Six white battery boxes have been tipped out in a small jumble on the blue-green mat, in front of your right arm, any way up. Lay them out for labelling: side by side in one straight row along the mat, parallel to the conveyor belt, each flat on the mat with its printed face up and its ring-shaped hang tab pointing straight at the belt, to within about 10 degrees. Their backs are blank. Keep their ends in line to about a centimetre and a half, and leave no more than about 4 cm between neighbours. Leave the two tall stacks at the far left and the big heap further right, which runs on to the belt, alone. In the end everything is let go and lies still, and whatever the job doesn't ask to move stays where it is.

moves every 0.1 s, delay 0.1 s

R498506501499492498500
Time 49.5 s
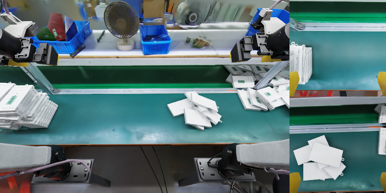C551 R585559338502587548600499499094 L407561336501589546600498502094

R496511501498485496500
R494524503496474494500
R493532505496467492500
R493541505495460491500
R493544505496456491500
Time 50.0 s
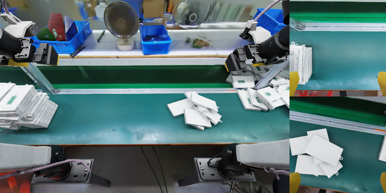C551 R584568339496590543597494523094 L407561336501589546600498502094

R493546506497454492500
R493547506498452493500
R493547506499452495500
R492547506501453496500
R493544506502457498500
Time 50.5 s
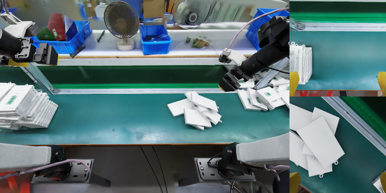C551 R582588341484594531570489570094 L407561336501589546600498502094

R493540504502461499500
R496530504503470500500
R497521504503477500500
R498510503503486501500
R498505502502492501500
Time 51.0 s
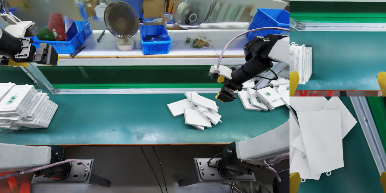C551 R580602342475594523537488592094 L407561336501589545600498502094

R499502502502496502500
R499502502
R499502501
R500502501
hold
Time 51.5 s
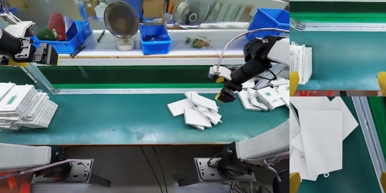C551 R580603343474594523533486593094 L407561336501589545600498502094

hold
hold
hold
hold
hold
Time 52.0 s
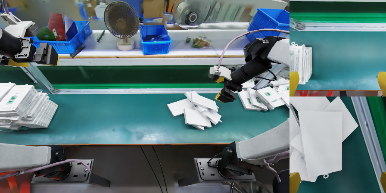C551 R580603343472593523532486594094 L407561336501589545600498502094

R500508496496499503500
R499516493492497506500
R499529490486496509500
R499536489483496510500
R492536490484495508500
R486531492486493506500
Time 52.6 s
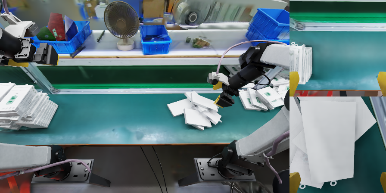C551 R580614340463593508531504595094 L407561336501589545600498502094

R485524494489494505500
R486521496491494504500
R491515498494497502500
R496511500496498501500
R497506501
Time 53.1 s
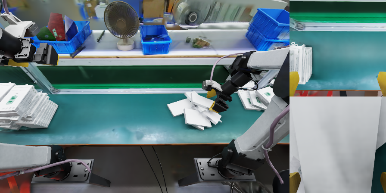C551 R578624338458590493526520594094 L407561336501589545600498502094

R497503501
R497500502
R497499501
R497499501
R497499501
R498499502
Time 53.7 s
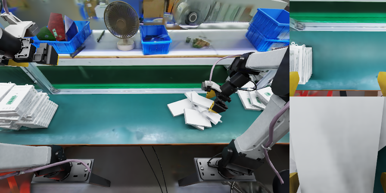C551 R578625338457590492526521594094 L407561336501589545600498502094

R499499501
hold
hold
hold
hold
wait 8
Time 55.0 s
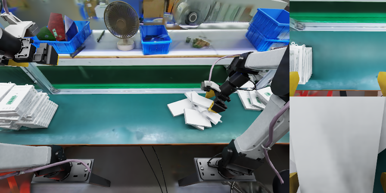C551 R577625339457590492525521595094 L407561336501589545600498502094

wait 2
R500500500500500500494
R500500500500500500494
R500500500500500500488
R500500500500500500488
R500500500500500500488
R500500501500500500488
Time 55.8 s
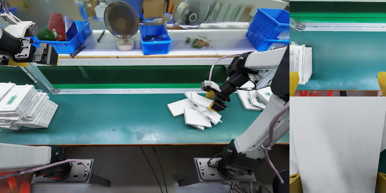C551 R577625338457590491525521594079 L407561336501589545600498502094

R500500501500500500488
R500500501500500500494
R500500500500500500494
R501495501502500500494 L510504505503497493500
R501491502503500500504 L519507510505494486500
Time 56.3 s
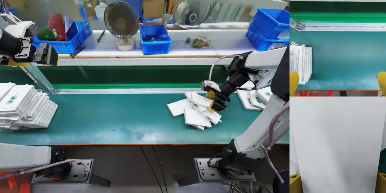C551 R577625339458590491525521594078 L407561336501589545600498502094

R499473498507501501500 L535514518510491477500
R498456495511503502500 L549517523514491470500
R497453510524504503500 L559522522514491463500
R496461527534506504500 L564525520512492458500
R480475533538499507500 L567527515508495454500
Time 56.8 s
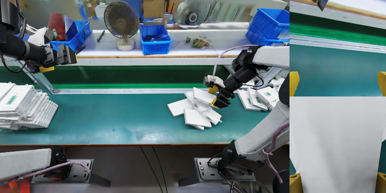C551 R577614341459591506525505597078 L421570347520576562595470506094

R461484526534492509500 L568527510504498452500
R443487521532484510500 L568527503498502451500
R431487518532479511500 L568528498494505451500
R428488511531477513500 L566529491490510452500
R428490504529476514500 L564533487485513453500
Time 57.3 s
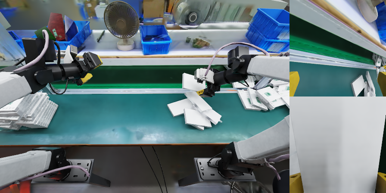C551 R561608358449573546509452587078 L446582355556543571564423496094

R428491496527475514500 L561538479479519456500
R428492490527474514500 L559539472475524459500
R429495483525473515500 L545534473477523464500
R431502477522472514500 L531530476478521470500
R436506471519472513500 L535524480483519480500
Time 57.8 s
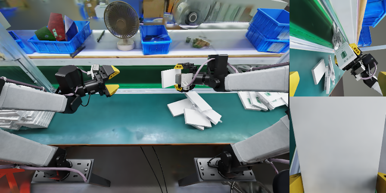C551 R531601364423536553493413549078 L467594351585510552516401493094

R439506468520472512500 L545519484488519488500
R447504467519474511500 L544509486493516494500
R453505467517476510500 L535498494498512496500
R467504472513482507500 L521489501502507497500
R478502478509487505500 L512489503503504498500
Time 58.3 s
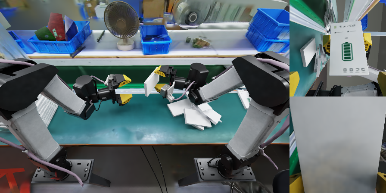C551 R506599356405505530497400507078 L481602345594504533503400505094

R490499487504493504500 L506492502502502498500
R497498494501496502500 L506492502502502498500
R500499497 L505493502502502498500
R501498498 L505493502502502499500
R501498499 L504494502
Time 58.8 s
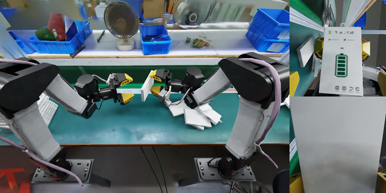C551 R502599351402500521499400499078 L482600346595503532501400504094

R501498500 L503496501
R501498500 L502498500
R501498500
R501498500
R501498500
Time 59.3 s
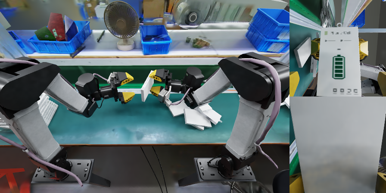C551 R502599351402500520500400501078 L483599346595502531501400503094

hold
hold
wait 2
R498499498 L505499495502502500500
R495499495501499500500 L511499491502504500500
R491499492501497500500 L517499485503506500500
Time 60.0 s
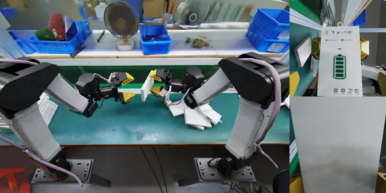C551 R501599351402500520500400501078 L484600345596502530501400503094

R488499488500496500500 L520499481503508500500
R488499488500496500500 L518499482503507500500
R489500490500497500500 L515499484503506500500
R492500492 L511499489503504500500
R493500493500498500500 L508499492503503500500
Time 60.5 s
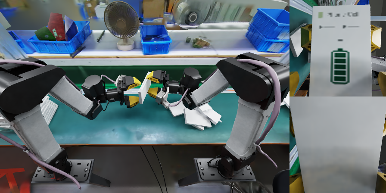C551 R498599348401500516500400501078 L492599338598502519501400503094

R495500494 L504499495
R496500495 L502499497501501500500
R497500496
R498500497
R498500497
R498500497
R498500497
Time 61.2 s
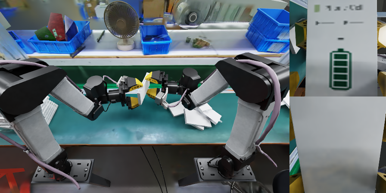C551 R497599347401500515500400501078 L493599336598502517502400502094

hold
hold
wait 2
L500499500501500500494
L500499500501500500494
L500499500501500499488
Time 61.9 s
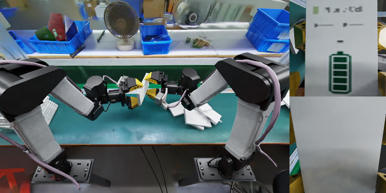C551 R496599346401500514500400501078 L493599336599502517502400502090

L500499500500500499488
L500500500500500500488
L500502500499500500488
L500501500499500500494
L500502500499500500494
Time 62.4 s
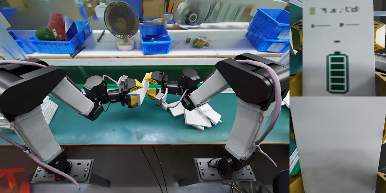C551 R496599346401500514500400501078 L494599336599501517501400500078

R501500500500500500517 L500502500499500500494
R500500500500500500517 L500502500499500500504
R500500500500500500511
R500502501
R500502501
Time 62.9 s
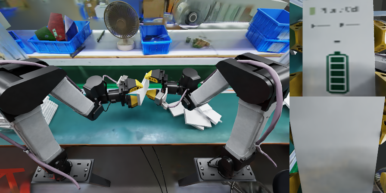C551 R496598346401500514500400501094 L494599336599501517501400501078

R500502501
R504502503 L497501500
R507502505 L495501500500502500500
R522502514498506500500 L478502517503494501500
R537502523496513500500 L461502534507485502500
R535501524485517500500 L459503539516478509500
R524496520475517500500 L468503531523475517500
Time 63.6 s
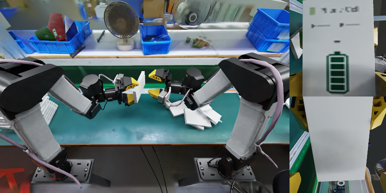C551 R501599349402500520500400503094 L489599340598501521501400500078

R522495518468519500500 L461505515529475526500
R530496520466522500500 L448503508534475531500
R539500522465525500500 L433508502534476537500
R543502522465526500500 L427512500531477541500
R545502520466528501500 L422512495528479544500
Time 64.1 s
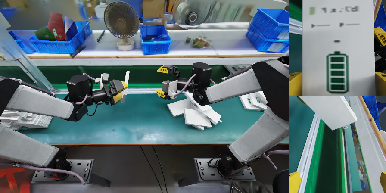C551 R511599354409517539502410544094 L473604344585522547532407484078

R546498519468529502500 L420512493525481546500
R547494519470530502500 L416514489519483547500
R548490519471530502500 L414515486514484548500
R549488517473531502500 L414516481508484547500
R550487514474532502500 L415516477503485546500
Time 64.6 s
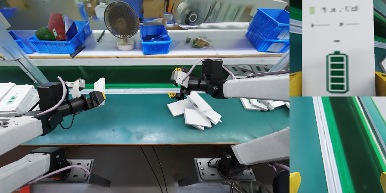C551 R529605356428546552523444580094 L442610338551548571579440484078

R551488510475533502500 L416518470496485543500
R552489507475534502500 L417517466492486542500
R553489503476534501500 L430515461488492540500
R554489500476535501500 L442512457484498538500
R553489495478535500500 L464515463483505529500
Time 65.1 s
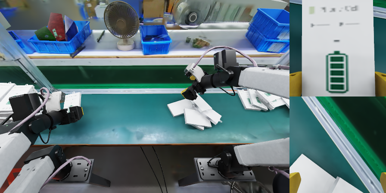C551 R550607353454573550560484578094 L410620322503573569599488508078

R552490492478535499500 L479517472485509522500
R547490490480532499500 L490523483487508512500
R543490490482529499500 L494532488486505505500
R532492492486523500500 L495535490486502500500
R524495494489517500500 L497533489487500499500
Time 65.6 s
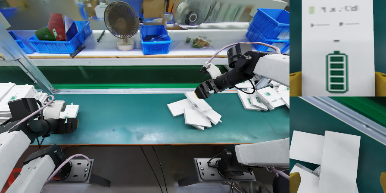C551 R568606344474589536587505549094 L404628314494584554600506501078

R514496500494510500500 L497522492492500500500
R509497504498506500500 L497516493494499500500
R506496507500503501500 L498511493496499501500
R505496506 L498508493497499501500
R505496506 L498506493
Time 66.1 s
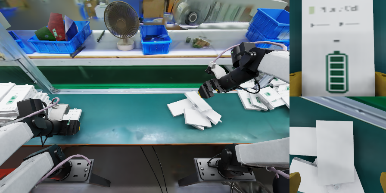C551 R571606342478592532592508539094 L404634314497588547600504500078

R504496506 L498506493
R503497505 L498506494
R501499503 L499506493
L498505495
L498503496
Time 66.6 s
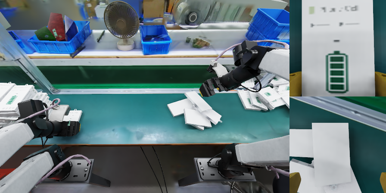C551 R573605343479592533592508538094 L404636313496589546600504500078

L498501498
hold
hold
hold
hold
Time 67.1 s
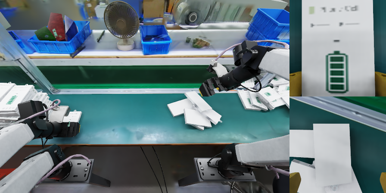C551 R572605343478592533592509538094 L403636312495589545600505500078

L500500500500500500517
L501500500500500500517
L501500500500500500510
hold
hold
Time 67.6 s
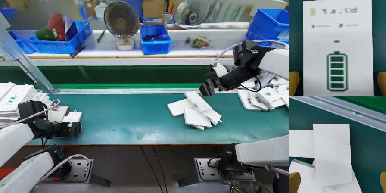C551 R572605343478592533592509538094 L403636312495589545600505501094

hold
R497510498496497503500 L499497502502500501500
R494520497491495506500 L498494503503500502500
R493532494486494508500 L496483509509500505500
R494536492485495508500 L494473513514500507500
R490535492486494506500 L495460510507500503500
R485533493487493504500 L498453504497500498500
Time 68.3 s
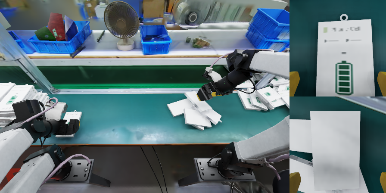C551 R571616341469594516589522540094 L402630314490583554599511502094

R484528494489494503500 L501457500493500496500
R485524495491495502500 L502465497494500496500
R493514497495498500500 L503482496496500497500
R499507499497501499500 L500488501
R500503500 L498490505
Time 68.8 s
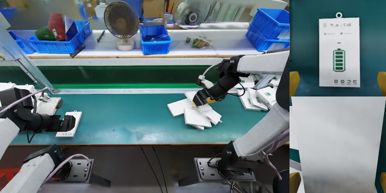C551 R569626339466594501587531539094 L403620311495589545600505501094

R500502501 L498490505
R500502500 L498490505
R499502500 L498490505
R499502500 L499493504
R499502500 L500496502
R500502500 L501498501
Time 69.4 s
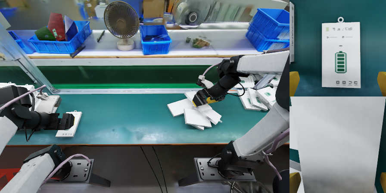C551 R569626339466594501587531539094 L403618312494589546600506501094

hold
hold
hold
hold
hold
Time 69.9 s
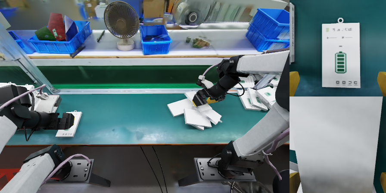C551 R569626339467594501588530538094 L403617312495589546600506501094

hold
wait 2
R500500499500500500494
R500501499500500500494
R500501499500500500488
R500501499500500500488
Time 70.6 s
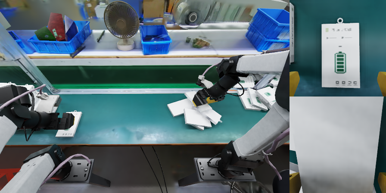C551 R569626339467594502587530538086 L403617312495589546600505501094

R500501498499500500488
R500501498499500500488
R500500498500500500488
R500501498499500500494
R500500498499500500494
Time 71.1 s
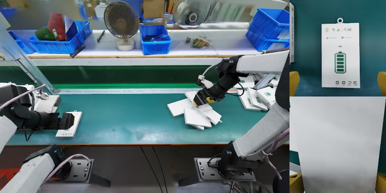C551 R569626339467594502587530538078 L403617312495589546600505501094

R500496499501500500494 L510498504501498492500
R501491500502500500504 L520497508502497484500
R502474502504501499500 L535494512499494474500
R503457504507503499500 L547492513497494466500
R508447519518508498500 L552490513492491461500
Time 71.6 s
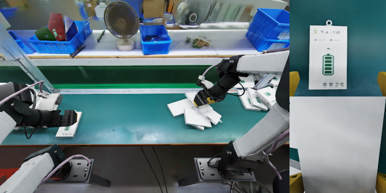C551 R569624337467594499588531537078 L409617314508589545599490503094

R512443535529512497500 L553489511489488459500
R487458529533506499500 L552488509485485459500
R462474517534499501500 L551488506482484459500
R437493497529491505500 L548487504478483461500
R427503487524486508500 L545487504476483462500
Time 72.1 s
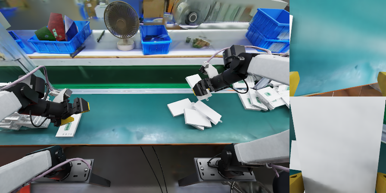C551 R562610348470587540589510545078 L427614318546583531581447523094

R427504483521485510500 L542486504473483464500
R428503481519484512500 L540486503471483465500
R430503476517483514500 L537486503469483467500
R431503473515483514500 L534486504467484468500
R432504468512482515500 L531485506466485470500
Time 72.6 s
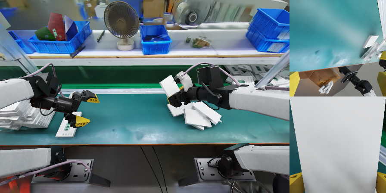C551 R529612343445563555572501570078 L442611319573566516547434559094

R433506466510482516500 L529485507465485471500
R437513461506482515500 L526485508463486472500
R439515457505482515500 L524485508462486472500
R445512459504483515500 L521486511463488474500
R451511461503484514500 L520486511464489474500
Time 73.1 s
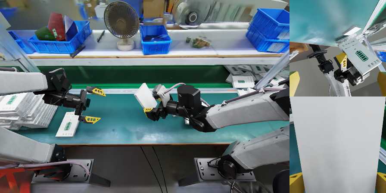C551 R498612329417533545547498588078 L451608323590544505515459590094

R465507470502489512500 L514489514464489477500
R475501478502492510500 L508492513462490478500
R488499489500496506500 L517492508469497484500
R495499496499498503500 L527493502478504489500
R498497500 L531492496489508493500
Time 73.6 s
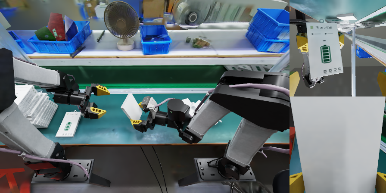C551 R485614319408518534534499594078 L456606328597523499500500600094

R498495500 L528494494495508495500
R498495500 L517497494497505497500
R498495500 L508498496496502498500
R498496500 L503499498497500498500
R499497500 L502499498
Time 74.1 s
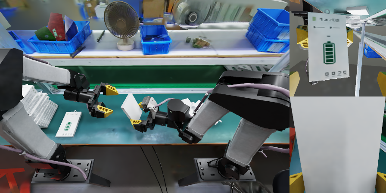C551 R485614319408518534534500594078 L464604327598519490509504599094

R499497500 L502500498
R499498500 L502500498
R499498500 L502500498
R499498501 L502501498
R499498501 L501501498
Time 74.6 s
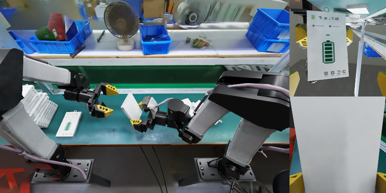C551 R485613319407517533534501594078 L464604327598518490509505599094

R499498501 L500502498
R499498501 L500502498
R499498501 L500502498
R499498501 L500501498
R499498501 L500502498
L500501498
L500501498
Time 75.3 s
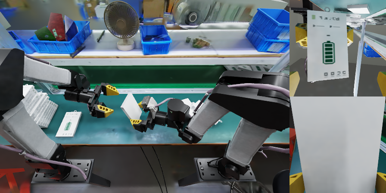C551 R485613319407517533534500594078 L465604326598517490509507599094

hold
hold
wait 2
L507499497502504500500
L514499493504508500500
L524499492505513500500
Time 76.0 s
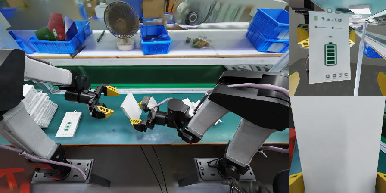C551 R485613319407517533534500594078 L466604325598517488511507599094

L530498493506516500500
L530496497507514499500
L527496498508511499500
L520496500507508499500
L516495502504506500500
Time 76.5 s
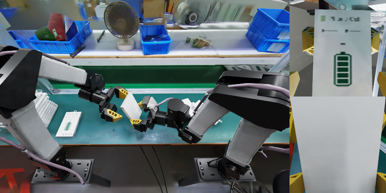C551 R485613319407517533534500594078 L477605320594517471529503596094

L511495504503504500500
L508497505502503500500
L505497506
L503498507
L502497506
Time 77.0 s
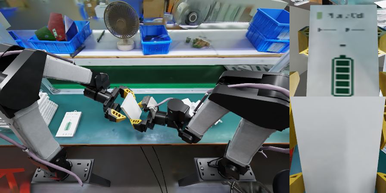C551 R485613319407517533534500594078 L481604319592517465535501594094

L502497506
L502497506
L501498504
L500499502
hold
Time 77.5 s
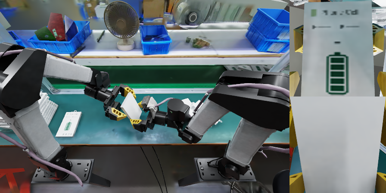C551 R485613319407517533534500594078 L481603320592518465535500594094

hold
hold
hold
hold
L500501500500499500494
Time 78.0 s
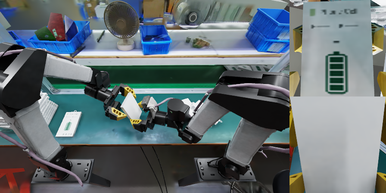C551 R485613319407517533534500594078 L481603320592518465536499593094

L500501500500499500494
L499501499499500500488
L499500497498500501488
L499500499500500500488
L500501500501500500488
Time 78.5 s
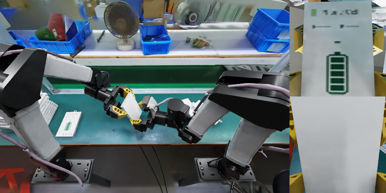C551 R485613319407517534534500594078 L481603320592518465535500594078

L500500499501500500494
L500500499501500500494
R500500499500500500517 L500500499500500500494
R500499500500500500517 L500500499500500500504
R500499500500500500511
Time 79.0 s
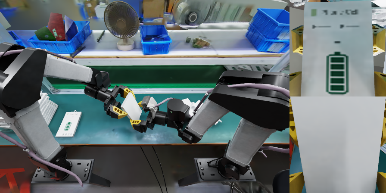C551 R485613319407517534534500594088 L481603320592518465536499593078

hold
L500498499
L500498499
R504500497 L496501501502499500500
R508498494500499500500 L492504502504499500500
R524493492502502500500 L482508504504498505500
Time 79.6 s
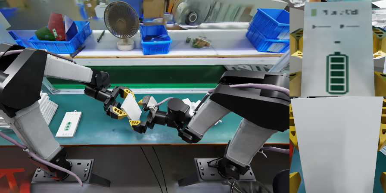C551 R485612319407516534534500594094 L481604320592519465536499593078

R541493489503504498500 L473511506503498509500
R548489501504509490500 L474510503517501514500
R547486516506512482500 L480508499533506517500
R555487531506516477500 L478506495541509520500
R563492543506519475500 L472508492540509522500
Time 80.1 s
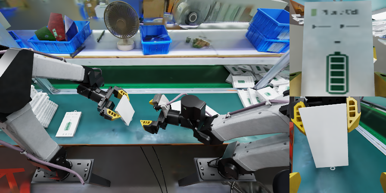C551 R499608317413529539540497592094 L474606319588536470537488592078

R568495548504521474500 L466517492538510525500
R571496546502520474500 L462522492537510527500
R574496540499519474500 L457522495538511528500
R576496535497518474500 L453522497538511529500
R578497528494516475500 L449521500537510531500
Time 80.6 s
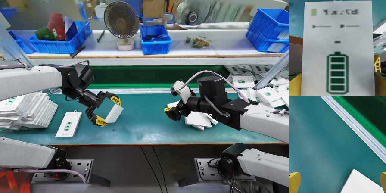C551 R529609332444562555561486578094 L463608314570570487555459573078

R580498523491514475500 L446521503536509533500
R582500516486511477500 L442519505535508535500
R582503510481509478500 L439519506533507537500
R576504502478506482500 L437518506532506539500
R570504497476503486500 L435518506530505540500
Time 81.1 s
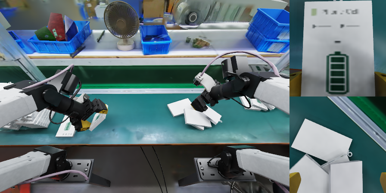C551 R563608336477587545573485567094 L445614312542589519577454545078

R552505493480501491500 L440518504528507540500
R538505493483499494500 L446518502527508539500
R521505495490498497500 L462516503524514536500
R513505500495498498500 L477514504522519533500
R507505500497498498500 L491515504516519527500
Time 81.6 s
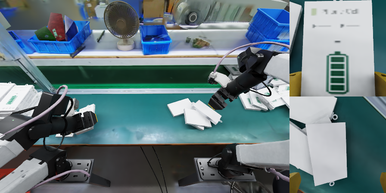C551 R579608333486596523575495566094 L430621311514586549593471523078

R506505499497499499500 L498518503512516522500
R506506499497500499500 L495523503503509518500
R505506499497500499500 L490527503496503516500
R504505499 L488525502493499515500
R503503500 L490522500492500513500
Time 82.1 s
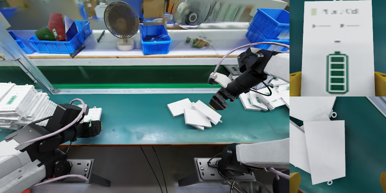C551 R580609333487597522574495567094 L432631312507583556600491500078

R502501500 L492513502496500510500
L492507504498499508500
L492503503500499506500
L493501503501499506500
L493499503501500505500
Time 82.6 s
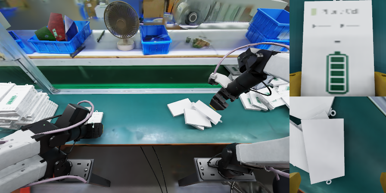C551 R581609333487597521574495567094 L431636311503587550600497500078

L493499503501499505500
L493499503502499505500
L493499503502499505500
L494499503501500505500
L496500502501500504500
L498499502
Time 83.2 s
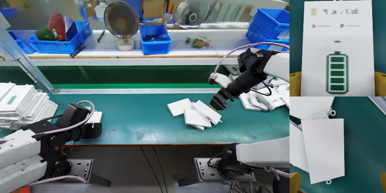C551 R581609333487597521574495567094 L430637312499587550600500501078

L499498502
hold
hold
hold
hold
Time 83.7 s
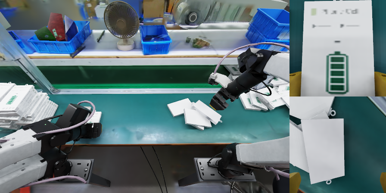C551 R581609333487597521574495567094 L429636312498586551600502501078

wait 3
L501499500500500499517
L501500500500500499517
L501500500500500499511
hold
hold
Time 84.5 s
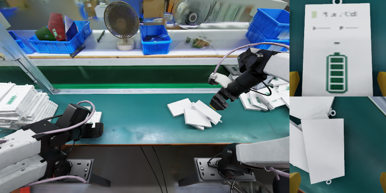C551 R581609333487597521574495567094 L429636312498586551600502501094

hold
R500508496496499503500 L502497502501500498500
R500515493492497505500 L503494504503500497500
R500528488486496507500 L506482510510500494500
R498534486482495508500 L508471515515500492500
R492536488482494508500 L506458511507500496500
R486534491484492507500 L502451504497500502500
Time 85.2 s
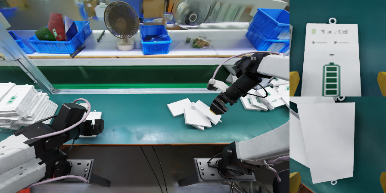C551 R582617330482598506573509567094 L431631315503580560600496500094

R486527497490493505500 L497457497492500505500
R488523501493494504500 L494470492491500505500
R492517499495496503500 L494488491494500504500
R497513496495497502500 L498493498
R497507497497497501500 L500494501
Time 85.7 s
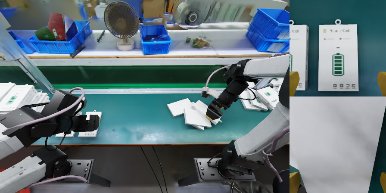C551 R580630326477596485570527566094 L430619312498586551600502500094

R498504499 L499494501
R498502501 L499494502
R498502501 L500494502
R498502500 L500495502
R498502500 L499498500
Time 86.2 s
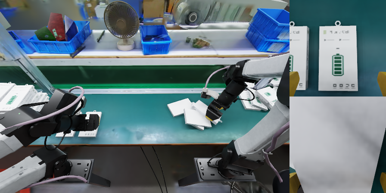C551 R580631326476596484569529566094 L430618312499586552600502500094

R498502500
R498502500
R498501499
R498501499
hold
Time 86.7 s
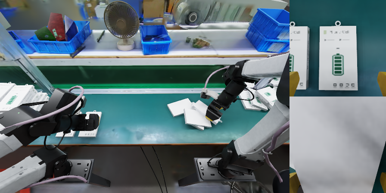C551 R579631326476596483568529568094 L430617312498586551600502500094

hold
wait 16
R500500500500500500494
R500500500500500500494
R500500500500500500488
R500500500500500500488
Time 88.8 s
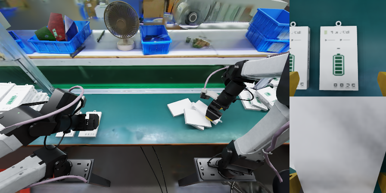C551 R579631326476596483568529568086 L429617312498586551600502500094

R500500500500500500488
R500500500500500500488
R500500500500500500488
R500500500500500500494
R500500500500500500494
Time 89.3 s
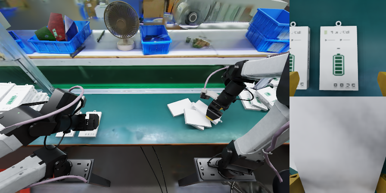C551 R579631326476596483568529568078 L429617312498586551600502500094

R501496501501501500494 L510498503498497492500
R501491501502501499504 L520496505497495485500
R500475505506502500500 L534490513496490474500
R498459507510503502500 L544484521496486466500
R497454523521505504500 L551479527494483460500
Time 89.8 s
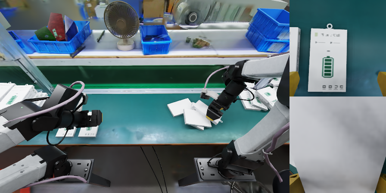C551 R579630325476595482568529568078 L433616314504587550600494503094

R496457542532508506500 L555477528491483457500
R484462553539505509500 L558475527488484455500
R472464552539501511500 L559472526486485453500
R456468541536494514500 L559471524483487453500
R444471536534488516500 L559469523481489453500
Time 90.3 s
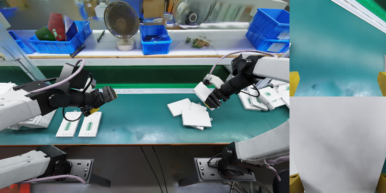C551 R575617342473592527568499573078 L455606330538579547579446527094

R439472528533485517500 L558468520478492454500
R437471523531483518500 L556468518475495454500
R435471513529480519500 L553466515471498456500
R434472508529478519500 L551465511469502457500
R435472498528476519500 L539469510470503461500
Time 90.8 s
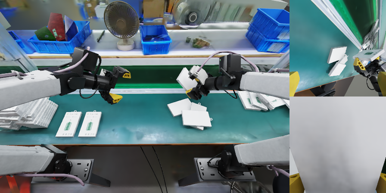C551 R552609357450563559553468579078 L477595342572559537538422549094

R435474492526475518500 L528474509471503466500
R438478485523474517500 L530480507477506476500
R441484480521473516500 L540482504483510484500
R449487476519475514500 L539487498489511490500
R455488475517477512500 L536493490493511494500
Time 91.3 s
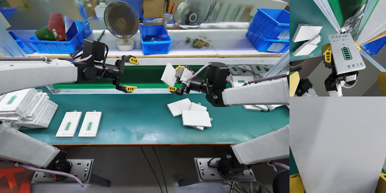C551 R529598357423525559537442572078 L488587350588541525514428568094

R468489479513482509500 L522496489495508496500
R478489485510487507500 L512497492497505496500
R489492491505493504500 L506497493498504497500
R495496495500496502500 L505497493498504497500
R498498497 L505498493498504497500
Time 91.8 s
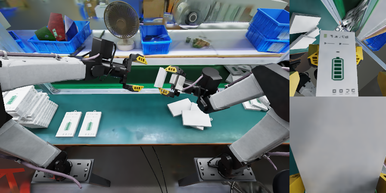C551 R515593351410502544529429564078 L496586350590539518516430570094

R499497498 L505498493498504498500
R499497499 L504499494499503498500
R499497499 L503499496
R499497499 L502500498
R500498499 L501502499
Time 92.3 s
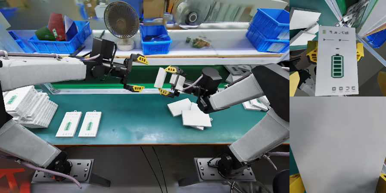C551 R515593351410502543529430565078 L497585348592537515517430570094

R500497500 L500502499
R500498500
R500498500
R500497501 L499502500
R500497501 L499502500
R500497501 L499502500
R500497501 L499502500
R500497501 L499502500
R500497501 L499502499
R500497501
R500497501
R500497501 L499502500
R500498501
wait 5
R497498498501499500500 L505499495500501500500
R493498496501498500500 L511498491500503500500
R489498492501496500500 L517498484500505499500
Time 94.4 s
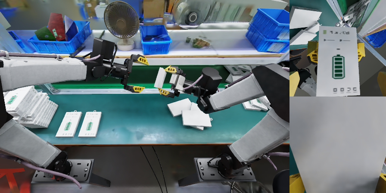C551 R514593350409502542528430566078 L498586347592537513518431570094

R487498491501495500500 L520497481500507499500
R488498491501496500500 L518498482500506499500
R489498492501496500500 L516498483500506500500
R492499494501497500500 L512499487500504500500
R494499496 L509499490500503500500
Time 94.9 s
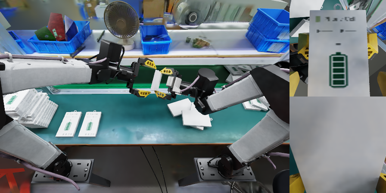C551 R510593346407502536525430567078 L505585340593536506523430568094

R496499498 L505499494
R497499498 L503499497
L502499498
L502499498
L502499499
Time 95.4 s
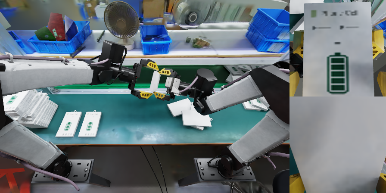C551 R508593345406502535523430568078 L506585338593536504524430567094

L501499499
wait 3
L500499500500500500494
L500499500500500500494
L500499500500500500488
L500499500500500500488
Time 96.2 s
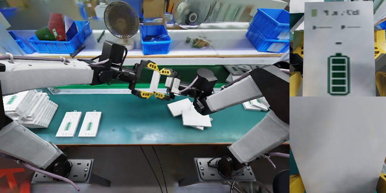C551 R508593345406502535524430568078 L506585338593536504524430567086

L500499500500500500488
L500499500500500500488
L500499499500500500488
L500499499500500500494
L500499500500500500494
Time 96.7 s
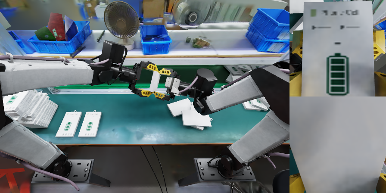C551 R508593345406502535523430567078 L507585338593536504524430567078

R501500500500499500517 L500500500500500500494
R500500500500499500517 L500499500500500500504
R500501500499499500511
hold
hold
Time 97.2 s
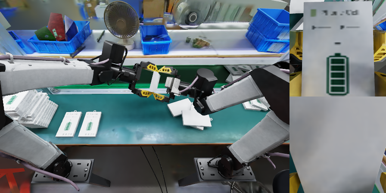C551 R508592345406502535523430567094 L506585338593536504524430568078

hold
R504501502 L498498501
R507501503 L496497503501501499500
R527501513501508499500 L481501520503494502500
R546502525503518498500 L467505536505486505500
R548501523501525490500 L467505540509481514500
R541504514497529482500 L474503535512478523500
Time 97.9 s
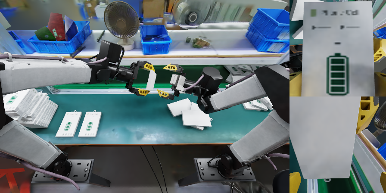C551 R514591349408501540527429565094 L503587341592538507523432569078

R546507498495529474500 L492506507517488530500
R558513491495529468500 L507506486522498533500
R568520483493527464500 L515515468523508535500
R573521478491524461500 L515522465523512536500
R573516473490520462500 L512523470524514535500
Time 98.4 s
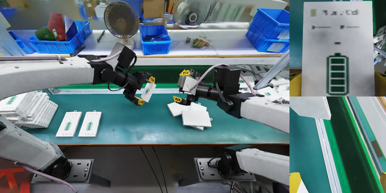C551 R536599342436545562525436572094 L501599333565574518549441565078

R573509471490516463500 L512523475525516534500
R566508468489513468500 L510527483526517534500
R558509465488510472500 L509530486526518534500
R543508470489506479500 L508529492528518534500
R531506476490503484500 L509526496529518533500
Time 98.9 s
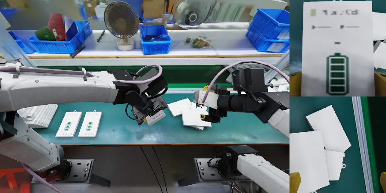C551 R559605326471577556517446583094 L506610316537590523583457537078

R519503489494501490500 L508523503527517531500
R511501497498500494500 L507522507525516530500
R507500500499500496500 L504523511520512524500
R504501500 L502525512516509519500
R504501500 L500526512510506513500
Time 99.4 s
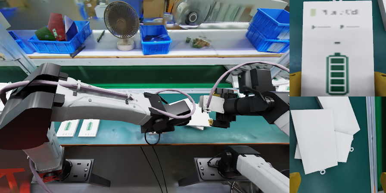C551 R566606320482584551513450586094 L509625310506591542599490505078

R503501500 L501526512507503509500
R502501500 L503522510505502506500
R502501500 L502520509504502505500
L502514508504502504500
L501511507504501503500
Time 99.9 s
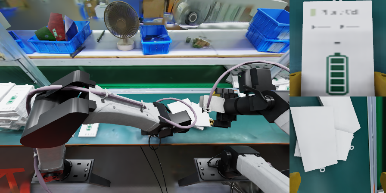C551 R567606320484585551512451586094 L509634311500589545600499502078

L500507507504501503500
L500506507504501503500
L499505506504501503500
L499505506504501503500
L499505506503501503500
L499505506503501503500
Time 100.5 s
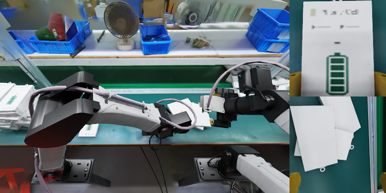C551 R567606320484585551512451586094 L510635312500589545600499502078

L499503505503501502500
L500501504
L500500503
hold
hold
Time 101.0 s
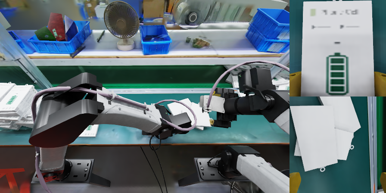C551 R567606320484585550512451586094 L509636313499588548600501500078

hold
hold
L500500500499500500517
L500500500500500500517
L500500500500500500511
hold
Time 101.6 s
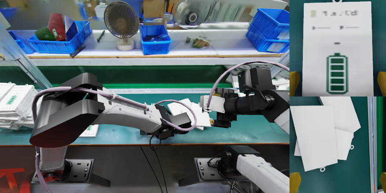C551 R567606320484585550512451586094 L509636313498588548600502500094

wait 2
R482514499493496507500 L501496500500500499500
R465529498485493514500 L502492500500500498500
R458542501477491514500 L506478501501500495500
R458550501473490513500 L510463502502500491500
R470548499476493508500 L501446502502501490500
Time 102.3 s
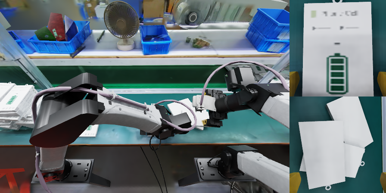C551 R561612322475589539510462592094 L509636313498587548600502500094

R480540499482496505500 L491432502502501490500
R487527500489498503500 L466446500501501494500
R489523500492498502500 L442469499499501499500
R494514501496499501500 L423490498498501504500
R498509501498499500500 L421497497497502506500
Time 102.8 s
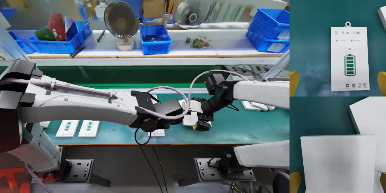C551 R555631322470595510506491599094 L498617313505586551600494499094

R499503501 L425496496497502504500
R498502501 L427495496497502503500
R498502501 L431497495497502503500
R498502501 L436499495497502503500
R498502501 L452502494497502502500
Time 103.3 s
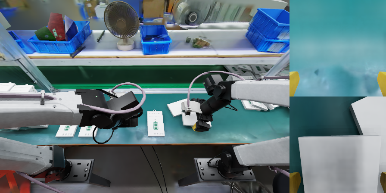C551 R555632322470595509506493600094 L468614314500586551600499501094

R498502501 L464503494497502502500
R498502500 L480505493496502502500
R498502500 L488505494496502502500
R498502500 L494506494497502501500
R498502500 L494506494497501500500
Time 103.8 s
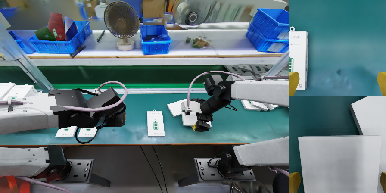C551 R555632322470595509506493600094 L458614314499586550600501500094

R498502500 L494505494497500500500
R498502500 L495505494
R498502500 L497503496
R498502500 L497503497
R498502500 L498501498
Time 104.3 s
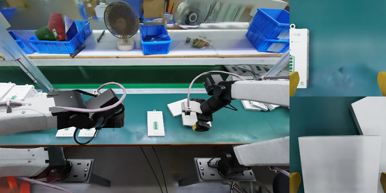C551 R555632322470595509506493600094 L457615313499587549600501499094

R498502501
R498502500
R498502500
R498502500
R498500500
R498499500501499500500
R498499500
R498499501
R498499501
R499499501
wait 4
R499499501501499500494
R499499500501499500494
R499499500501499500488
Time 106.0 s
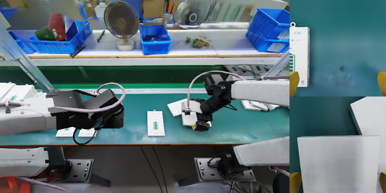C551 R555632322470595509506492600090 L456615312499588548600501499094

R499499499501500500488
R500499499500500500488
R500500499500500500488
R500501498500500500488
R500501498499500500494
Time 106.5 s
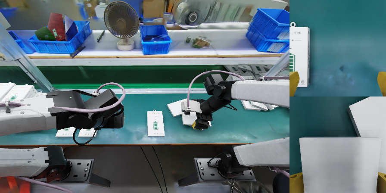C551 R554631322470595510506491599078 L456615312499588548600501499094

R500501498499500500494
R500496499501500500494 L505501498496498494500
R500491499502500500504 L510502495493497487500
R497473499505499502500 L516499497490492477500
R493458500507498504500 L521496501489489470500
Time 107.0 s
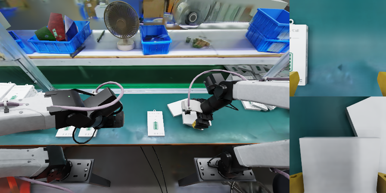C551 R554630322470595512506489599078 L457615312504589545600495503094

R486459518519496508500 L523495505488487465500
R480467533528493512500 L525495507488487462500
R463478528528485514500 L526493509489489459500
R449488512524477514500 L527492510489491458500
R437495498521471514500 L525492512490495457500
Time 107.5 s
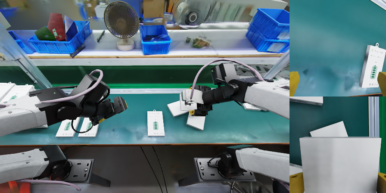C551 R547614334458581541499454589078 L464611320536582544584451524094

R434496493521470514500 L524491513490498456500
R433496486521469514500 L521491512492503456500
R434499482519470513500 L519491511493507456500
R437504476518470513500 L513493506494514458500
R440505473518471513500 L509494501495519460500
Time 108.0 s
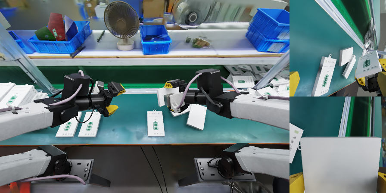C551 R518605336426548547482419555078 L469605334572547551540412526094

R444506468518471513500 L501495496499524465500
R446507466518472512500 L495497493502527471500
R453508466518475511500 L499497492504527481500
R460508468517478511500 L507496491505527488500
R473507474513484508500 L518492490505524493500
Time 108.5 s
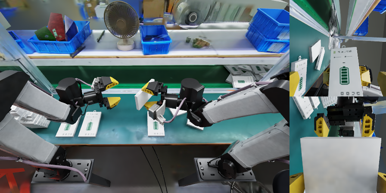C551 R492598328404511527492401513078 L467601340592507538505400508094

R482506480509488506500 L522490492505519496500
R491504489505493503500 L517495491502513498500
R495506495501497500500 L513496493502509499500
R498506499 L508497496502506500500
R498505500 L506497498502505500500
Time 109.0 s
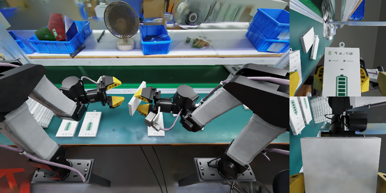C551 R487598322401500516500400500078 L471600339597502524501400504094

R499505500 L506496498502505500500
R499505501 L506495498503505500500
R499504500 L505497498502504500500
R499502500 L503499498502503500500
hold
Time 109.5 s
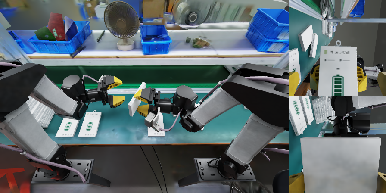C551 R486599322401501515499400501078 L472599338598501521501400503094

hold
hold
hold
hold
hold
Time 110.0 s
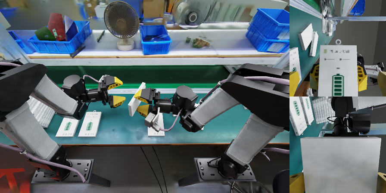C551 R486599322401501515499400501078 L472599338598501519501400503094

hold
hold
R497500496500498500500 L509500493501503500500
R494500492500497500500 L518500485503507500500
R492500486500495500500 L525501478502510500500
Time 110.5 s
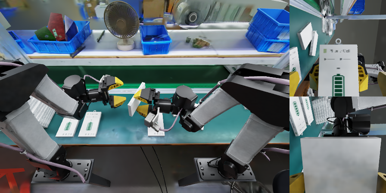C551 R486599321401501514499400501078 L474599337599501517501400501094

R491500483500494500500 L527502476501511501500
R492500483500495500500 L523502477500510501500
R493500485500495500500 L519501480500509501500
R495500490500497500500 L513500486500506500500
R497501493 L509499489500504500500
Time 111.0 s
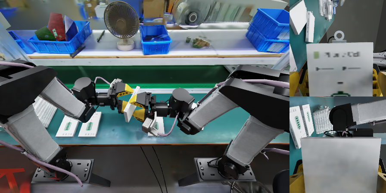C551 R482599315400501507499400501078 L485599327600501501501400499094

R498501495500499500500 L504499495498502500500
R499501497 L500499500
R500502499 L498499501
L498499501
hold
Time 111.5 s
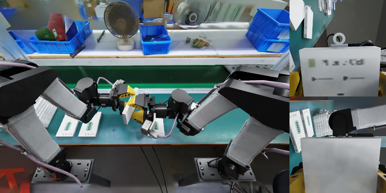C551 R481598313400501505499400500078 L486599325600501498501400499094

L498499501497499500500
L498499501497499500500
L498499501497499500500
L498499501
hold
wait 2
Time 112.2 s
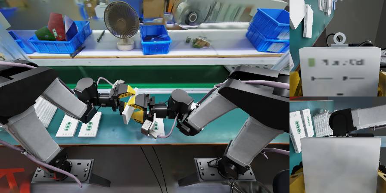C551 R481598313400501505499400500078 L486599325600501498501400501094

L500500500500499500494
L500500500500499500494
L500500500501499500488
L500500500501500500488
L500500499500500500488
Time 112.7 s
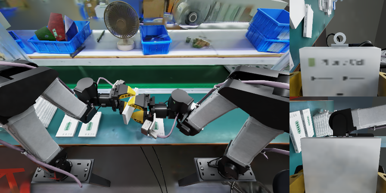C551 R481598313400501505499400500078 L486599325600501498501400502084

L500500499500500500488
L500500500500500500494
L499500500500500500494
R501500500500500500517 L500500499500500500494
R501500500500500500517 L500500499500500500504
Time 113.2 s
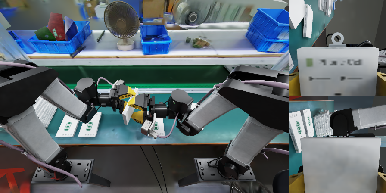C551 R481599313400501505499400500078 L486599325600501498501400501078

R501500500500500500511
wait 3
R503500503
R505500507499501499500
R516501516496506500500
R528500525494512500500
R524498520482513499500
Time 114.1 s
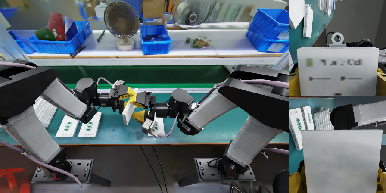C551 R483600315400502508499400502094 L486599325600501498501400501078

R513493512472513499500
R512493508464514500500 L497500505501498500500
R517496509460516500500 L494500511501495500500
R522500510458518501500 L487500527501485502500
R526501513459521502500 L481499543501476503500
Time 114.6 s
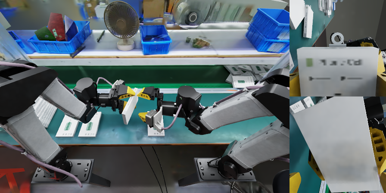C551 R489600319403512522496406533094 L486599325600501499501400501078

R529502516460524503500 L485498551500468510500
R532504519460526503500 L491499552498464516500
R534504519461528504500 L504502539502470526500
R535503518462529505500 L515504528505477533500
R535501517465531507500 L520511511507487539500
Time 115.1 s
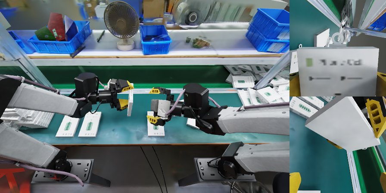C551 R502604323414534538511439578094 L482605337591529531523405523078

R536498518466532508500 L519515503509493542500
R537497517468534509500 L513516499512499543500
R537494518470535509500 L509515498513503544500
R536489518474537511500 L502515501515506544500
R537487518475538511500 L497518504515508544500
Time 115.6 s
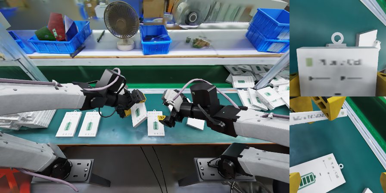C551 R518611325432554550546478586094 L489616328559575528572435523078

R540488515477540511500 L490520506514509543500
R541489514478541511500 L487518506513510542500
R542489512481542511500 L488514506511511536500
R543489510482543511500 L490512506508511530500
R544489508484544511500 L494518508505507522500
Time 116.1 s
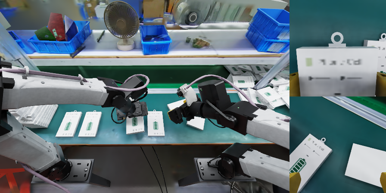C551 R535613325456571556582507556094 L484625324516594529598481506078

R545489506486544510500 L497526508503504515500
R544490504488544510500 L499526507501503510500
R544490502490544509500 L502523506501502507500
R540490500492541508500 L502517504501502505500
R537490499494538507500 L502514504501501505500
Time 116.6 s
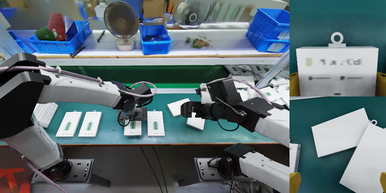C551 R553616323482582554598519503094 L482634325503596529600496502078

R529490499496530505500 L501510503501501504500
R522490500498523504500 L501508503501501504500
R513489503500515503500 L502505503501501503500
R507488505502509502500 L502505503501501503500
R504487506503506502500 L502505503501501503500
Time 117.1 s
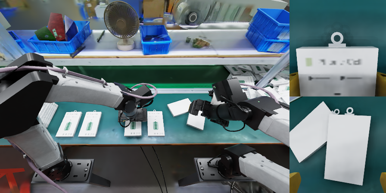C551 R562617320495587549594521473094 L482635325502596529600497502078

R503488506503505502500 L502505503501501503500
R503488506503504501500 L503502503
R503488506503503501500 L504498504
R502490505502503501500 L504497503
R501495502 L502499502
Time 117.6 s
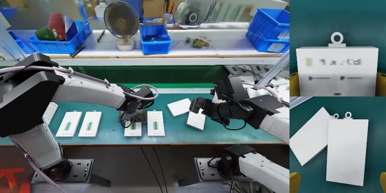C551 R562615321496586551593522470094 L482637325500596529600500501078

R501498501
hold
hold
hold
hold
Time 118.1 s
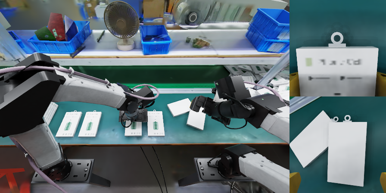C551 R563614321497586552592523468094 L482637326500596530600500501078

L500500500500500499517
L500500500500500499517
L500500499500500500511
hold
hold
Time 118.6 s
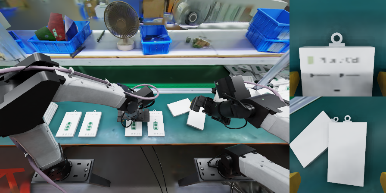C551 R563614321497586552592523468094 L483637326500595530600500501094

hold
R495509500496499500500 L500496500500500499500
R491518500492499500500 L501492501501500498500
R490529499487499499500 L505479503503501495500
R490536499484499498500 L509467505505501492500
R493538499484500498500 L500451505505502492500
R496537501486501498500 L490442504503503494500
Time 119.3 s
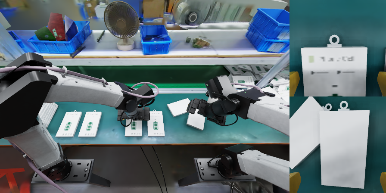C551 R562624321500593537592514464094 L483632326503595532600497500094

R496530502490501499500 L466454501501502498500
R497526501492501499500 L447470502499501501500
R497517501495500499500 L438486498497500504500
R498511500497500500500 L436498492494500506500
R498505501 L452502491494501504500
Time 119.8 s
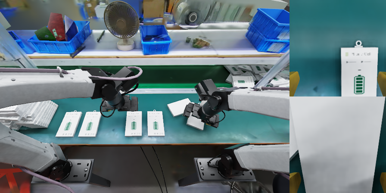C551 R562635322504597523592506462094 L468616328503594534600496501094

R498502501 L464503491495501503500
R498501500 L479504491496502501500
R498501501 L487505491496501501500
R498501501 L492505492496501500500
R498502500 L493505492497500500500
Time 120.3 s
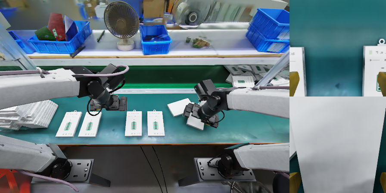C551 R562635322504597523592506462094 L458615327500595532600499500094

R498502500 L493505493497500500500
R499502499 L493505493497499500500
R499502498 L494504494
R499501498 L497503496
R500501498 L498501498
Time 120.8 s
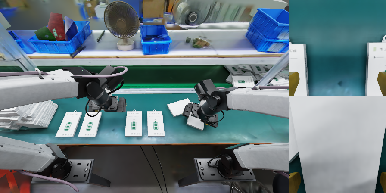C551 R561635322503597524592506462094 L457616326500595530600500500094

R500501498
R500501499
R500501498
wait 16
R500500500500500499494
R500500500500500499494
R501500501500500500488
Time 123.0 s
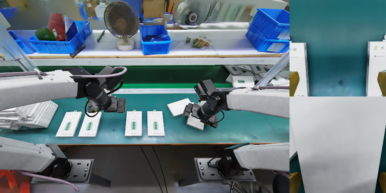C551 R561635322503597523592506461090 L456616326500596530600499501094

R501500501500500499488
R500500501500500499488
R500500501500500499488
R501500501500500500488
R501500501500500500494
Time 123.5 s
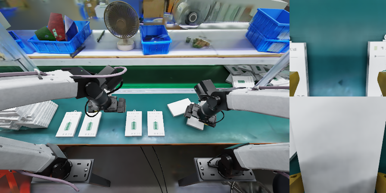C551 R561635322503597523592506461078 L456616326500596530600499501094

R500500500500500500494
R500495501501500500494 L506500500499496494500
R500491501502500500504 L512499499498492487500
R496474501505501504500 L521496504500486477500
R490458503508502508500 L528492510501481469500
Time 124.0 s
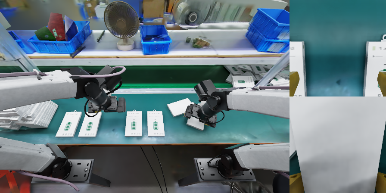C551 R562635321504598522592505461078 L457616326505595530600494504094

R484456517513510518500 L531490513500479463500
R479462529517517527500 L532490513498478460500
R469469532516519534500 L531490512496480458500
R460470532514518539500 L531490511495482457500
R446473526510511543500 L530489509493485456500
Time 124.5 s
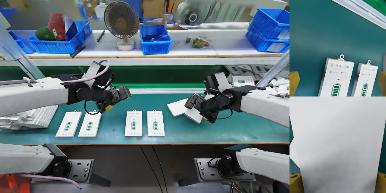C551 R556622328486590541581534452078 L468612335539581543581448526094

R438476519507505545500 L528489507491488455500
R432478510503499546500 L525488504489492454500
R428480502499493546500 L523489501488496453500
R430482493494488545500 L517495498487501455500
R432481487492485544500 L512501495487504458500
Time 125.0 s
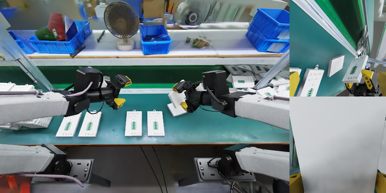C551 R536612341449564558549577459078 L476605342569548554537412531094

R436481480490481541500 L514502496488508467500
R441481475488477539500 L520501498490511475500
R451483473488476533500 L526500498493512484500
R458485472489475528500 L529499498495511491500
R470487474493479520500 L523495499497509495500
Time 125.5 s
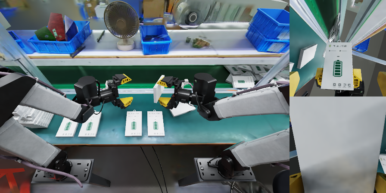C551 R510601340412520543506595469078 L481604345585517549498406535094

R479489478495483514500 L519489501500507496500
R488492484496488508500 L513491500501505497500
R493496488497492504500 L511493500501505497500
R495498491498494502500 L511494499501505498500
R496497493500495501500 L511494499501504498500
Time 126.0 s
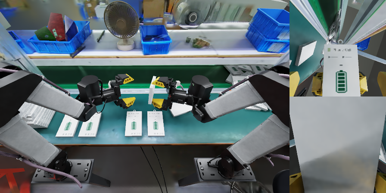C551 R504598336405508530496593464078 L483603345587516546497407537094

R496497494501495501500 L509494499501503498500
R496497494501496501500 L505497500
R497497495501497500500 L502499501
R498497497
R499497499
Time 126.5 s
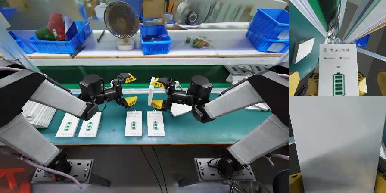C551 R503598334404507527497593463078 L486602345589514544497407536094

R500496500
R500496501
R500496501
R500496501
R500495502
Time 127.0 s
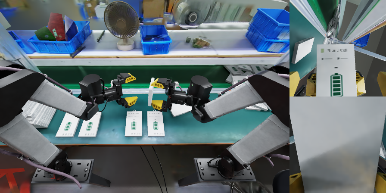C551 R503598334404508526497593463078 L486602345589514544497407536094

R500496502
R500497501
R500498502
R500498502
R500498502
R500498501
hold
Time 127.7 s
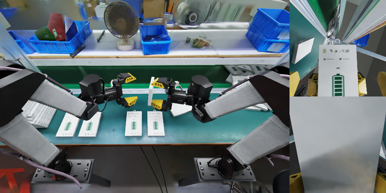C551 R503598334404507526497593464078 L486602345589514544497407536094

hold
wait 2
R496500496500498500500 L505499495500502500500
R491500491500496500500 L510498491501504500500
R486500484500493500500 L516498486501506499500
R483501480500492500500 L518497483501507499500
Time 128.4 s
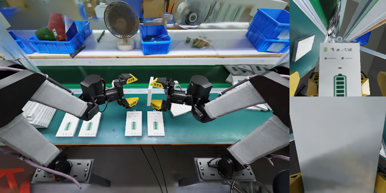C551 R501597333403507524498593465078 L488601343590513541498407536094

R484501481500493500500 L517499483500507500500
R486501483500493500500 L514500485500506500500
R490501487500495500500 L510500489500504500500
R493501490500496500500 L507500491500503500500
R495502493 L504500494
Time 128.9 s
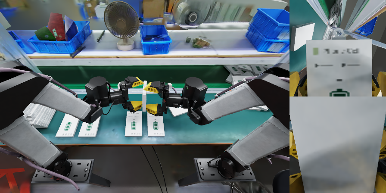C551 R495597326401507515501594465078 L494601337593513533500406535094

R497502495 L502500496
R498502496 L501500498
R499502497
R499502498
R499502498
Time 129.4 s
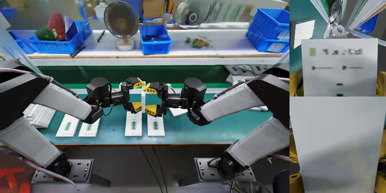C551 R495597325401507514501594465078 L496601336594512532501406535094

R499502498
R500502499
R500503499
R500503500
R500503500
R500503500
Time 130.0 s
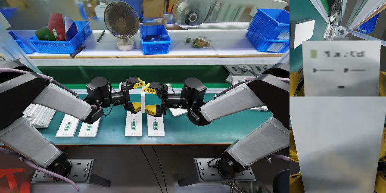C551 R494597325401506514501594465078 L496601336594512532501406535094

R500503500
R500503500
R500503499
R500503500
R500502500
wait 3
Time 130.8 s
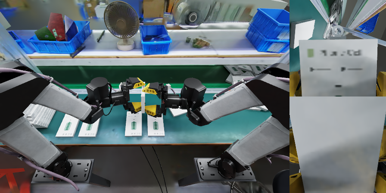C551 R494597325401507514502594465078 L496601336594512532501406535094

L499500499499501500494
L499500499499501500494
L499500500500501500488
L499501500500500500488
L499501501500500500488
L499501501499500500488
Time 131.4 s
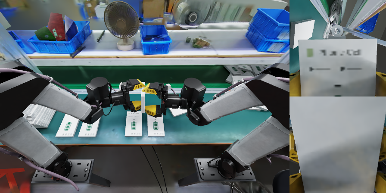C551 R494597325401507514502594465078 L496601336594512532500406535078

L499501500499500500494
L500501500500500500494
R500500499500500500517 L500501500500500500494
R501500499500500500517 L500501500500500500504
R501500499500500500511
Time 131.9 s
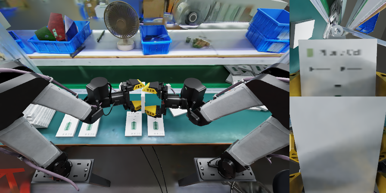C551 R494597325401507514502594465089 L496601336594512532500406535078

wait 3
R504500504500501500500 L497501503
R507500508500502500500 L494501507501498501500
R520500524499511499500 L481501518504491505500
R532500539499521497500 L468501529506483508500
R528498544494527490500 L465498531510479518500
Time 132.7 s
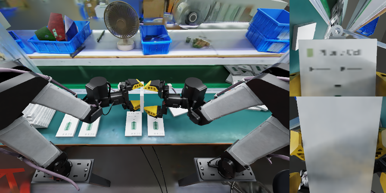C551 R497598328402508517501593463094 L493602338592515535501407536078

R518495542490528484500 L468494529514479528500
R520493544489529479500 L468496518516484536500
R525490550492530476500 L467495514519488540500
R534497544493529471500 L466499505518495543500
R540502540493528468500 L466504496516501546500
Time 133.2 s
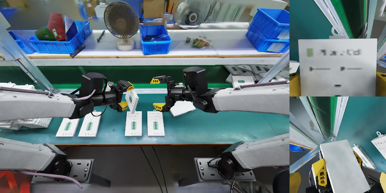C551 R506605339420547538514576436094 L478610340569551550534415540078

R548503533494525465500 L466504491515507546500
R552502529494523464500 L466503490514511545500
R556506521493519462500 L467503490512515544500
R559511516492516460500 L468505489510518544500
R558512509491512461500 L474505491509521542500
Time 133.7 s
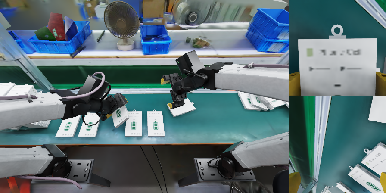C551 R524610342464586537529548417094 L463621329535583545581450530078

R555511506491509464500 L479504494507523539500
R544507505494507472500 L487505498505521533500
R535505505495505479500 L492508500502519528500
R523500507499504487500 L496515503500513521500
R515498510502503492500 L497521506499508515500
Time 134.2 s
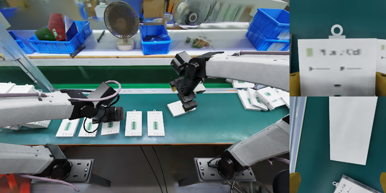C551 R539616338501598522537520409094 L456628322508592538599489506078

R510497510502503495500 L499519507499504510500
R508497509502503496500 L500516507500503507500
R507497509502503497500 L501510506501503506500
R507497508502503497500 L500507505501502505500
R507498506501503498500 L499502504501502504500
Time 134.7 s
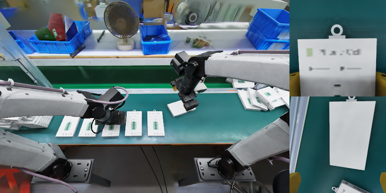C551 R541615339504597523538519409094 L456636322501594534600498503078

R505499504 L500499504502502503500
R502500502 L500498504502502503500
L500498504502502503500
L500498504502502503500
L500498504502502503500
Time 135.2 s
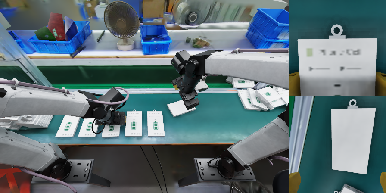C551 R542615341507597524536520409094 L456637322500594533600499502078

L500498504502502503500
L501498504
L501497503
L502497503
L502498502
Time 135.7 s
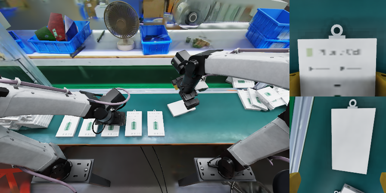C551 R542615341507597524536520409094 L456637323498594535600502500078

L501499501
hold
hold
hold
L500500500500500499517
L500500500500500499517
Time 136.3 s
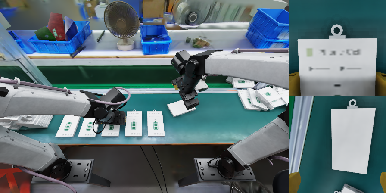C551 R542615341507597524536520409094 L456637323498594535600502500078

L500500500500500500511
hold
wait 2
R508507503498499498500 L501497501501500498500
R516515507496499497500 L502493502502500497500
R524528509492501495500 L505481505505500494500
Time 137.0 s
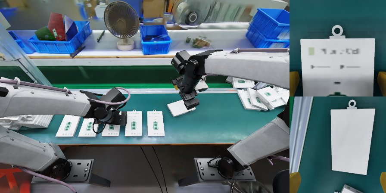C551 R544616341508597522535518408094 L456637323498594535600502500094

R525537509490501494500 L509470508509500491500
R516539506490499495500 L508458508505500495500
R508536503491498496500 L505451505500500500500
R503529502494497497500 L499460500497500503500
R502524503496498498500 L494471495496500504500
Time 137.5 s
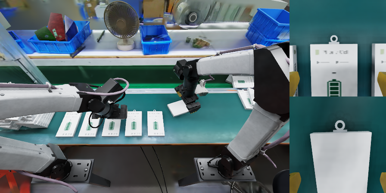C551 R551630343515598508533503405094 L457625325501592538600499500094

R503517501497498498500 L492487494497500503500
R504513499496498498500 L496493498
R503507500 L499496500
R502503501 L499496500
R501501502 L499496500
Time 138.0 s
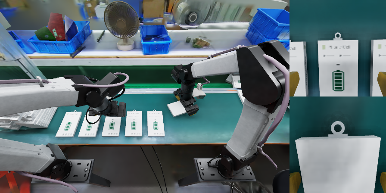C551 R551637343518598502533496406094 L456619324498594535600502500094

R501501502 L499496500
R502501502 L499496500
R502501501 L499498500
R502501500
hold
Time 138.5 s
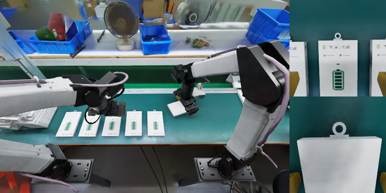C551 R551637343518598502534496406094 L456618324498593536600502500094

hold
hold
hold
R501501500500501500494
R501501499500501500494
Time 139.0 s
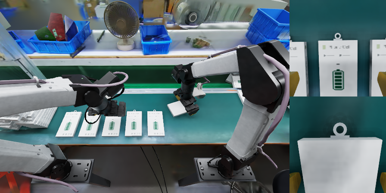C551 R552637343518598502535496406093 L456618324498593536600502499094

R501501499500501500488
R500501499500500500488
R500501499500500500488
R500501499500500500488
R500501498500500500488
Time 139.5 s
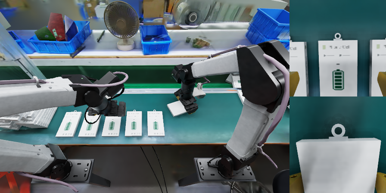C551 R552637343518598502535496406078 L456618324499593536600502499094

R500501499500500500494
R500501499500500500494
R500497499501500500494 L508499499497497493500
R500492499501500500504 L517499498495494485500
R496478499502501504500 L528494505494488473500
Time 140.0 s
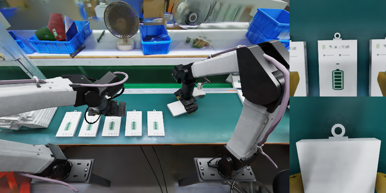C551 R552637343518598502535496406078 L457618323500594535600500500094

R492464498504501507500 L537489512494483465500
R487460505512506517500 L542485516492482459500
R484461514520510526500 L545483518491482455500
R479465517522510531500 L546481518489485453500
R473470513520506533500 L544484515486488453500
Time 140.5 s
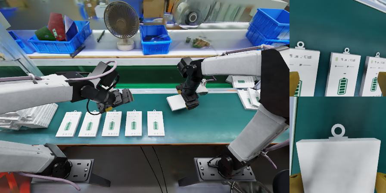C551 R549627347503598518529516406078 L470612333535586538588456519094

R462471513520501534500 L541489510482493453500
R458471510520497535500 L537496505479497454500
R455472505520493534500 L533498499476504454500
R454473501520490534500 L529496495475510455500
R455473494519486533500 L520498494476515458500
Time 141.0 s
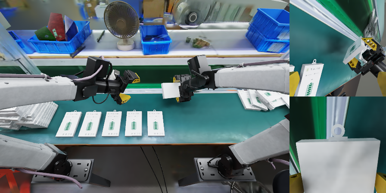C551 R537618357465578552512559420078 L485601345577551539543414527094

R455474488519482531500 L512499492479518462500
R457474481519479529500 L513502490482520472500
R459475476519478527500 L518504488485521481500
R465483471517478522500 L525504485488519489500
R469491468514478518500 L528499487493516494500
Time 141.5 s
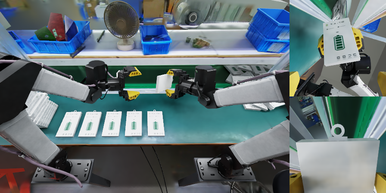C551 R524605359433532567495588453078 L491598349596517522509406532094

R475493472510482513500 L521497488496511496500
R480491477508485509500 L514499490497508497500
R485494482504489505500 L507503493497505499500
R488498486501491503500 L506504494497505499500
R490501488499493501500 L506503494497505499500
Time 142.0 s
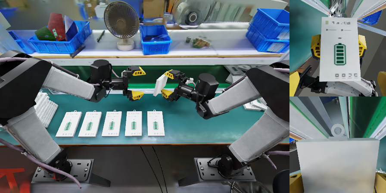C551 R518601354421510561487594468078 L495597347598514514508406533094

R491501489498494501500 L506503494497505499500
R491499490499494501500 L505502495498504499500
R491499490499494501500 L503501497
R493499492499495500500
R496499495
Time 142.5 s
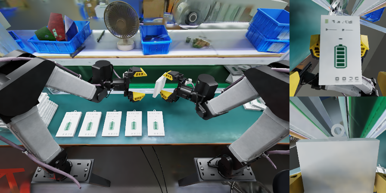C551 R517601352419510557488594467078 L497597346599513510509407535094

R498498498
R499496499
R500496500
R500496500
R500496501
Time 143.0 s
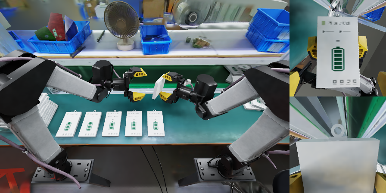C551 R516602351417511555489593465078 L497597346599513509509407535094

R500497501
hold
hold
R497499499501499500500 L505499496500501500500
R494499496 L509499491500503500500
R489499493501497500500 L514498485500505500500
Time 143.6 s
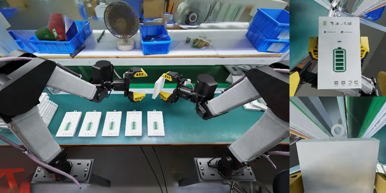C551 R515601351417510555489593466078 L498597345599513508509407535094

R488499492501496500500 L516497483501506500500
R489499492501496500500 L515497484501505499500
R491499493501497500500 L513497485501504499500
R493499495 L509499489500503500500
R495499497501499500500 L506501492
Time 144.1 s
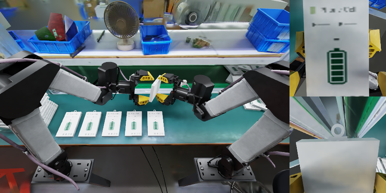C551 R510601347414510550491593465078 L504596338599512500511406533094

R497499498 L503501496
L501501498499500501500
hold
hold
hold
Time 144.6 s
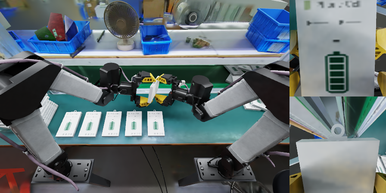C551 R509601346413510548492593465078 L506597336599512498512406533094

hold
hold
hold
hold
L500498501
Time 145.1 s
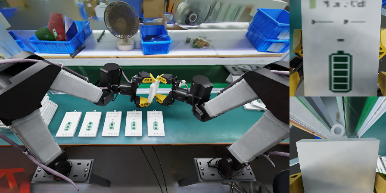C551 R509601346413510549491593465078 L506597336599513498513407534094

L500498501
L499498501
L500498500
L500498500
L500498500
L500498500
hold
L500498500
L499498500
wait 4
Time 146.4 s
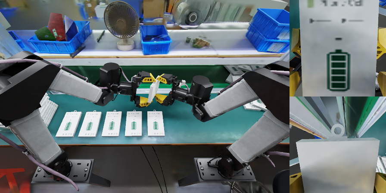C551 R509601346413510549491594466078 L506597336599512498512407534094

L500501500500500500494
L500501500500500500494
L500501500500500500488
L500500500500500500488
L500501500500500500488
L500501500500500500488
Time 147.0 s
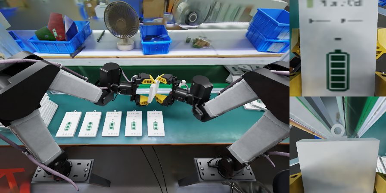C551 R509601346413510549492594466078 L506597336599512498512407534078

L500501500500500500494
L500501500500500500494
R500500500500499500517 L500501500500500500494
R500500500500499500517 L500501500500500500504
R500500500500499500511
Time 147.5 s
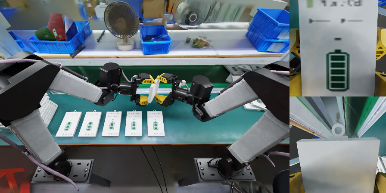C551 R509601346413510549491594466089 L506597336599512498512407534078

hold
hold
hold
R503500502 L497501501
R505500503 L495500502500501499500
R521500509501504500500 L481502521501492501500
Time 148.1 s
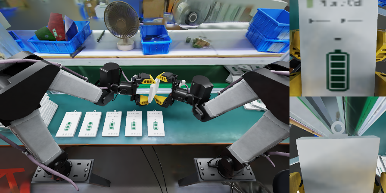C551 R509601346413510548492594466094 L506597336599512498512407534078

R537501515502510499500 L468505540502483503500
R549497505498513493500 L476506543500476511500
R551494491494513488500 L493504536497473517500
R559489483493515486500 L523500506501482523500
R567491485493517486500 L545496484505492526500
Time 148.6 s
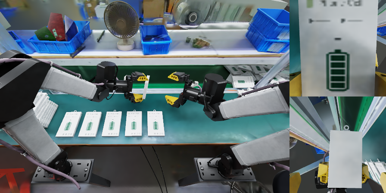C551 R525601346422522558495591458094 L499603346594530518519413546078

R573501485490520487500 L554502467508499529500
R574504486488521489500 L552508464510502531500
R574500487488523492500 L547511466514504534500
R574494490489524494500 L546514468516506536500
R568489491492523496500 L541521473519507537500
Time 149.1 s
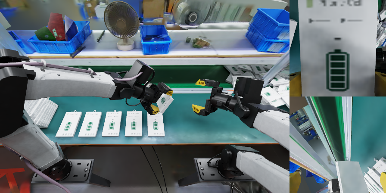C551 R557605336448550570489577437094 L521607326573567512558430541078

R562490491493522497500 L536524477521508538500
R545492491494516499500 L530523486524509537500
R533493492495512500500 L527521492526509536500
R518493497497505500500 L519521499526509534500
R509492501 L513522502524509534500
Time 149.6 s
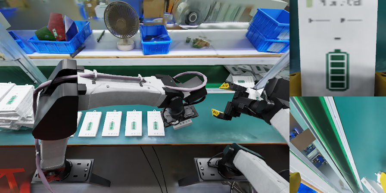C551 R576604331468560574472568432094 L534615312536592518590461518078

R504493503 L504526506519508528500
R503494502 L499530508515507522500
R503495502 L494533508509504516500
R504495502 L493535507506502511500
R503496502 L495531505504501508500
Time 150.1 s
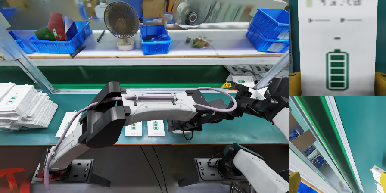C551 R578603330470560574472569433094 L537627311505594533600494502078

R501498501 L496527503503501506500
L494525501502501507500
L494522501502501506500
L493518500502501506500
L493515500502500505500
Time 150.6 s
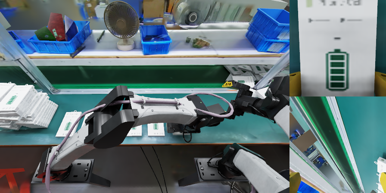C551 R579602331469560574472568432094 L538633312504594534600496501078

L492514500502500505500
L492514500501500505500
L492514499501500506500
L491514499501500506500
L492512499501500505500
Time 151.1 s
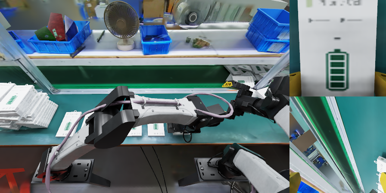C551 R579603331469560574472568432094 L538633312504594535600496501078

L494507499501500504500
L496503499
hold
hold
hold
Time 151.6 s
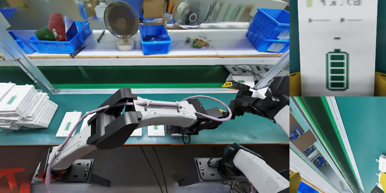C551 R579602331469560574472568432094 L537636312500593536600500501078

hold
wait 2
L500500500500500500517
L500500500500500500517
L501500500500500500511
hold
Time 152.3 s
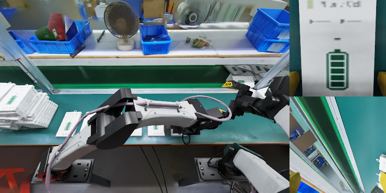C551 R579602331469560574471568432094 L536636312500593536600500501094

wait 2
L502496500500500498500
L503491500
L505476501501500494500
L509461502502500490500
L511443502502500491500
L513425503501500493500
L509429502501500495500
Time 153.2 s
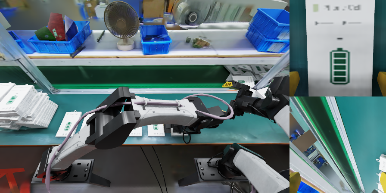C551 R579602331469560574471568432094 L536631312498593536600502501094

L504447501500500497500
L495478499
L501492500
L504498501
L503498501
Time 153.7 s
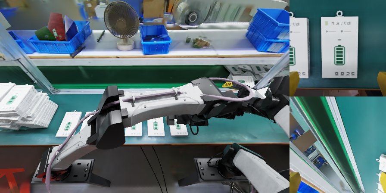C551 R579602331469560574471568432094 L536615312499593536600501501094

L504497501
L503496501
L502497501
L501498500
L501498500
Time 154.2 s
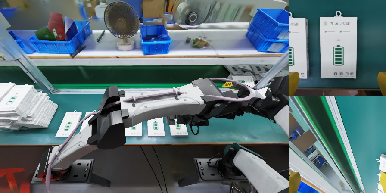C551 R579602331469560574471568432094 L536615312499593536600500501094

L501498500
hold
hold
hold
hold
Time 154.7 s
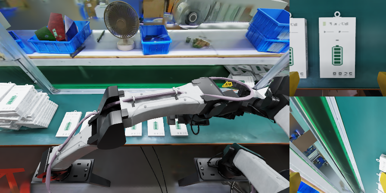C551 R579602331469560574471568432094 L537614312500593536600500501094

hold
hold
hold
hold
hold
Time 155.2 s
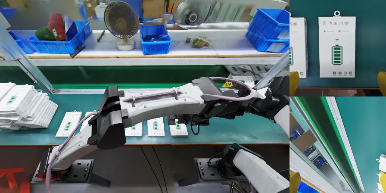C551 R579602331469560574471568432094 L537614312500593536600499501094

hold
hold
hold
hold
hold
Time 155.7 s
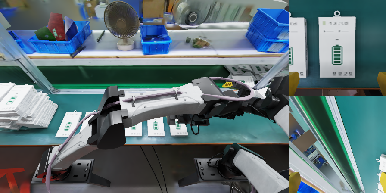C551 R579602331469560574471568432094 L537614312500593536600499501094

done
